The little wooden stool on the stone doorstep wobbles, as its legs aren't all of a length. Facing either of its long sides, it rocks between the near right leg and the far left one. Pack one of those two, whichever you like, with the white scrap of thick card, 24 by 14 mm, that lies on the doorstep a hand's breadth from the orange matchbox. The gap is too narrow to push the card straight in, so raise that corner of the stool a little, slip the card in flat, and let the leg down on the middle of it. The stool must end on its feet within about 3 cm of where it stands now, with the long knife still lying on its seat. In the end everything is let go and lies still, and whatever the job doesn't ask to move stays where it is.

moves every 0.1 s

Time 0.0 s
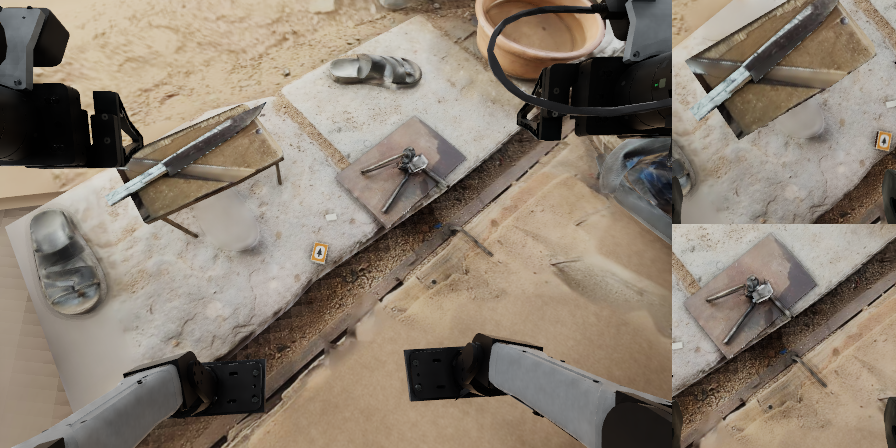C570 R566574312497587550600501505098 L434576301499589546600500502098

R493510504501496501500 L505502502501501503500
R487520507502492502500 L509504504501503506500
R479529509502487503500 L512505505503504510500
R472529507503483505500 L512503504504503512500
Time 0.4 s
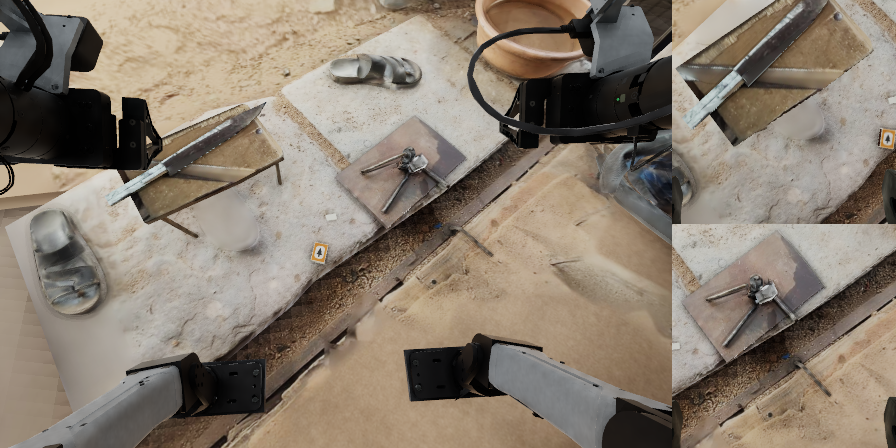C570 R565581315495587549600501509098 L438579303499589545600503497098

R470527507504482505500 L510501501505503513500
R468528506505480506500 L508502501506502514500
R467529506505479506500 L507504502506502514500
R469526504504480506500 L506504501505502514500
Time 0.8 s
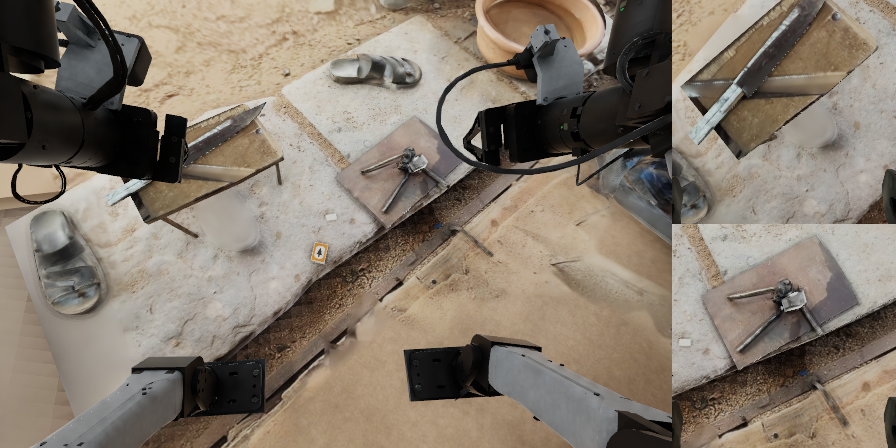C570 R557594319482585550596505527098 L444584305490587549598517490098

R468526504504479506500 L504506501505502514500
R468527505505479507500 L504507502506502515500
R470525503504480507500 L503505501506502513500
R469527503504479507500 L502507501506502514500
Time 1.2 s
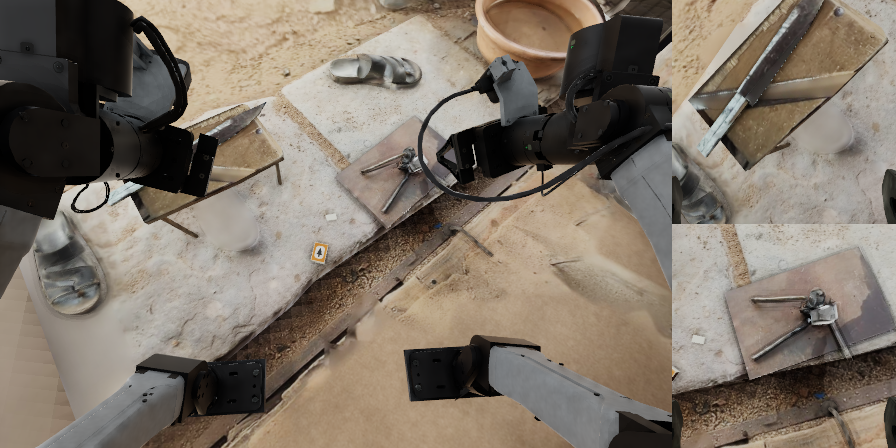C570 R550604321470581550590507543098 L447589306482583552594530485098

R468530504504478507500 L502509502506503515500
R471527502502480506500 L501507501505503514500
R471528500502479507500 L500508501506503515500
R470528503504477507500 L500510502507504516500
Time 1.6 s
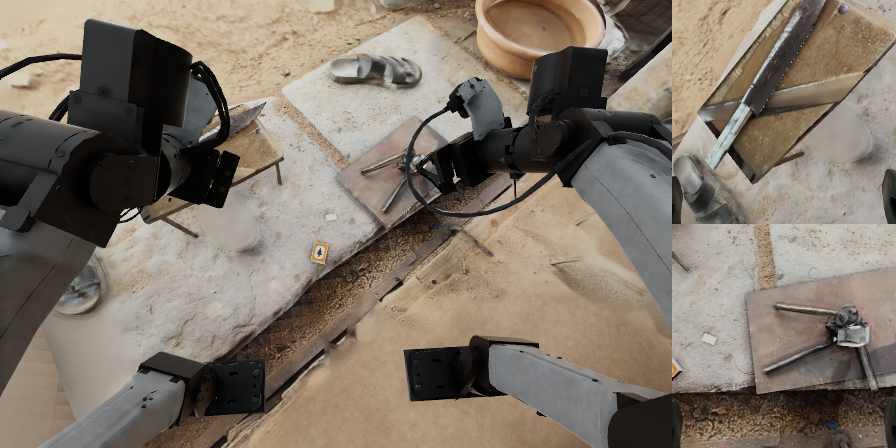C570 R543614324458578546581509558098 L450595308475579557589541482098

R473523500503480507500 L499507500505504514500
R471526498503478507500 L498510500505504516500
R470526500505476508500 L499512503506506517500
R474521498503480507500 L498508500505504514500
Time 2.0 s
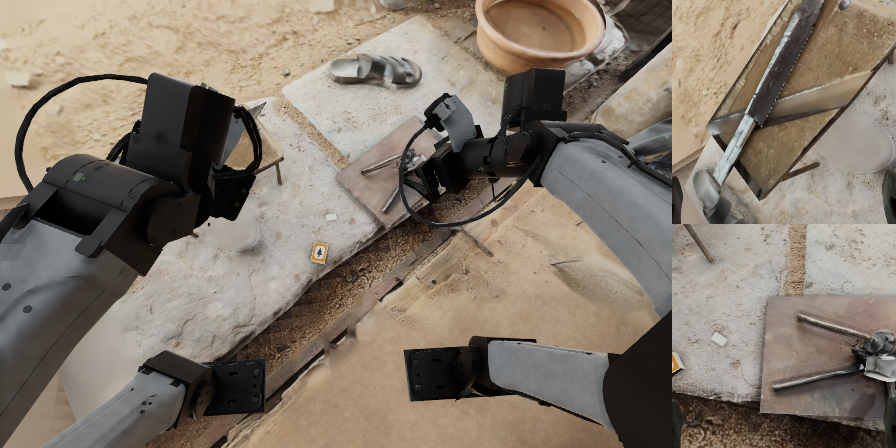C570 R537624325447575539568511572098 L451602309469573561582554478098

R473523495503479507500 L497510500504505516500
R471522498506477508500 L499511502506506517500
R469529497505473509500 L499519501506507520500
R469532494504472509500 L497521501505507521500
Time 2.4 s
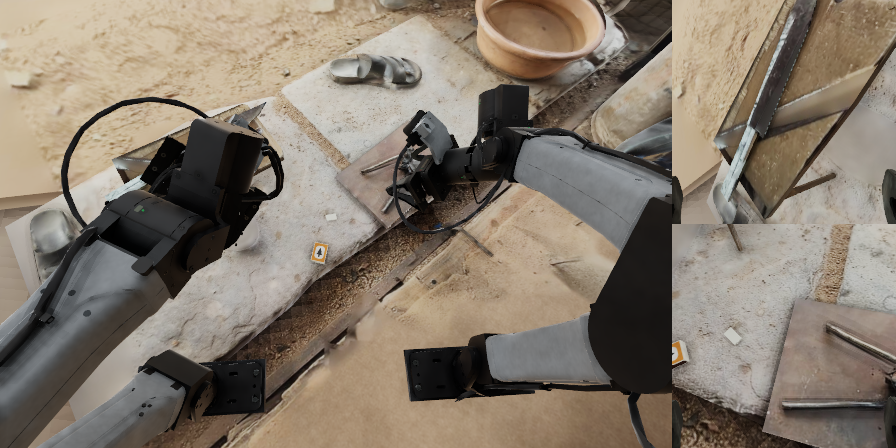C570 R531634325437572528552512585098 L453611310464564568571566476098

R469528495507471510500 L495521501505507522500
R469522498509471511500 L495520501504507522500
R470518500510471511500 L494522500503507523500
R470513505512471512500 L494524501502507524500
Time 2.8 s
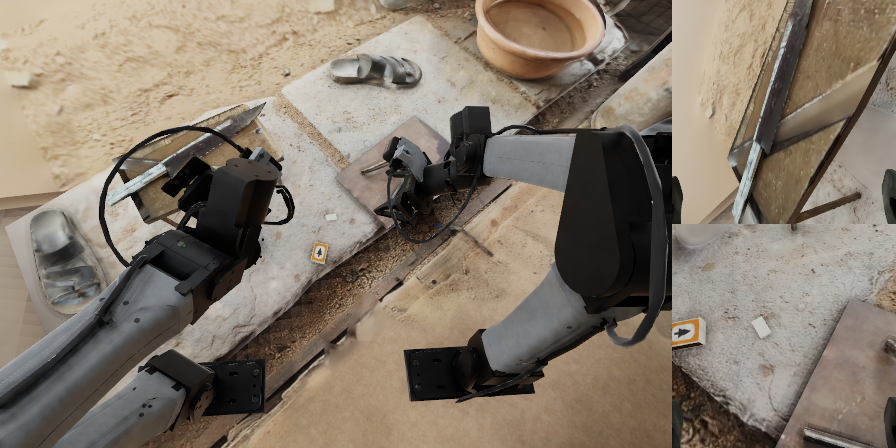C570 R525646322428568512531515594098 L453618312460553575559577477098

R471511506513471512500 L494527500501507525500
R472511505513472513500 L494528500499507526500
R474511504513472513500 L493527499499507526500
R474511504513473513500 L493527500498507526500
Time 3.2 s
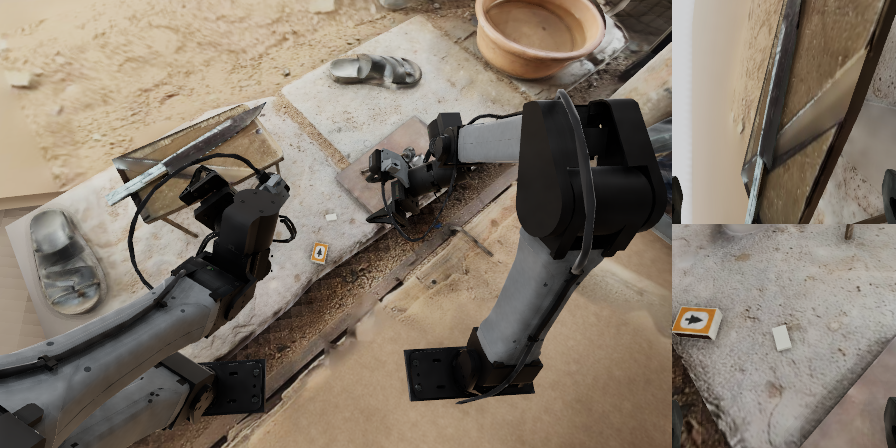C570 R518655321422562492500512599098 L452628314458537583540589480098

R475510506513478512500 L493524499497506524500
R476509506511484510500 L494520498495505521500
R479506504508489508500 L494514498495504518500
R483502504506493507500 L496508499497502513500
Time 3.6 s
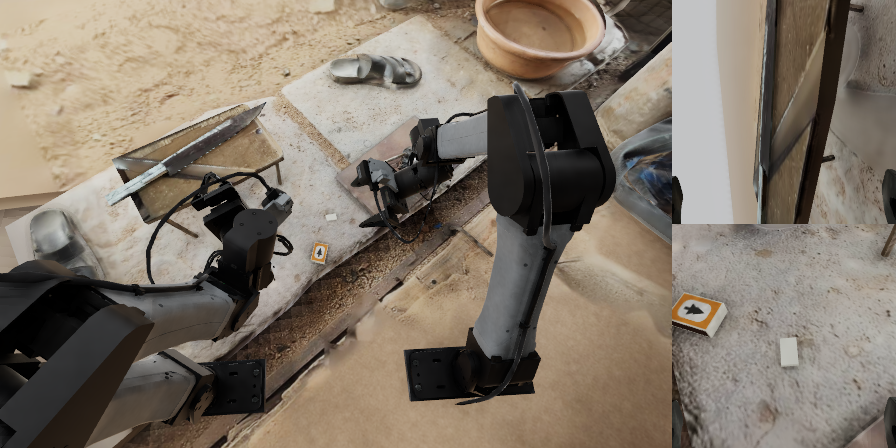C570 R514660321421559484484505599098 L451633314458531585525594478098

R485501505504496506500 L496505500497501510500
R485501505503498506500 L496503500498501508500
R485501505502499506500 L497502500500500506500
R486501503500499505500 L496503500499500506500
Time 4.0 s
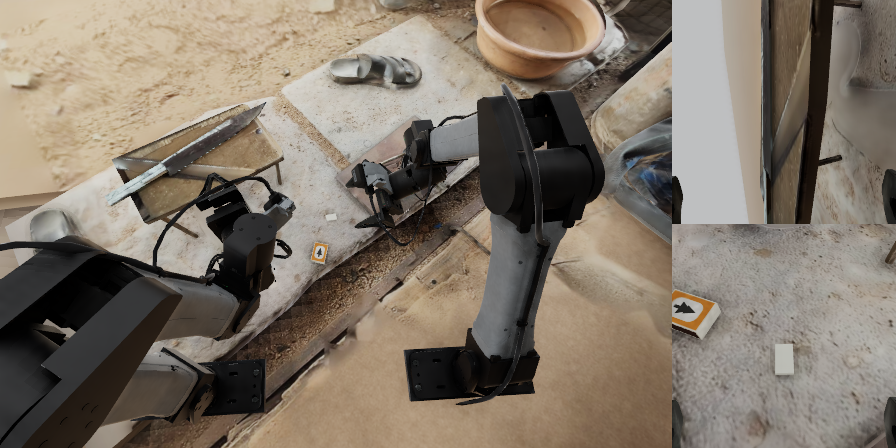C570 R511663321420558484480501598098 L451635315458528586517596477098

R487502500499500505500 L496504500499500505500
R487503501499500504500 L496502500500500505500
R488501499498500504500 L496502500500500504500
R490501496496500504500 L496502500499499504500
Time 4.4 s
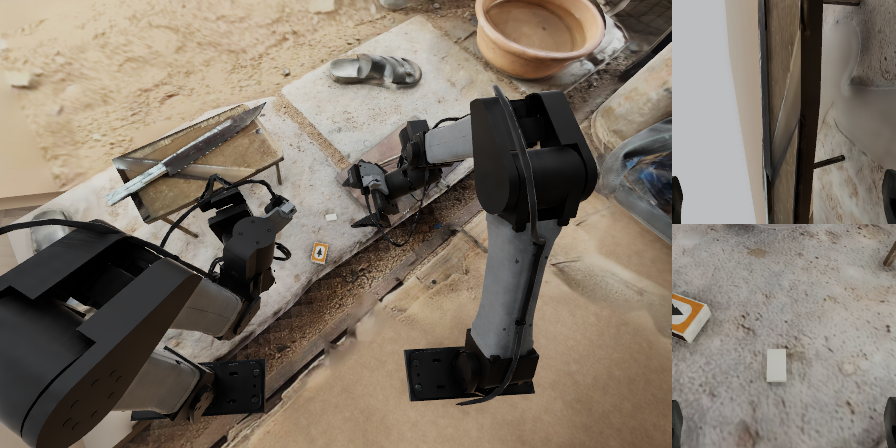C570 R509664322420558484480499598098 L451636315458527587514596477098

R492500497497500504500 L496501500499499503500
R493499497497500504500 L497499500
R493498497497500504500 L497498501
R493498497497500504500 L496498501
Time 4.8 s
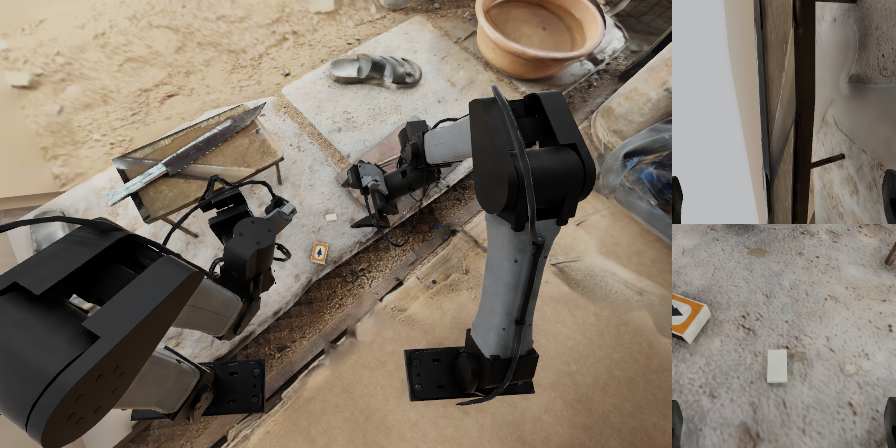C570 R509664322420558484480500598098 L451636314458527587512596476098

R493498497497500504500 L497498501
R493498497497500504500 L497498501
R493498497498500504500 L497498501
R494498498498500504500 L497498500
R496499499499500503500 L497498500
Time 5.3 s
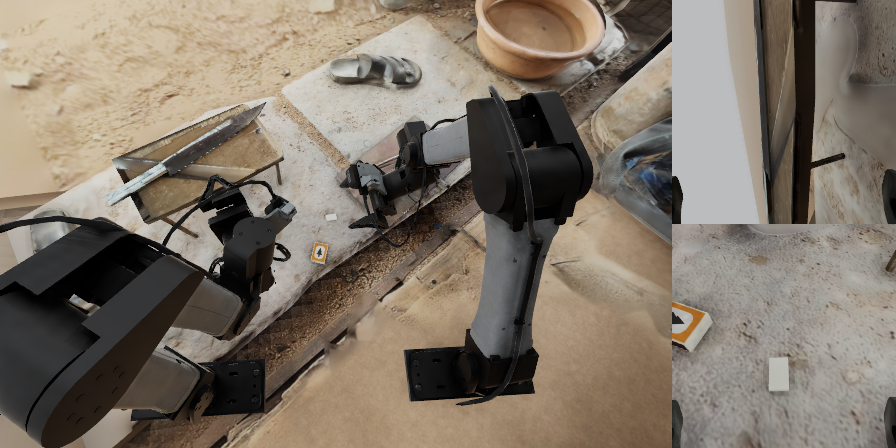C570 R508664322419556483480501598098 L451636314458527587512596476098

R497499499 L497498500
R498500499 L497498501
R498499499 L497498501
R498500499 L497498501
R498500499 L497498501
L497499500
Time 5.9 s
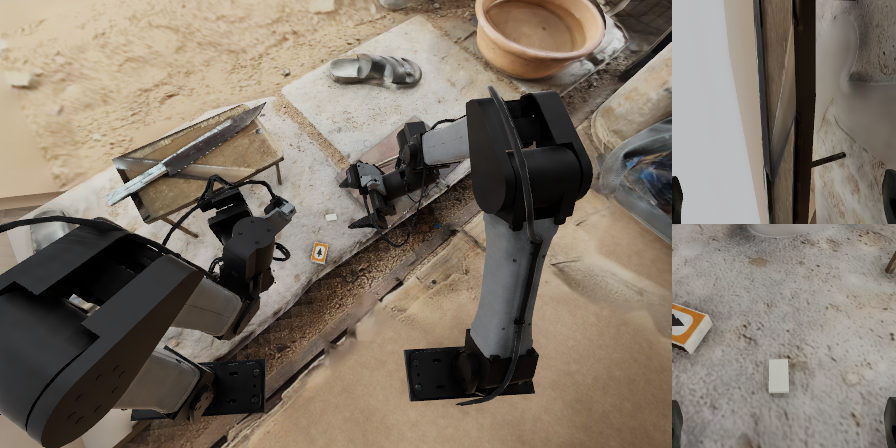C570 R508664322419556483481501598098 L450636314458527586512596476098

R498500499 L498499500
R498500499
hold
hold
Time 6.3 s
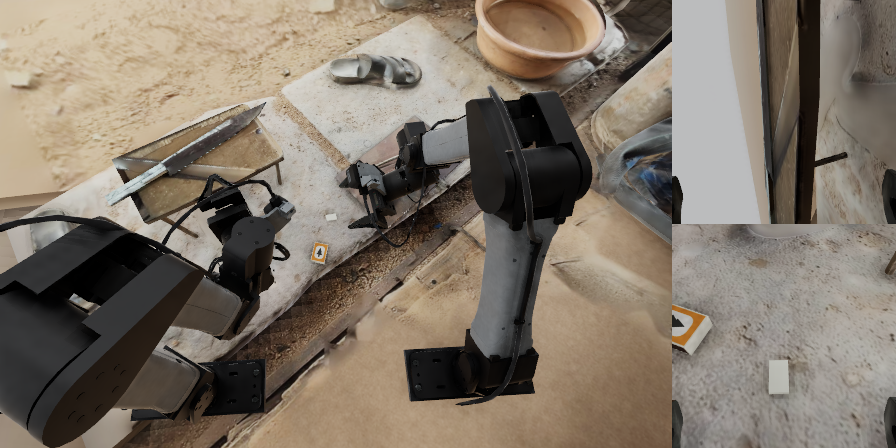C570 R508664322418555483481501598098 L450636315457526587512596477098

hold
hold
hold
hold
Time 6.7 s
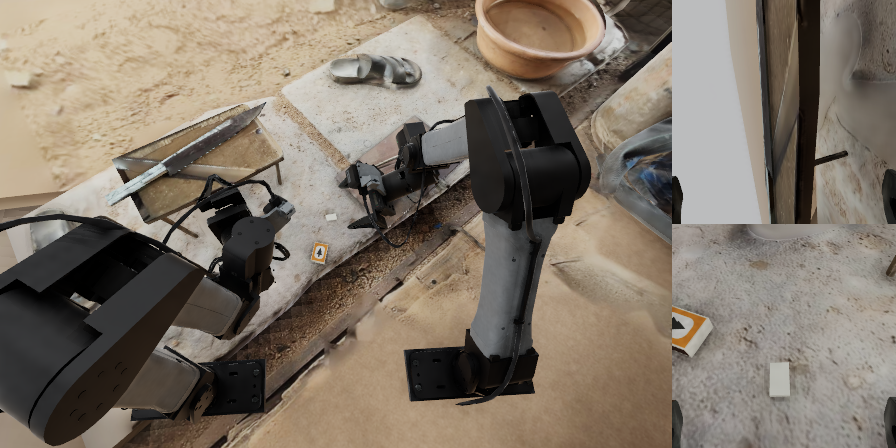C570 R507664321418555483480501598098 L450636314457526586512597477098

hold
R497505499500499500460 L495500511
R493510498500499500460 L491501521
R491512497499499500460 L491501529
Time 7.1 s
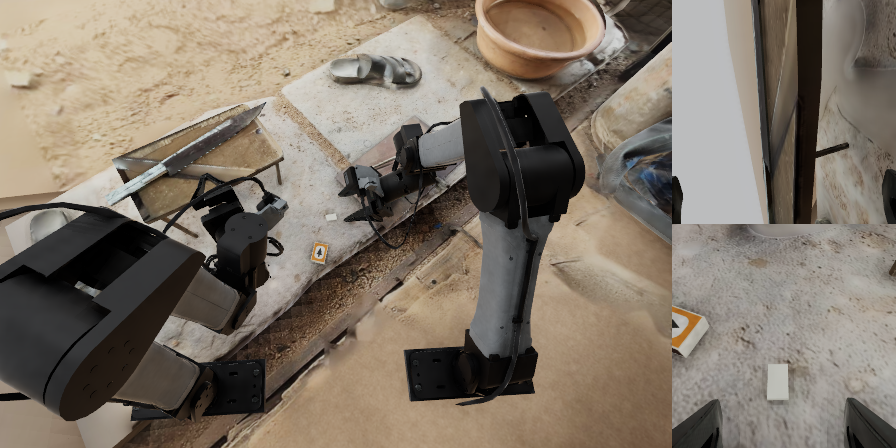C570 R506666321418555483479500598054 L446637316453527584512596476098

R492510496499500499472 L498497533501504498500
R494509496499501499483 L501496531502505498500
R497506496 L505496525502505498500
R498508496497501499500 L505497522501505499500
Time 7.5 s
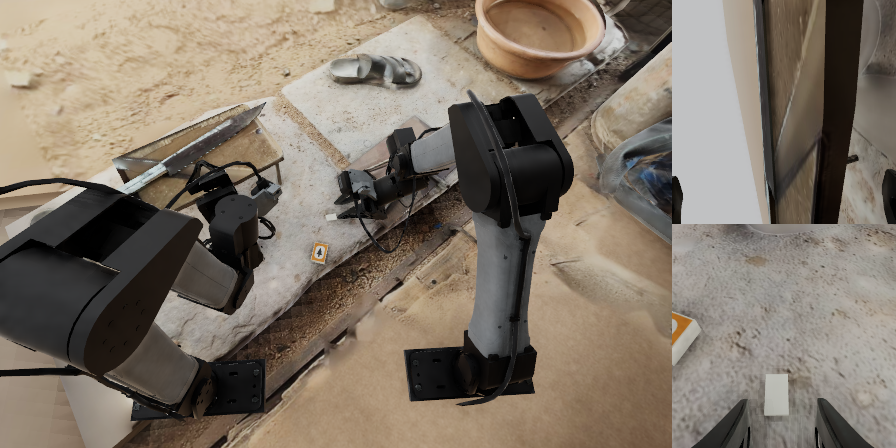C570 R504668321418555483479499598032 L443638323453527584512596476098

R497509496 L505495520501505499500
R497509497 L504495519501504499500
R497506497 L505496516501504499500
R498506497 L505498514501504499487
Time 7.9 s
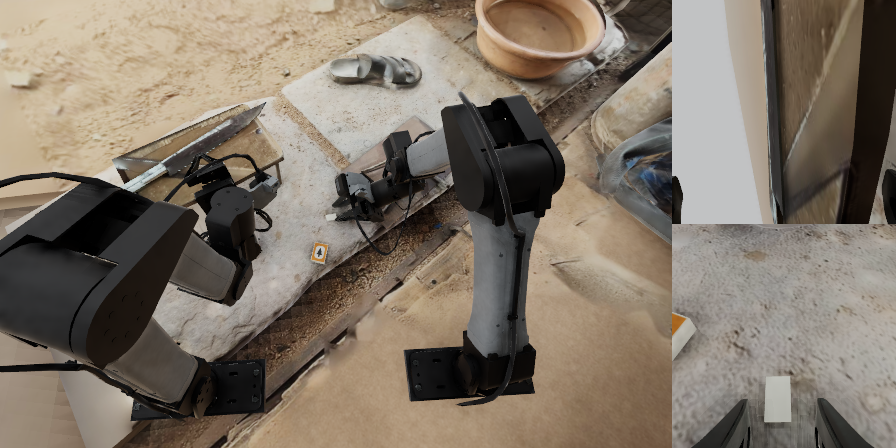C570 R502671320418555483480500598032 L442637326454527585512596476095

R498507497 L505498512501503499487
R498506496 L506497511501503499493
R499506496 L506495511502503498482
R500505497 L506495511502503498482
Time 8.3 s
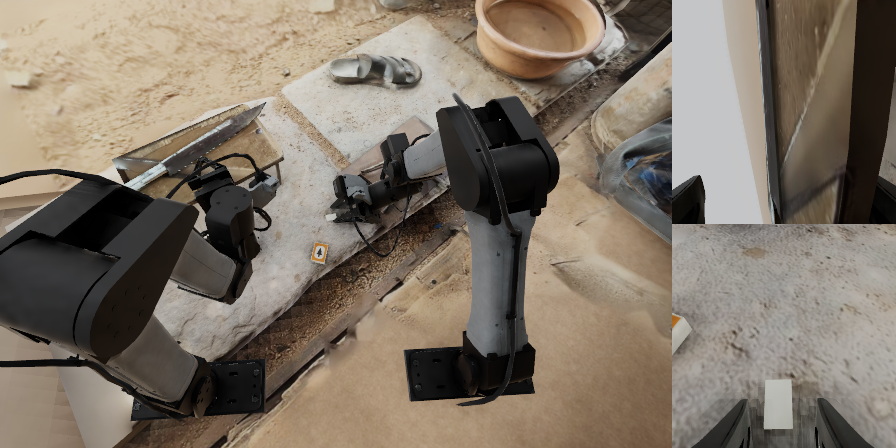C570 R501672320418555483480500598032 L442638326454527584512596475072

R500504498 L505495511502503498474
R501502498 L505495511502503499482
R501501498 L505495511502502499476
R501501498 L505491511504502498484
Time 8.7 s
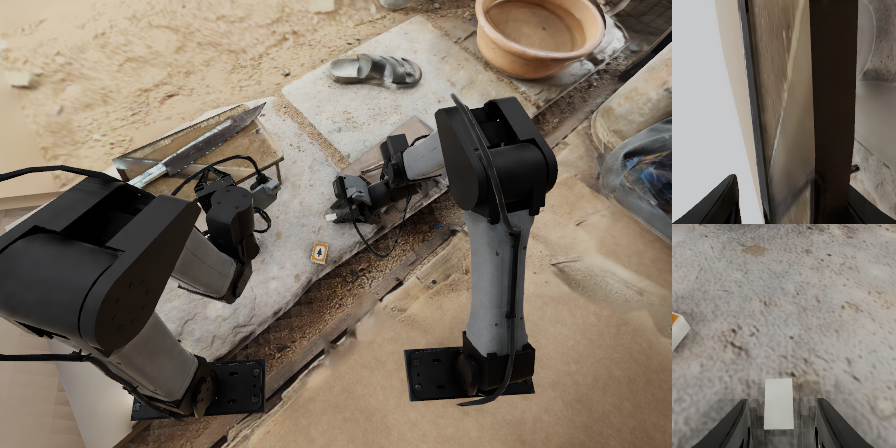C570 R501673320418555483480501598032 L442640326455530584510595471040

R501501498 L504487512505501497492
R501501498 L504484512506501497500
R501501498 L504483512507501497500
R501501498 L504483512507501497500
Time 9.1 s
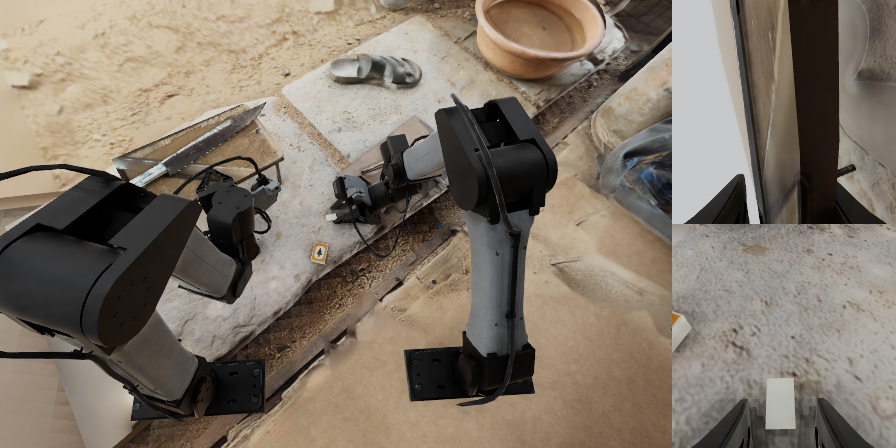C570 R501673320418555483480501598032 L442641326456531584510595470036

L504483512507501497500
L504483512507501497500
L504483512507501497500
L504483512507501497500
L504483512507501497500
L504484512507501497500
R500500500500499500495 L504484512506501497500
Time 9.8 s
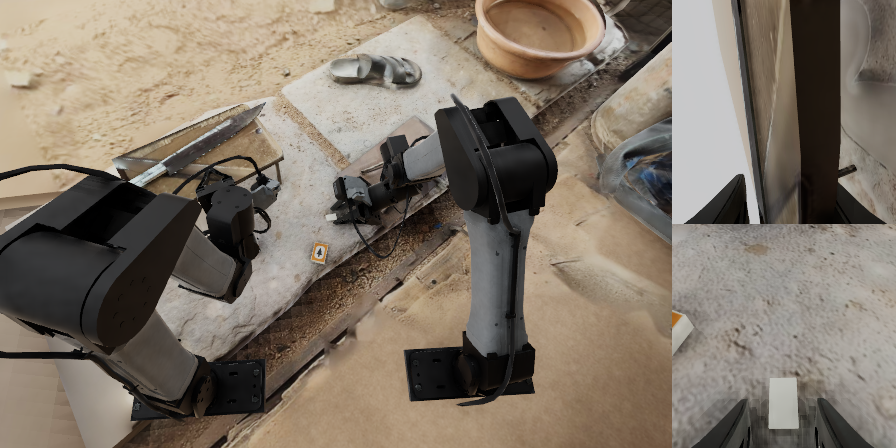C570 R501673319418555483480501598031 L442641327456531584510595471036

R500500500500499500495 L504485511506501498500
R500500501501499500494 L504485510506501498500
R500500502501499500494 L504486509505501498500
R500500502501499500494 L504486509505501498500
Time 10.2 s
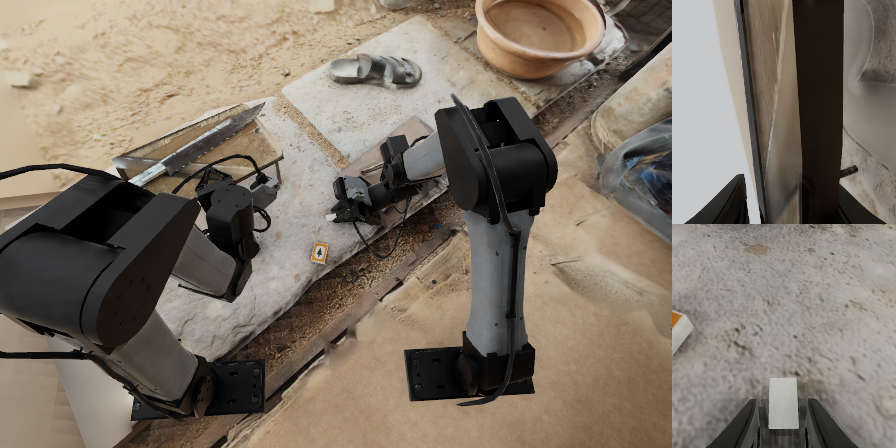C570 R501673319418555483480501598024 L442641327455530584511595471036

R500500502501499500494 L504486509506501498500
R500500502501499500494 L504486509506501498500
R500500502501499500494 L504486509505501498500
R500500502501499500494 L504486509505501498500
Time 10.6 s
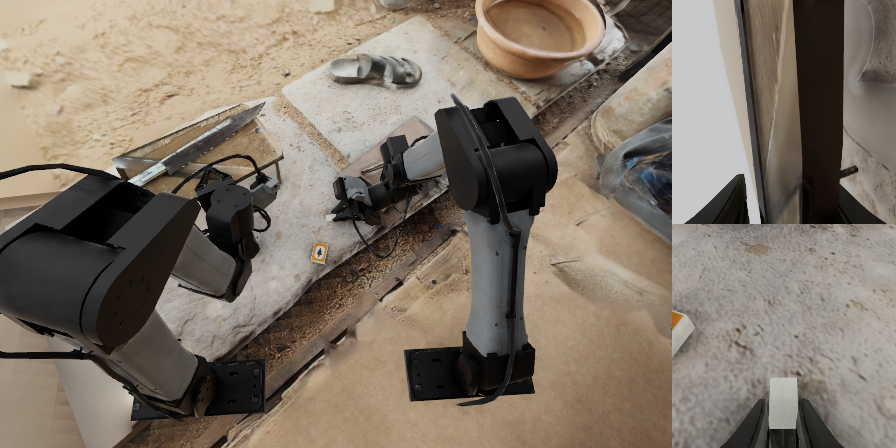C570 R502673319418555482480502598015 L442640327455530584511595471036

R500500502501499500494 L504486509505501498500
R499500503502500500495 L504486509505501498500
R499500504502500500495 L504486509505501498500
R500500503501500500495 L504486509505501498500
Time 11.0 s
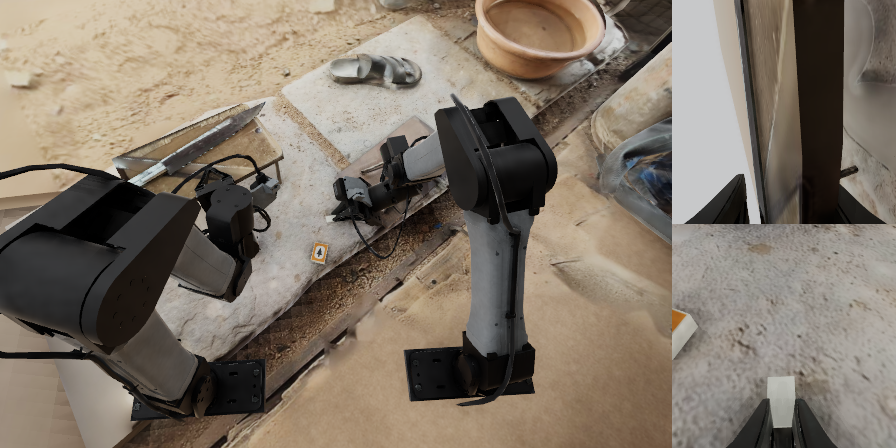C570 R502673319418555482480502598012 L442640327455530584511595471036

R500500502501500500495 L504486509506500498500
R498492504501502500507 L504486509505501498500
R496485505501503500500 L504487508505501498500
R493481507501509500500 L503486508504501498500
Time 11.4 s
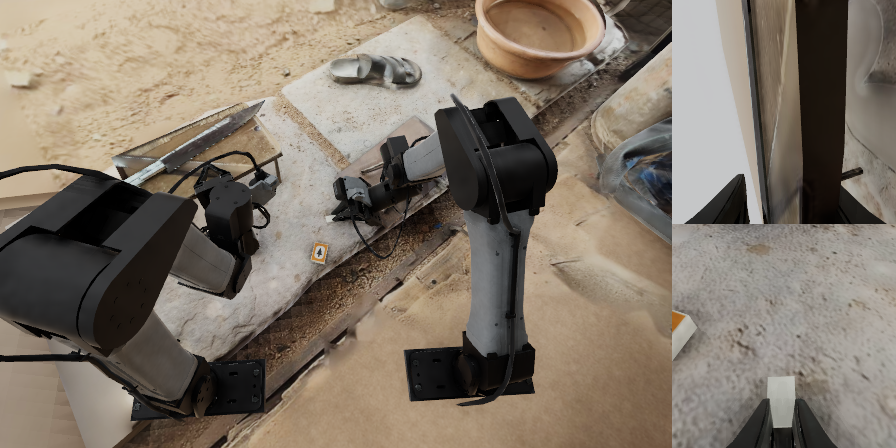C570 R501673319418555483481501598012 L441639328455530584511595472036

R490477509501515501500 L503486508504501499500
R485475511498521500500 L503485508504502498500
R483477512495525500500 L503485508504502498500
R481483514491528500500 L504485508504502499500
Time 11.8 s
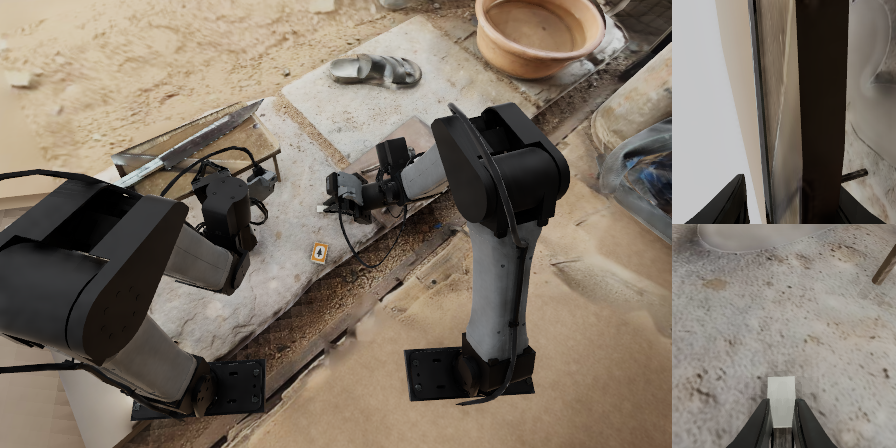C570 R495668323415552502497492600012 L441638329455530584511595472036

R480488515489530500500 L504485508504501499500
R479493518489532500500 L504485507504502499500
R479496521490533500500 L503485507504502499500
R480503523491533500500 L504485507504502499500
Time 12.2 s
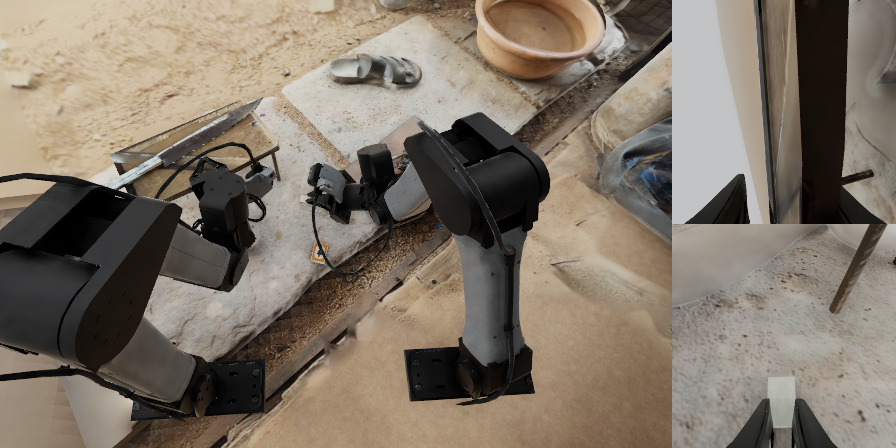C570 R485665328416549522522494597012 L440637330455530584511595472036

R483510522491533500500 L504485506504501499500
R493515516491527499500 L505486506504501498500
R496514516492522498500 L505487505505501498500
R496509520496518499500 L505487505505501498500
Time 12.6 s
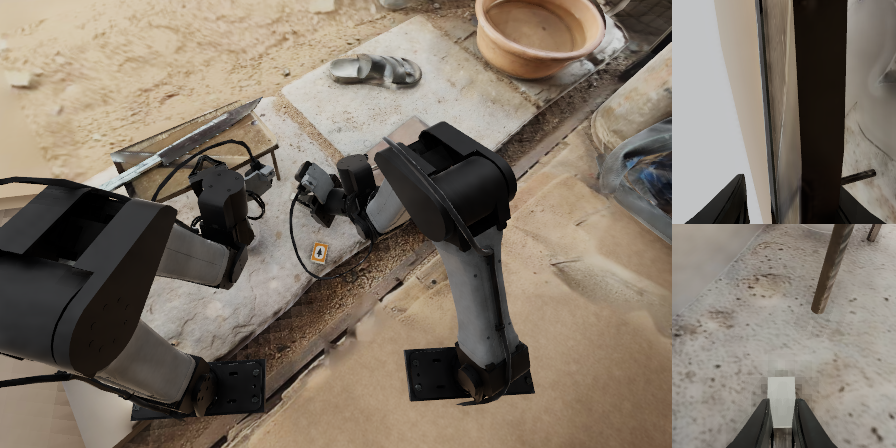C570 R481669330422552534540500592012 L440636331455530584511595472036

R493504521500515500500 L505487504505502498500
R492500520501512501500 L505487504505502498500
R493498519502509501500 L505488504505502498500
R493497518502507502500 L505488504505501499500
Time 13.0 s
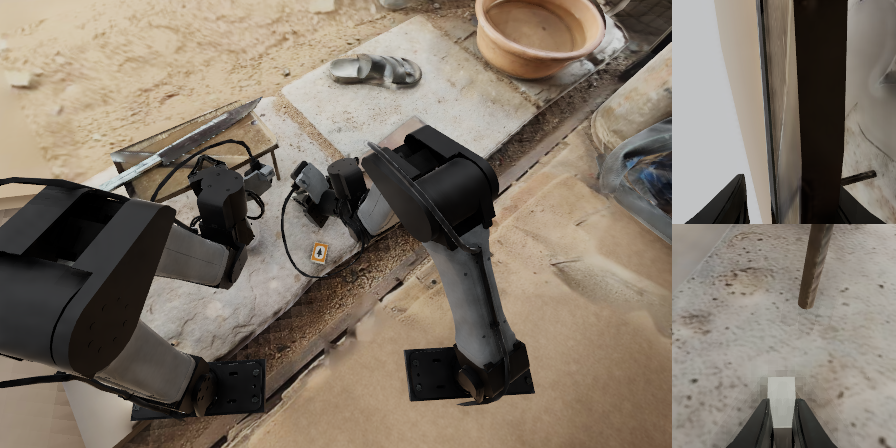C570 R478673332426554540549502587012 L440636331455530584511595472036

R493497517503506502500 L505488504505501499500
R492498516503505501500 L505488504505501499500
R492500515502504501500 L505488504505501499500
R494500513502504500500 L505488504505501499500
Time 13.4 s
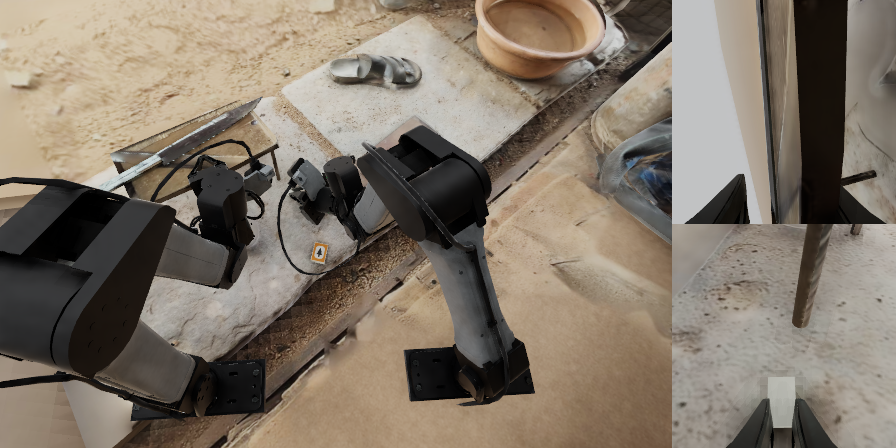C570 R476673335425553541549502587012 L440636331455530584511595472036

R497500511501504500500 L505488504505501499500
R498500510501504500500 L504489504504501498500
R498500509501504500500 L504490503504501498500
R499500509501504500500 L504490503504501498500
R499500509501504500500 L504490503504501498500
R499500509501504500500 L504491503504501499500
R499500509501504500500 L503491502504501499500
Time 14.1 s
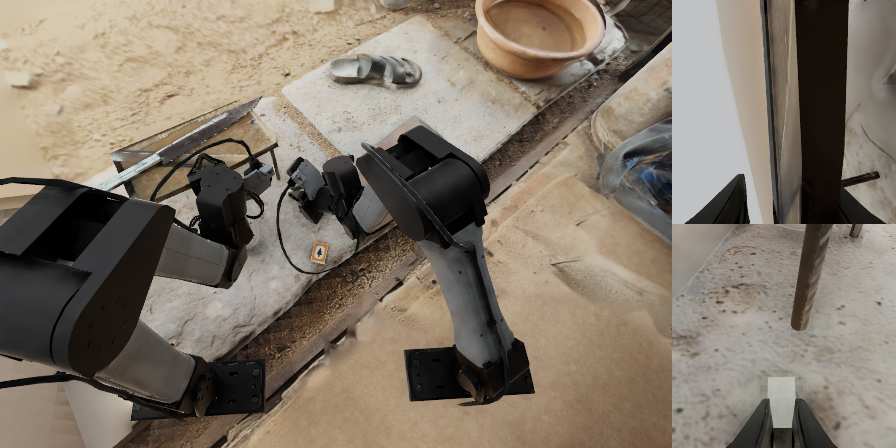C570 R476673335425552541549502587012 L440635331455529584511596473036

R499500509501504500500 L503491502503500499500
R499500509501504500500 L503493502
R499500509501504500500 L504493502
R496497510501504500500 L504493502502501498500
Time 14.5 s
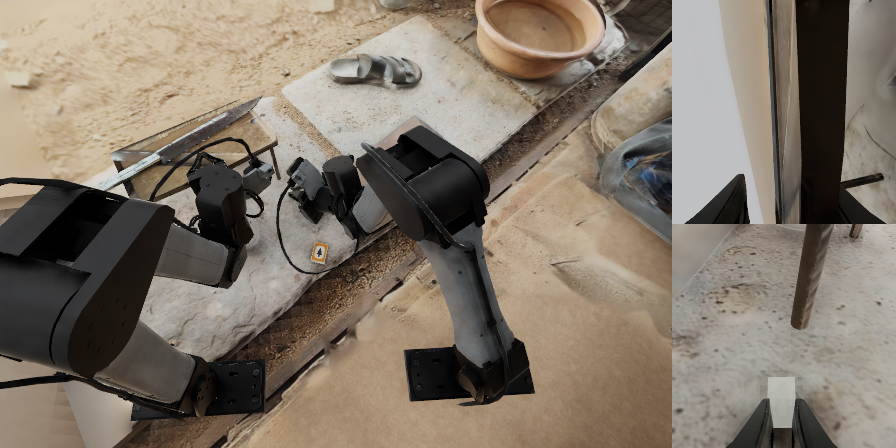C570 R476673335425552541549502587012 L440635331455529584511596473036

R494494512501503500500 L504494502502501498500
R490494514501503500500 L504494501503501498500
R488494515502503500500 L504494501503501498500
R488494515502503500500 L504494501
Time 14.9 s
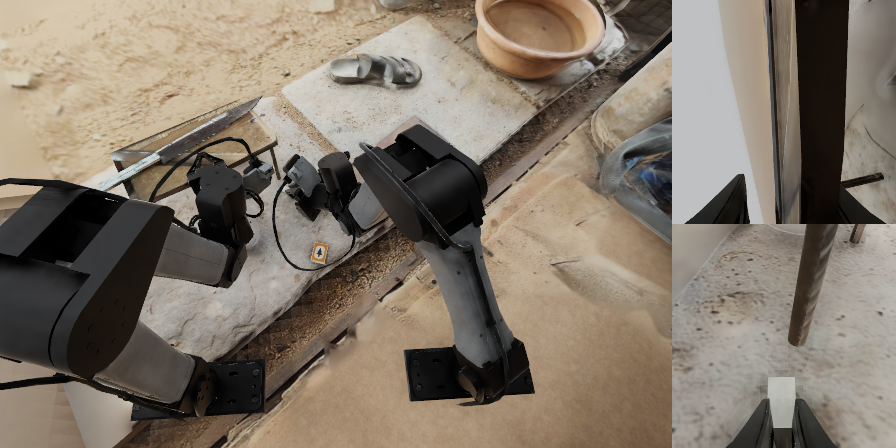C570 R473673336426553541549502587012 L440635331455529584511596473036

R491496514502503501500 L504494501
R492496515502503501500 L503494501
R493497513502503501500 L503494501
R494497512502503501500 L504494501
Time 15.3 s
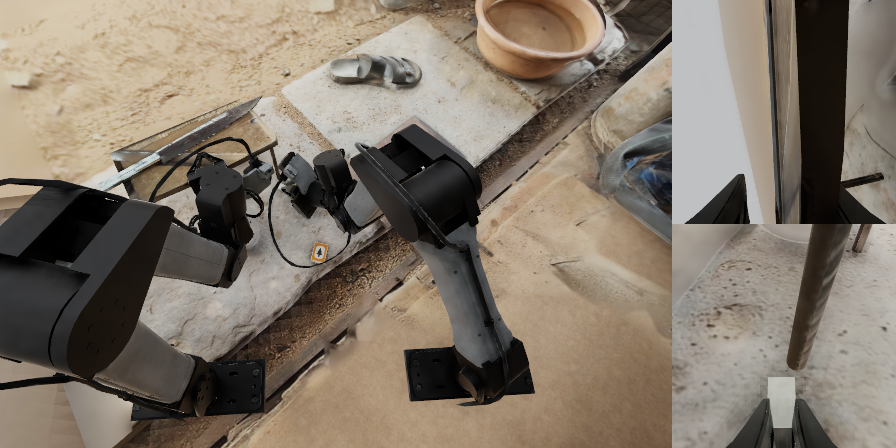C570 R472673338426553541549501587012 L440635331455529584511596473036

R495498511501503500500 L504494501
R495498510 L504494501
R496498509501503500500 L503494501
R497498508502503500500 L503494501
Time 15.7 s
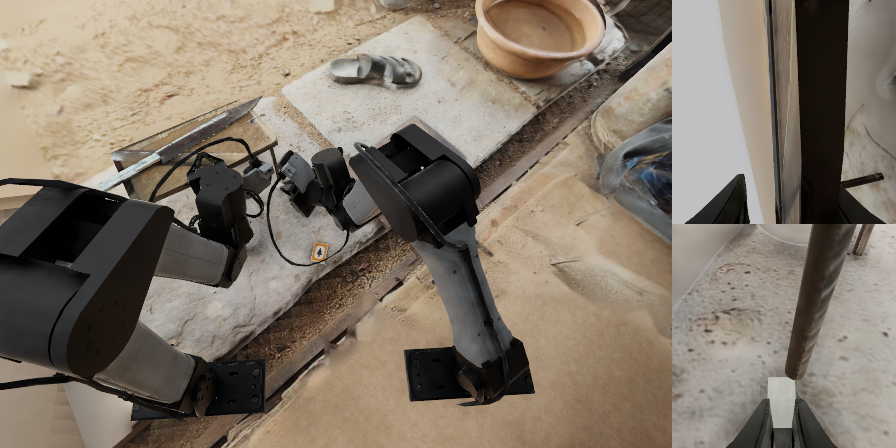C570 R471673339425553540549501587012 L440635331455529584511596473036

R498498508501503500500 L503494501
R498498508501503500500 L504494501
R498498508502503500500 L503494501
R498498508502503501500 L503494501
R498498508501503500500 L503494501
R498498508501503500500 L503494501
R496492511503503501500 L503494501
R493486515504503502500 L503495501
R493484516505504503500 L503497501
R494483516505504503500 L503498500
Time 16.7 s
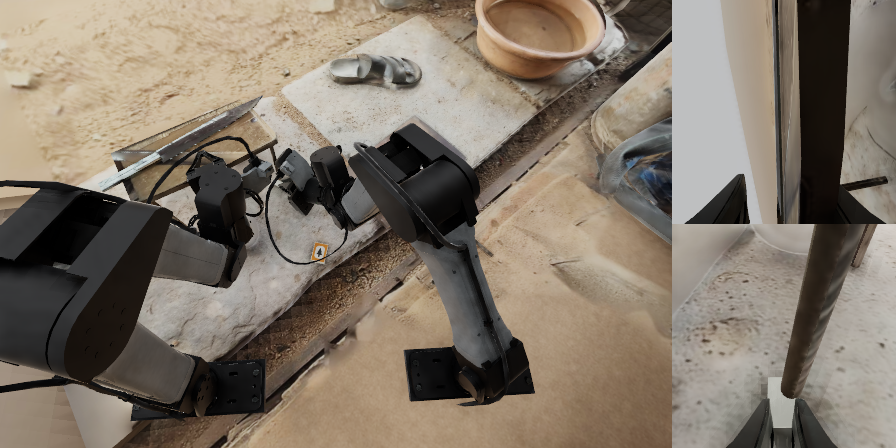C570 R470672340425552541549501587012 L440634332455528585512596474036

R496486514504504502500 L503498500
R496486513504503502500 L503498500
R497490511503503502500 L503498500
R498493508502503501500 L503498500
R498495507502503501500 L502498500
R499497506501503501500 L502498500
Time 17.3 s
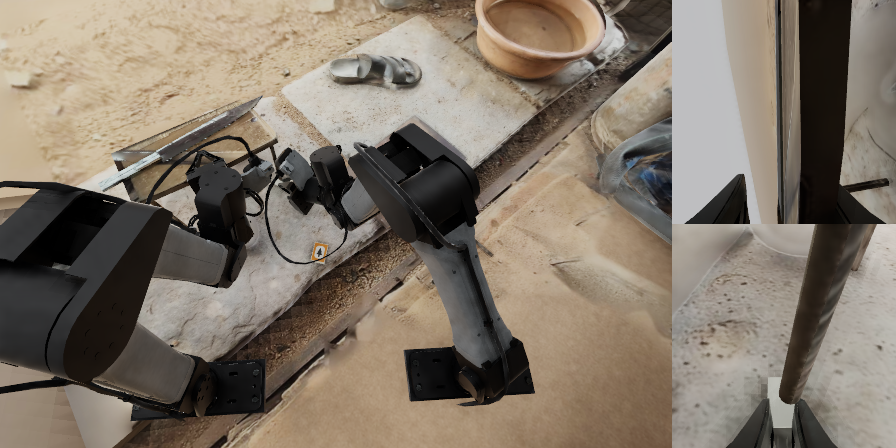C570 R470672340425552542549500587012 L440634332455528585513596475036

R500500504500503500500
R501502503
R501501503
R501500503
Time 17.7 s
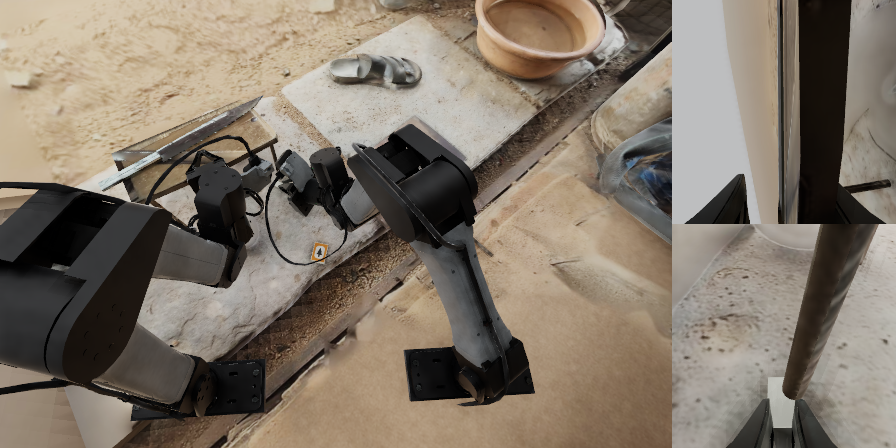C570 R470673340425553541549501587012 L440633332455528585513596476036

R501498504
R501498504
R501498504
R501498504
R501499503
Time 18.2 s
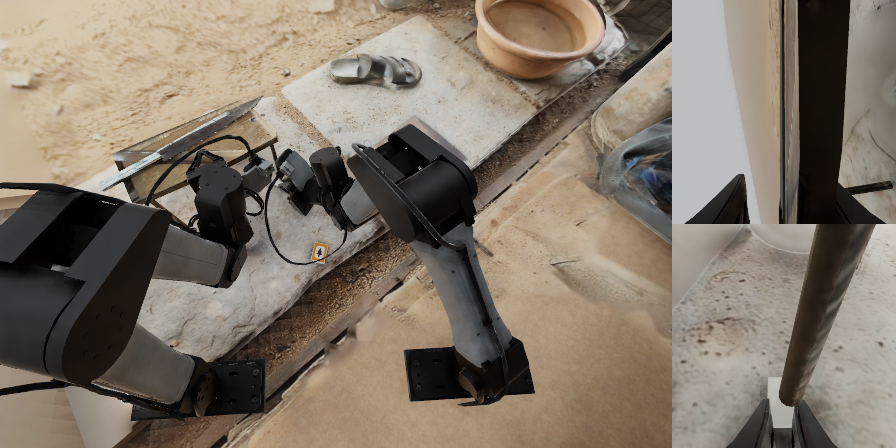C570 R470673340426552542550501587012 L440633332456527585513596476036

R501500502
R501500502
hold
hold
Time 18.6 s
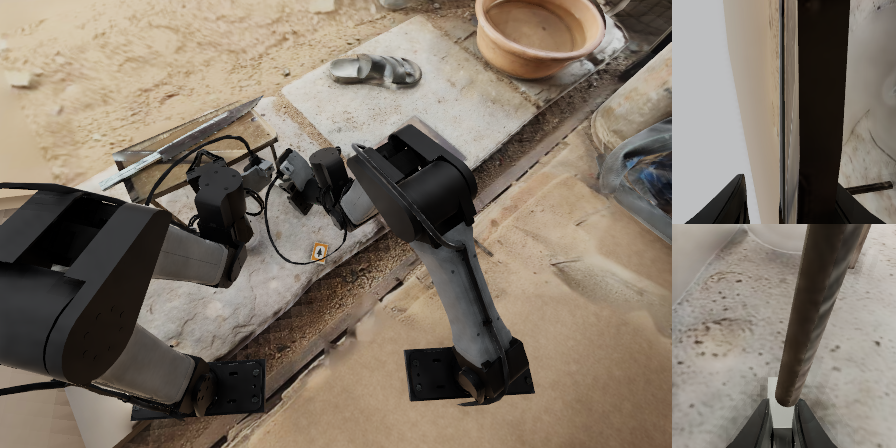C570 R470673340426552543551501586012 L440633332456527585513596476036

hold
R503495501
R505490501501501501500
R507491500
R508491499
R507492500
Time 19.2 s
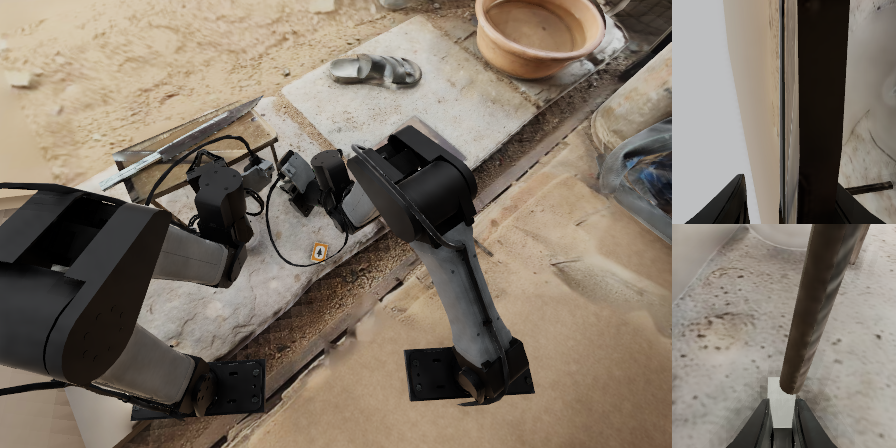C570 R471673339426552543551500586012 L440633332456527585513596476036

R505493500
R503496500499500500500
R503499500
R503499501
R503499501
R503499501
R503498501
R503499501
R503498501
R504499501
R503499501
R503499501
R504499501
R504499501
R503499501
R503499501
R503499501
R503498501
R503499501
R503499501
R503499500
R503499500
R503499500
R503498500
R502499500
R502499499
R502499499
R502499500
R502499499
R504497500499500499500
R507496501499501499500
R507496502
R507496502
R507496502
R506497501
R504498501
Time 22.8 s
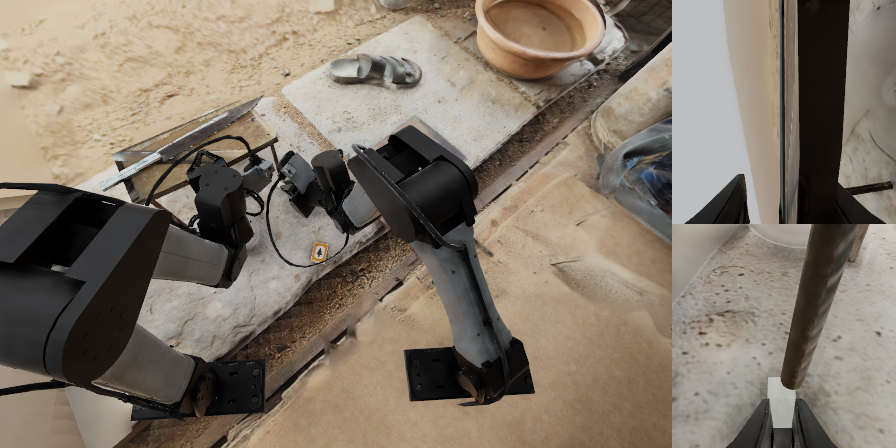C570 R471673339426552543551501586012 L440633332456527585513596476036

R504499501
R504499501
R504499501
R504498501
R504499501
R504499501
R504499501
R504498501
R504498501
R504499501
R503499501
R503499501
R503499501
R503499501
R503498502
R503498502
R503498502
R502499502
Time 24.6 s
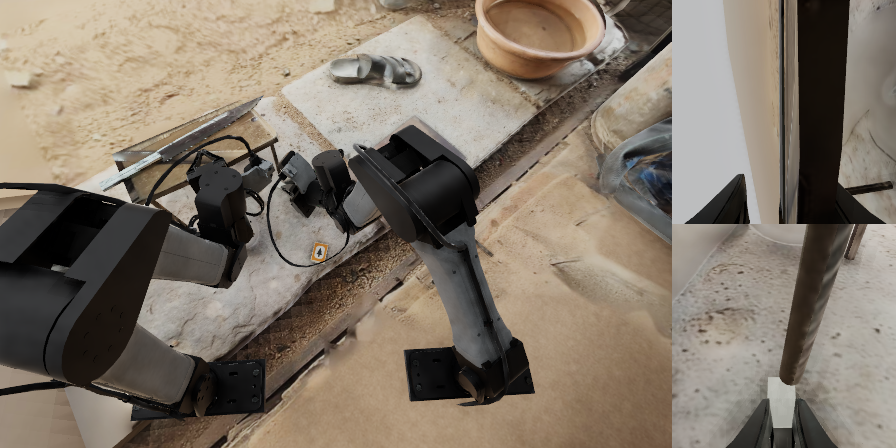C570 R471673339427552543551501586012 L440633332456527585513596476036

R502499502
R502499501
R502499502
R502499502
R502499502
R502499502
R502499502
R497492504502500501500
R493486507504500502500
R493486507504500502500
R493486507504500502500
R493486507504500502521
R494487507504500502521
R493487506504500502513
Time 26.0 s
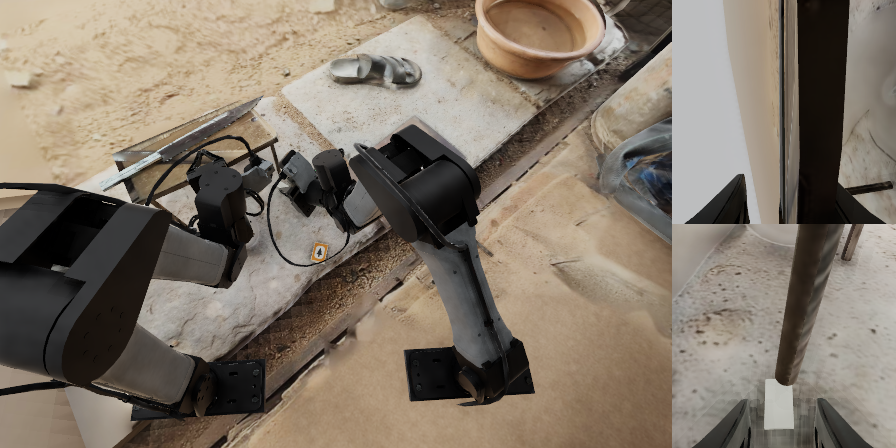C570 R472673339427552543551501586032 L440633332456527585513596476036

R494488505504499502500
R494490505503499502500
R493490504503499502500
R499488501501499501500
R504487497499500500500
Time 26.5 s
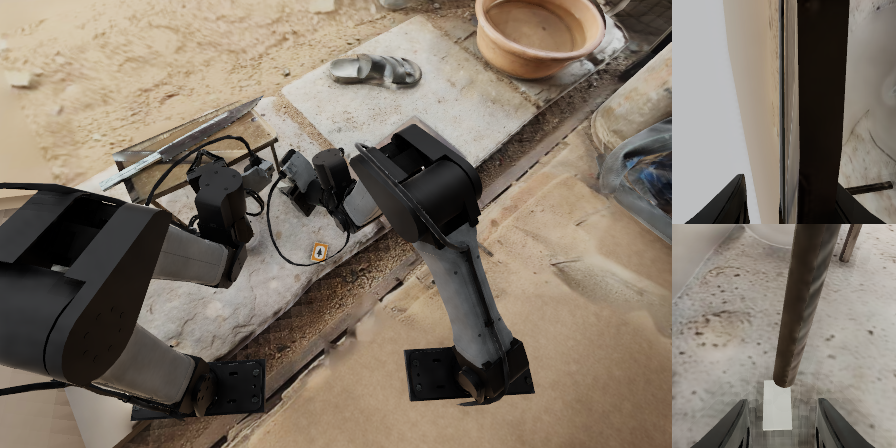C570 R472672339427553544552501585033 L440633332456527585513596476036

R514483492
R521482489
R528483488 L501502499500500500506
R531481488502497502500 L501504499500500500506
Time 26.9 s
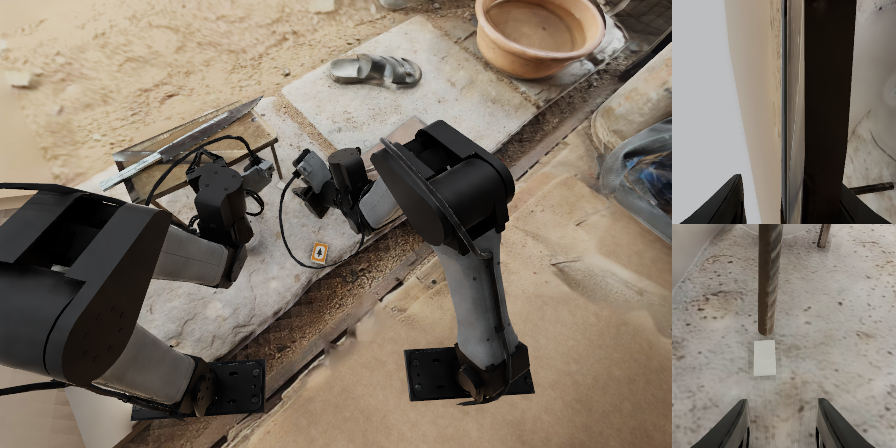C570 R482668337430555545555502583033 L440633332456527586513596477040

R520483491503496502500 L501505498
R519481495503495502500 L501509498498500501509
R522480496502494503500 L502511497498500501509
R518483496502495502500 L501512497
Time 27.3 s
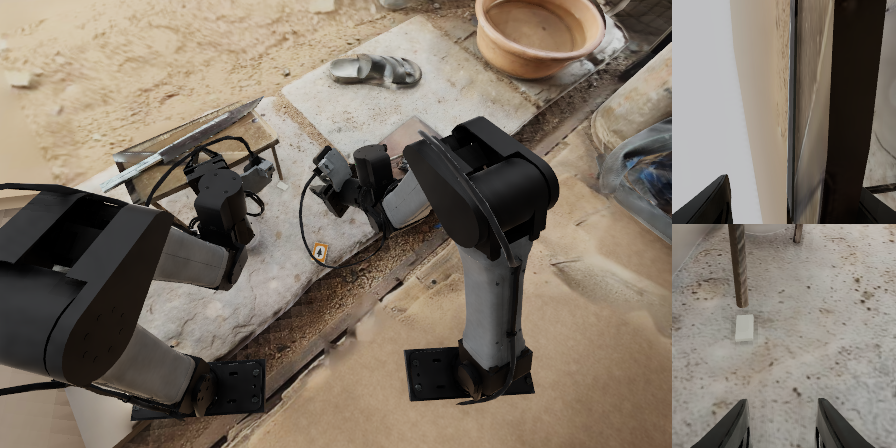C570 R492663336430555546556501583033 L441632331456525586513597478051

R514484499502495502500 L502517496496500501510
R510486498502494502500 L502519496497500500509
R505490497501494502500 L502523495496500500514
R500492497502495502500 L503528495494500501510
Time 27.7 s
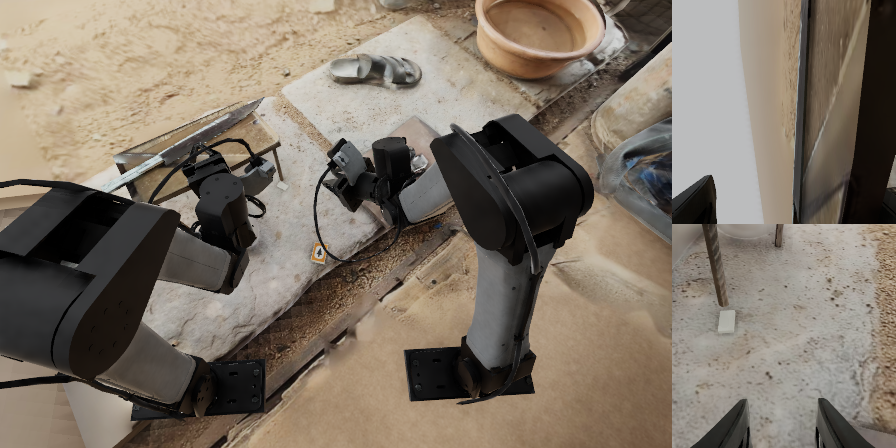C570 R498659338430554546556501583033 L442631331456521587513598483068

R494496494501494502500 L502531494493500501514
R493497494501495502500 L500534492491500501510
R493497495501495502500 L498535491491499501514
R494497495501496502500 L495534491491498501509
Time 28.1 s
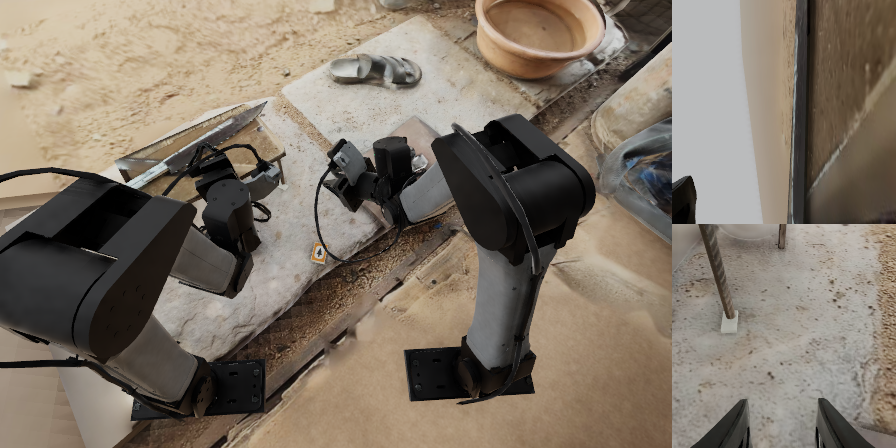C570 R497659337429554546555501584033 L444633331458521588513598483085

R494497495501496502500 L494534490491497501513
R494497495501496502500 L493533490492497501509
R494497496501496502500 L492534488492496501500
R494497496501496502500 L493540485490496502500
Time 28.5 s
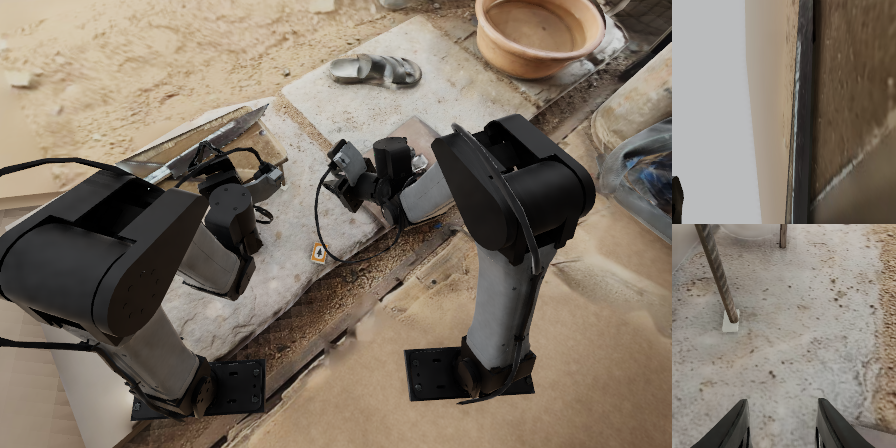C570 R497659337429554545554501584033 L445633331459518589514598486098

R494497496501496502500 L497540476489496502500
R494497496501496502500 L501541466487497502500
R494497496501496502500 L497539469486496503500
R495497497501497501500 L493536469486494504500
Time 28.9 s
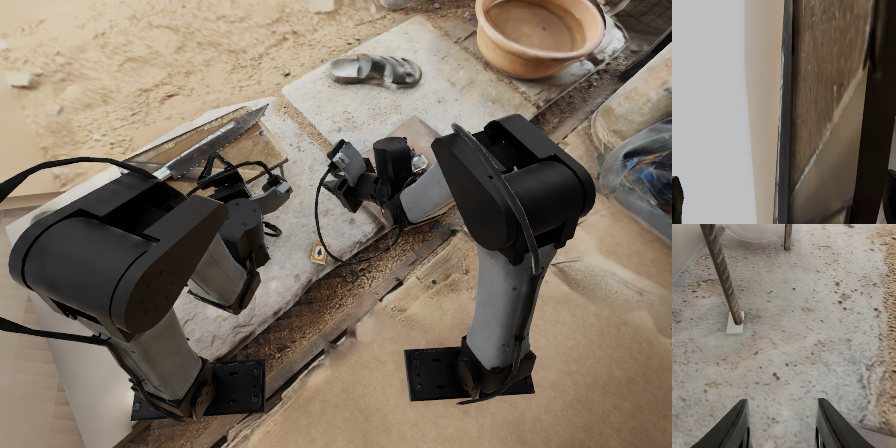C570 R497659336428553544553501585033 L450636326462519590515598485098

R496498498 L492530470488493504500
R497499499 L492528469488494504500
R497499499 L490524472490494504500
R497498499 L488523476490493505500
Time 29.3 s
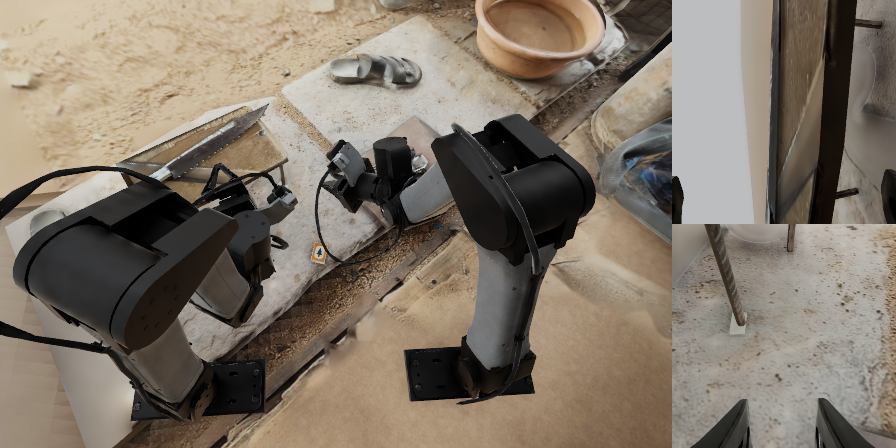C570 R497659336427553544552501585033 L452637321462521590516597484098

R497499499 L488523478490494505500
R497499499 L487521479490494505500
R497499499 L487521479490494505500
R497499499 L488521479490494506500
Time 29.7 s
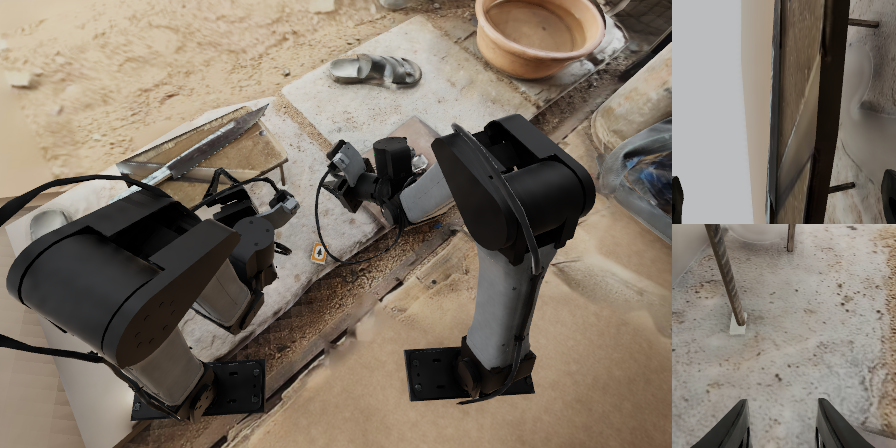C570 R497659336427553544552501585033 L453636319462520590516597485098

R497499499 L488521479490494506500
R498499500 L487522480489494506500
L485522483489494506500
L484522485490494506500
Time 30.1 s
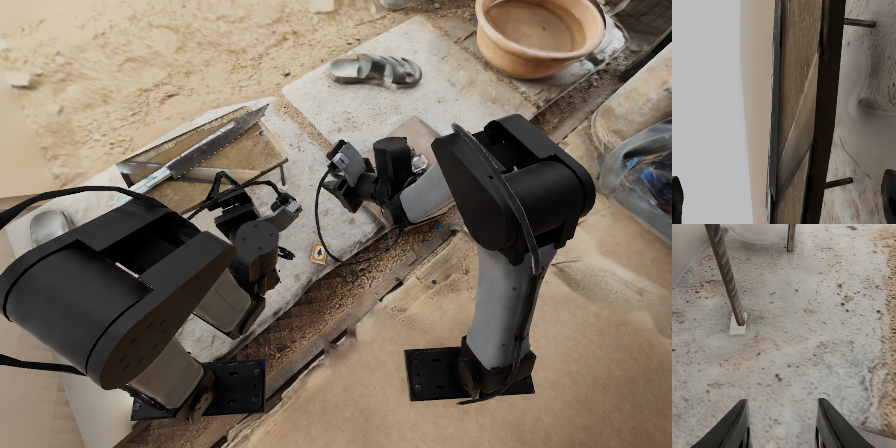C570 R497659336427553544552501585033 L454635317461521590517597485098

L485523486490495506500
L485524486490495506500
L485524487489495506500
L485524487489495507500
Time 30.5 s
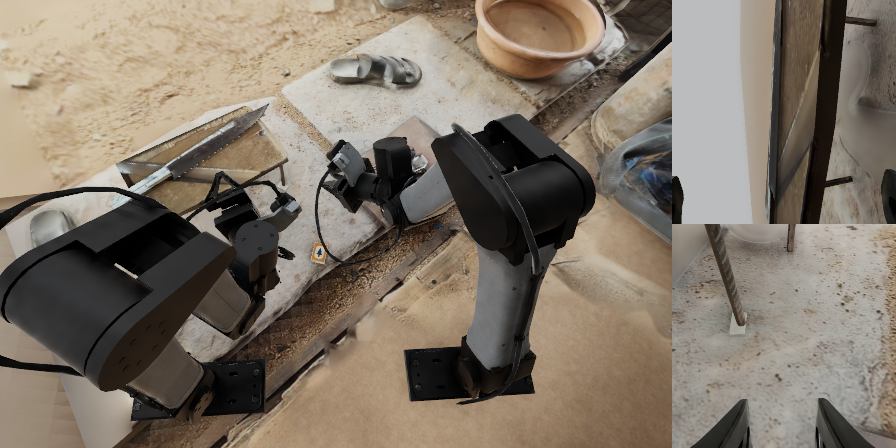C570 R497659336427553544552501585033 L454635317461521590517597484098

L485524487490496506500
L486523487490496506500
L486524487490496507500
L486525487489496507500
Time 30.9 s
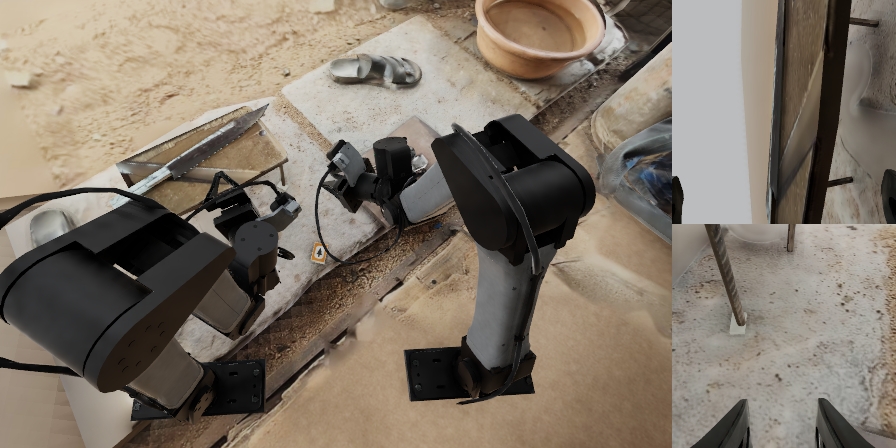C570 R497659336427553544552501585033 L454635317461520590517597486098

L485525487489496507500
L485526487488496507500
L485526487488496507500
L486526487488496507500
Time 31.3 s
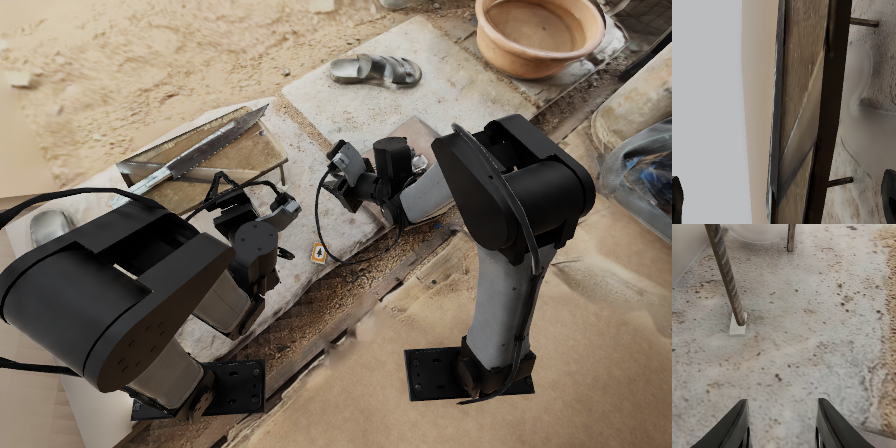C570 R497659336427553544552501585033 L454635316461520590517597485098

L486525487489496507500
L486525487489496507500
L486525487489496507500
L486525487489496507500
L486525487489496507500
L486525487489496507500
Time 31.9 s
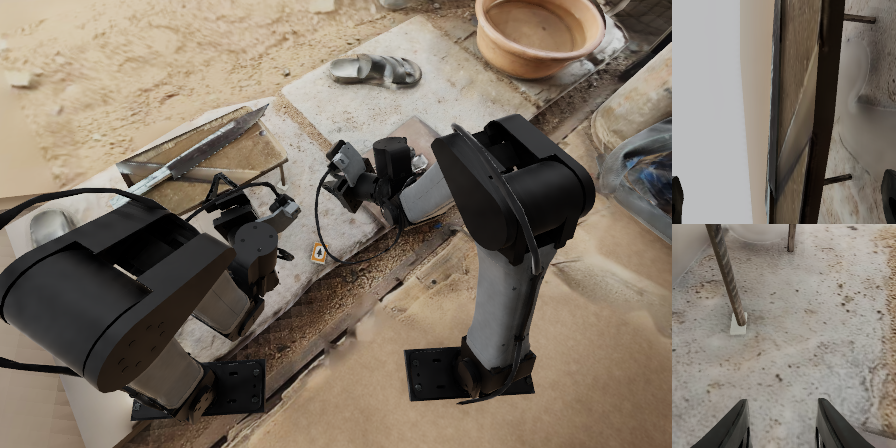C570 R497659336427553544552501585033 L453636316460522589516597483098

L487523489490496506500
L490516493493497504500
L494508496497498502500
L495507497497498502500
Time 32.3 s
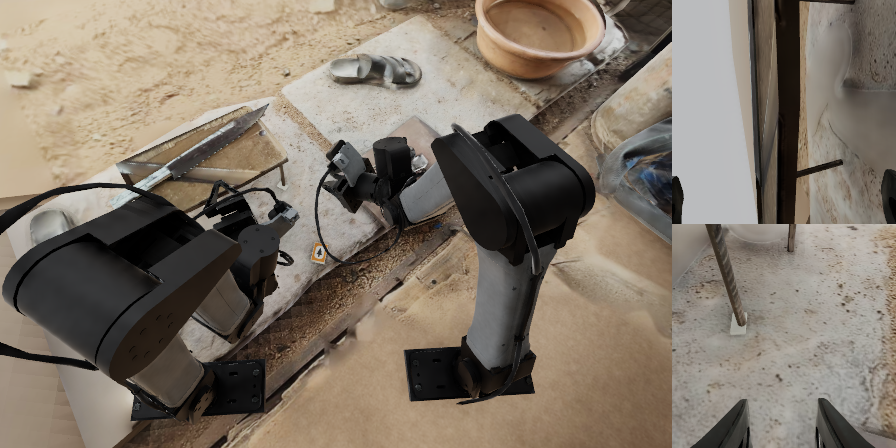C570 R497659336427553544552501585033 L452639314458525587513597479098

L495507497497498502500
L496506498498498501500
L496506498
L496506498
L497506498
L497506498
L497506498
L496506498497499501500
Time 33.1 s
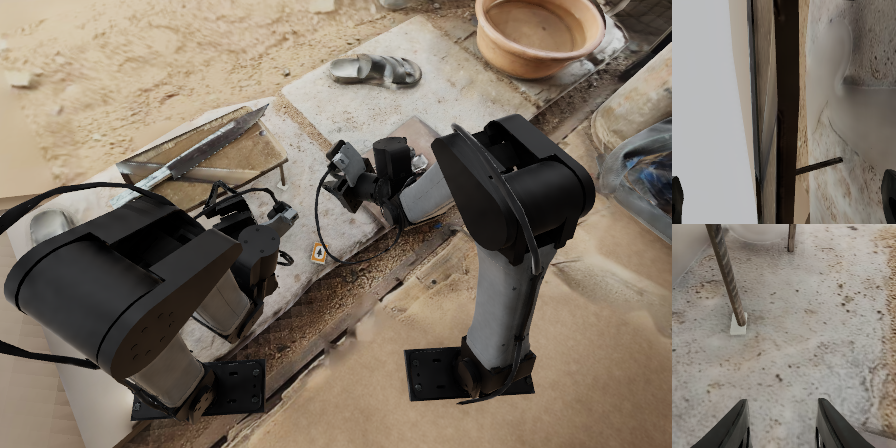C570 R497659336427553544552501585033 L451640314457525587513597478098

L496506498497499501500
L497505498
L498504499
L498503499
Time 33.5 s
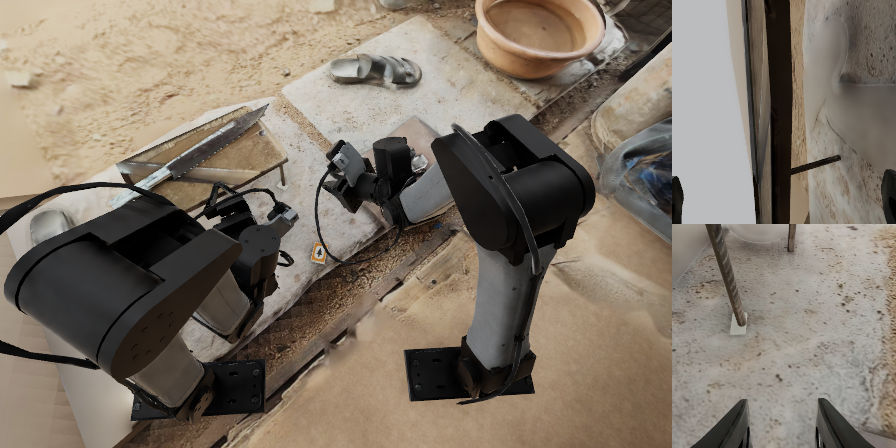C570 R497659336427553544552501585033 L451640313457526587512597477098

L498503499
L498503499
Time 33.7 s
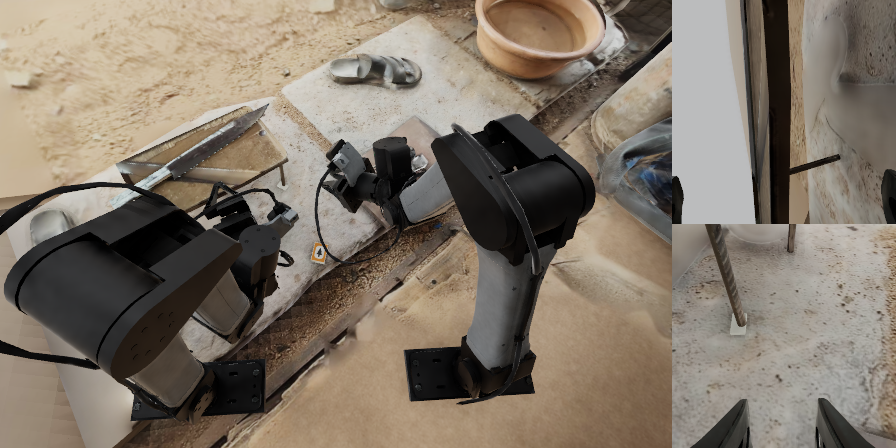C570 R497659336427553544552501585033 L451640313457526587512597477098

done
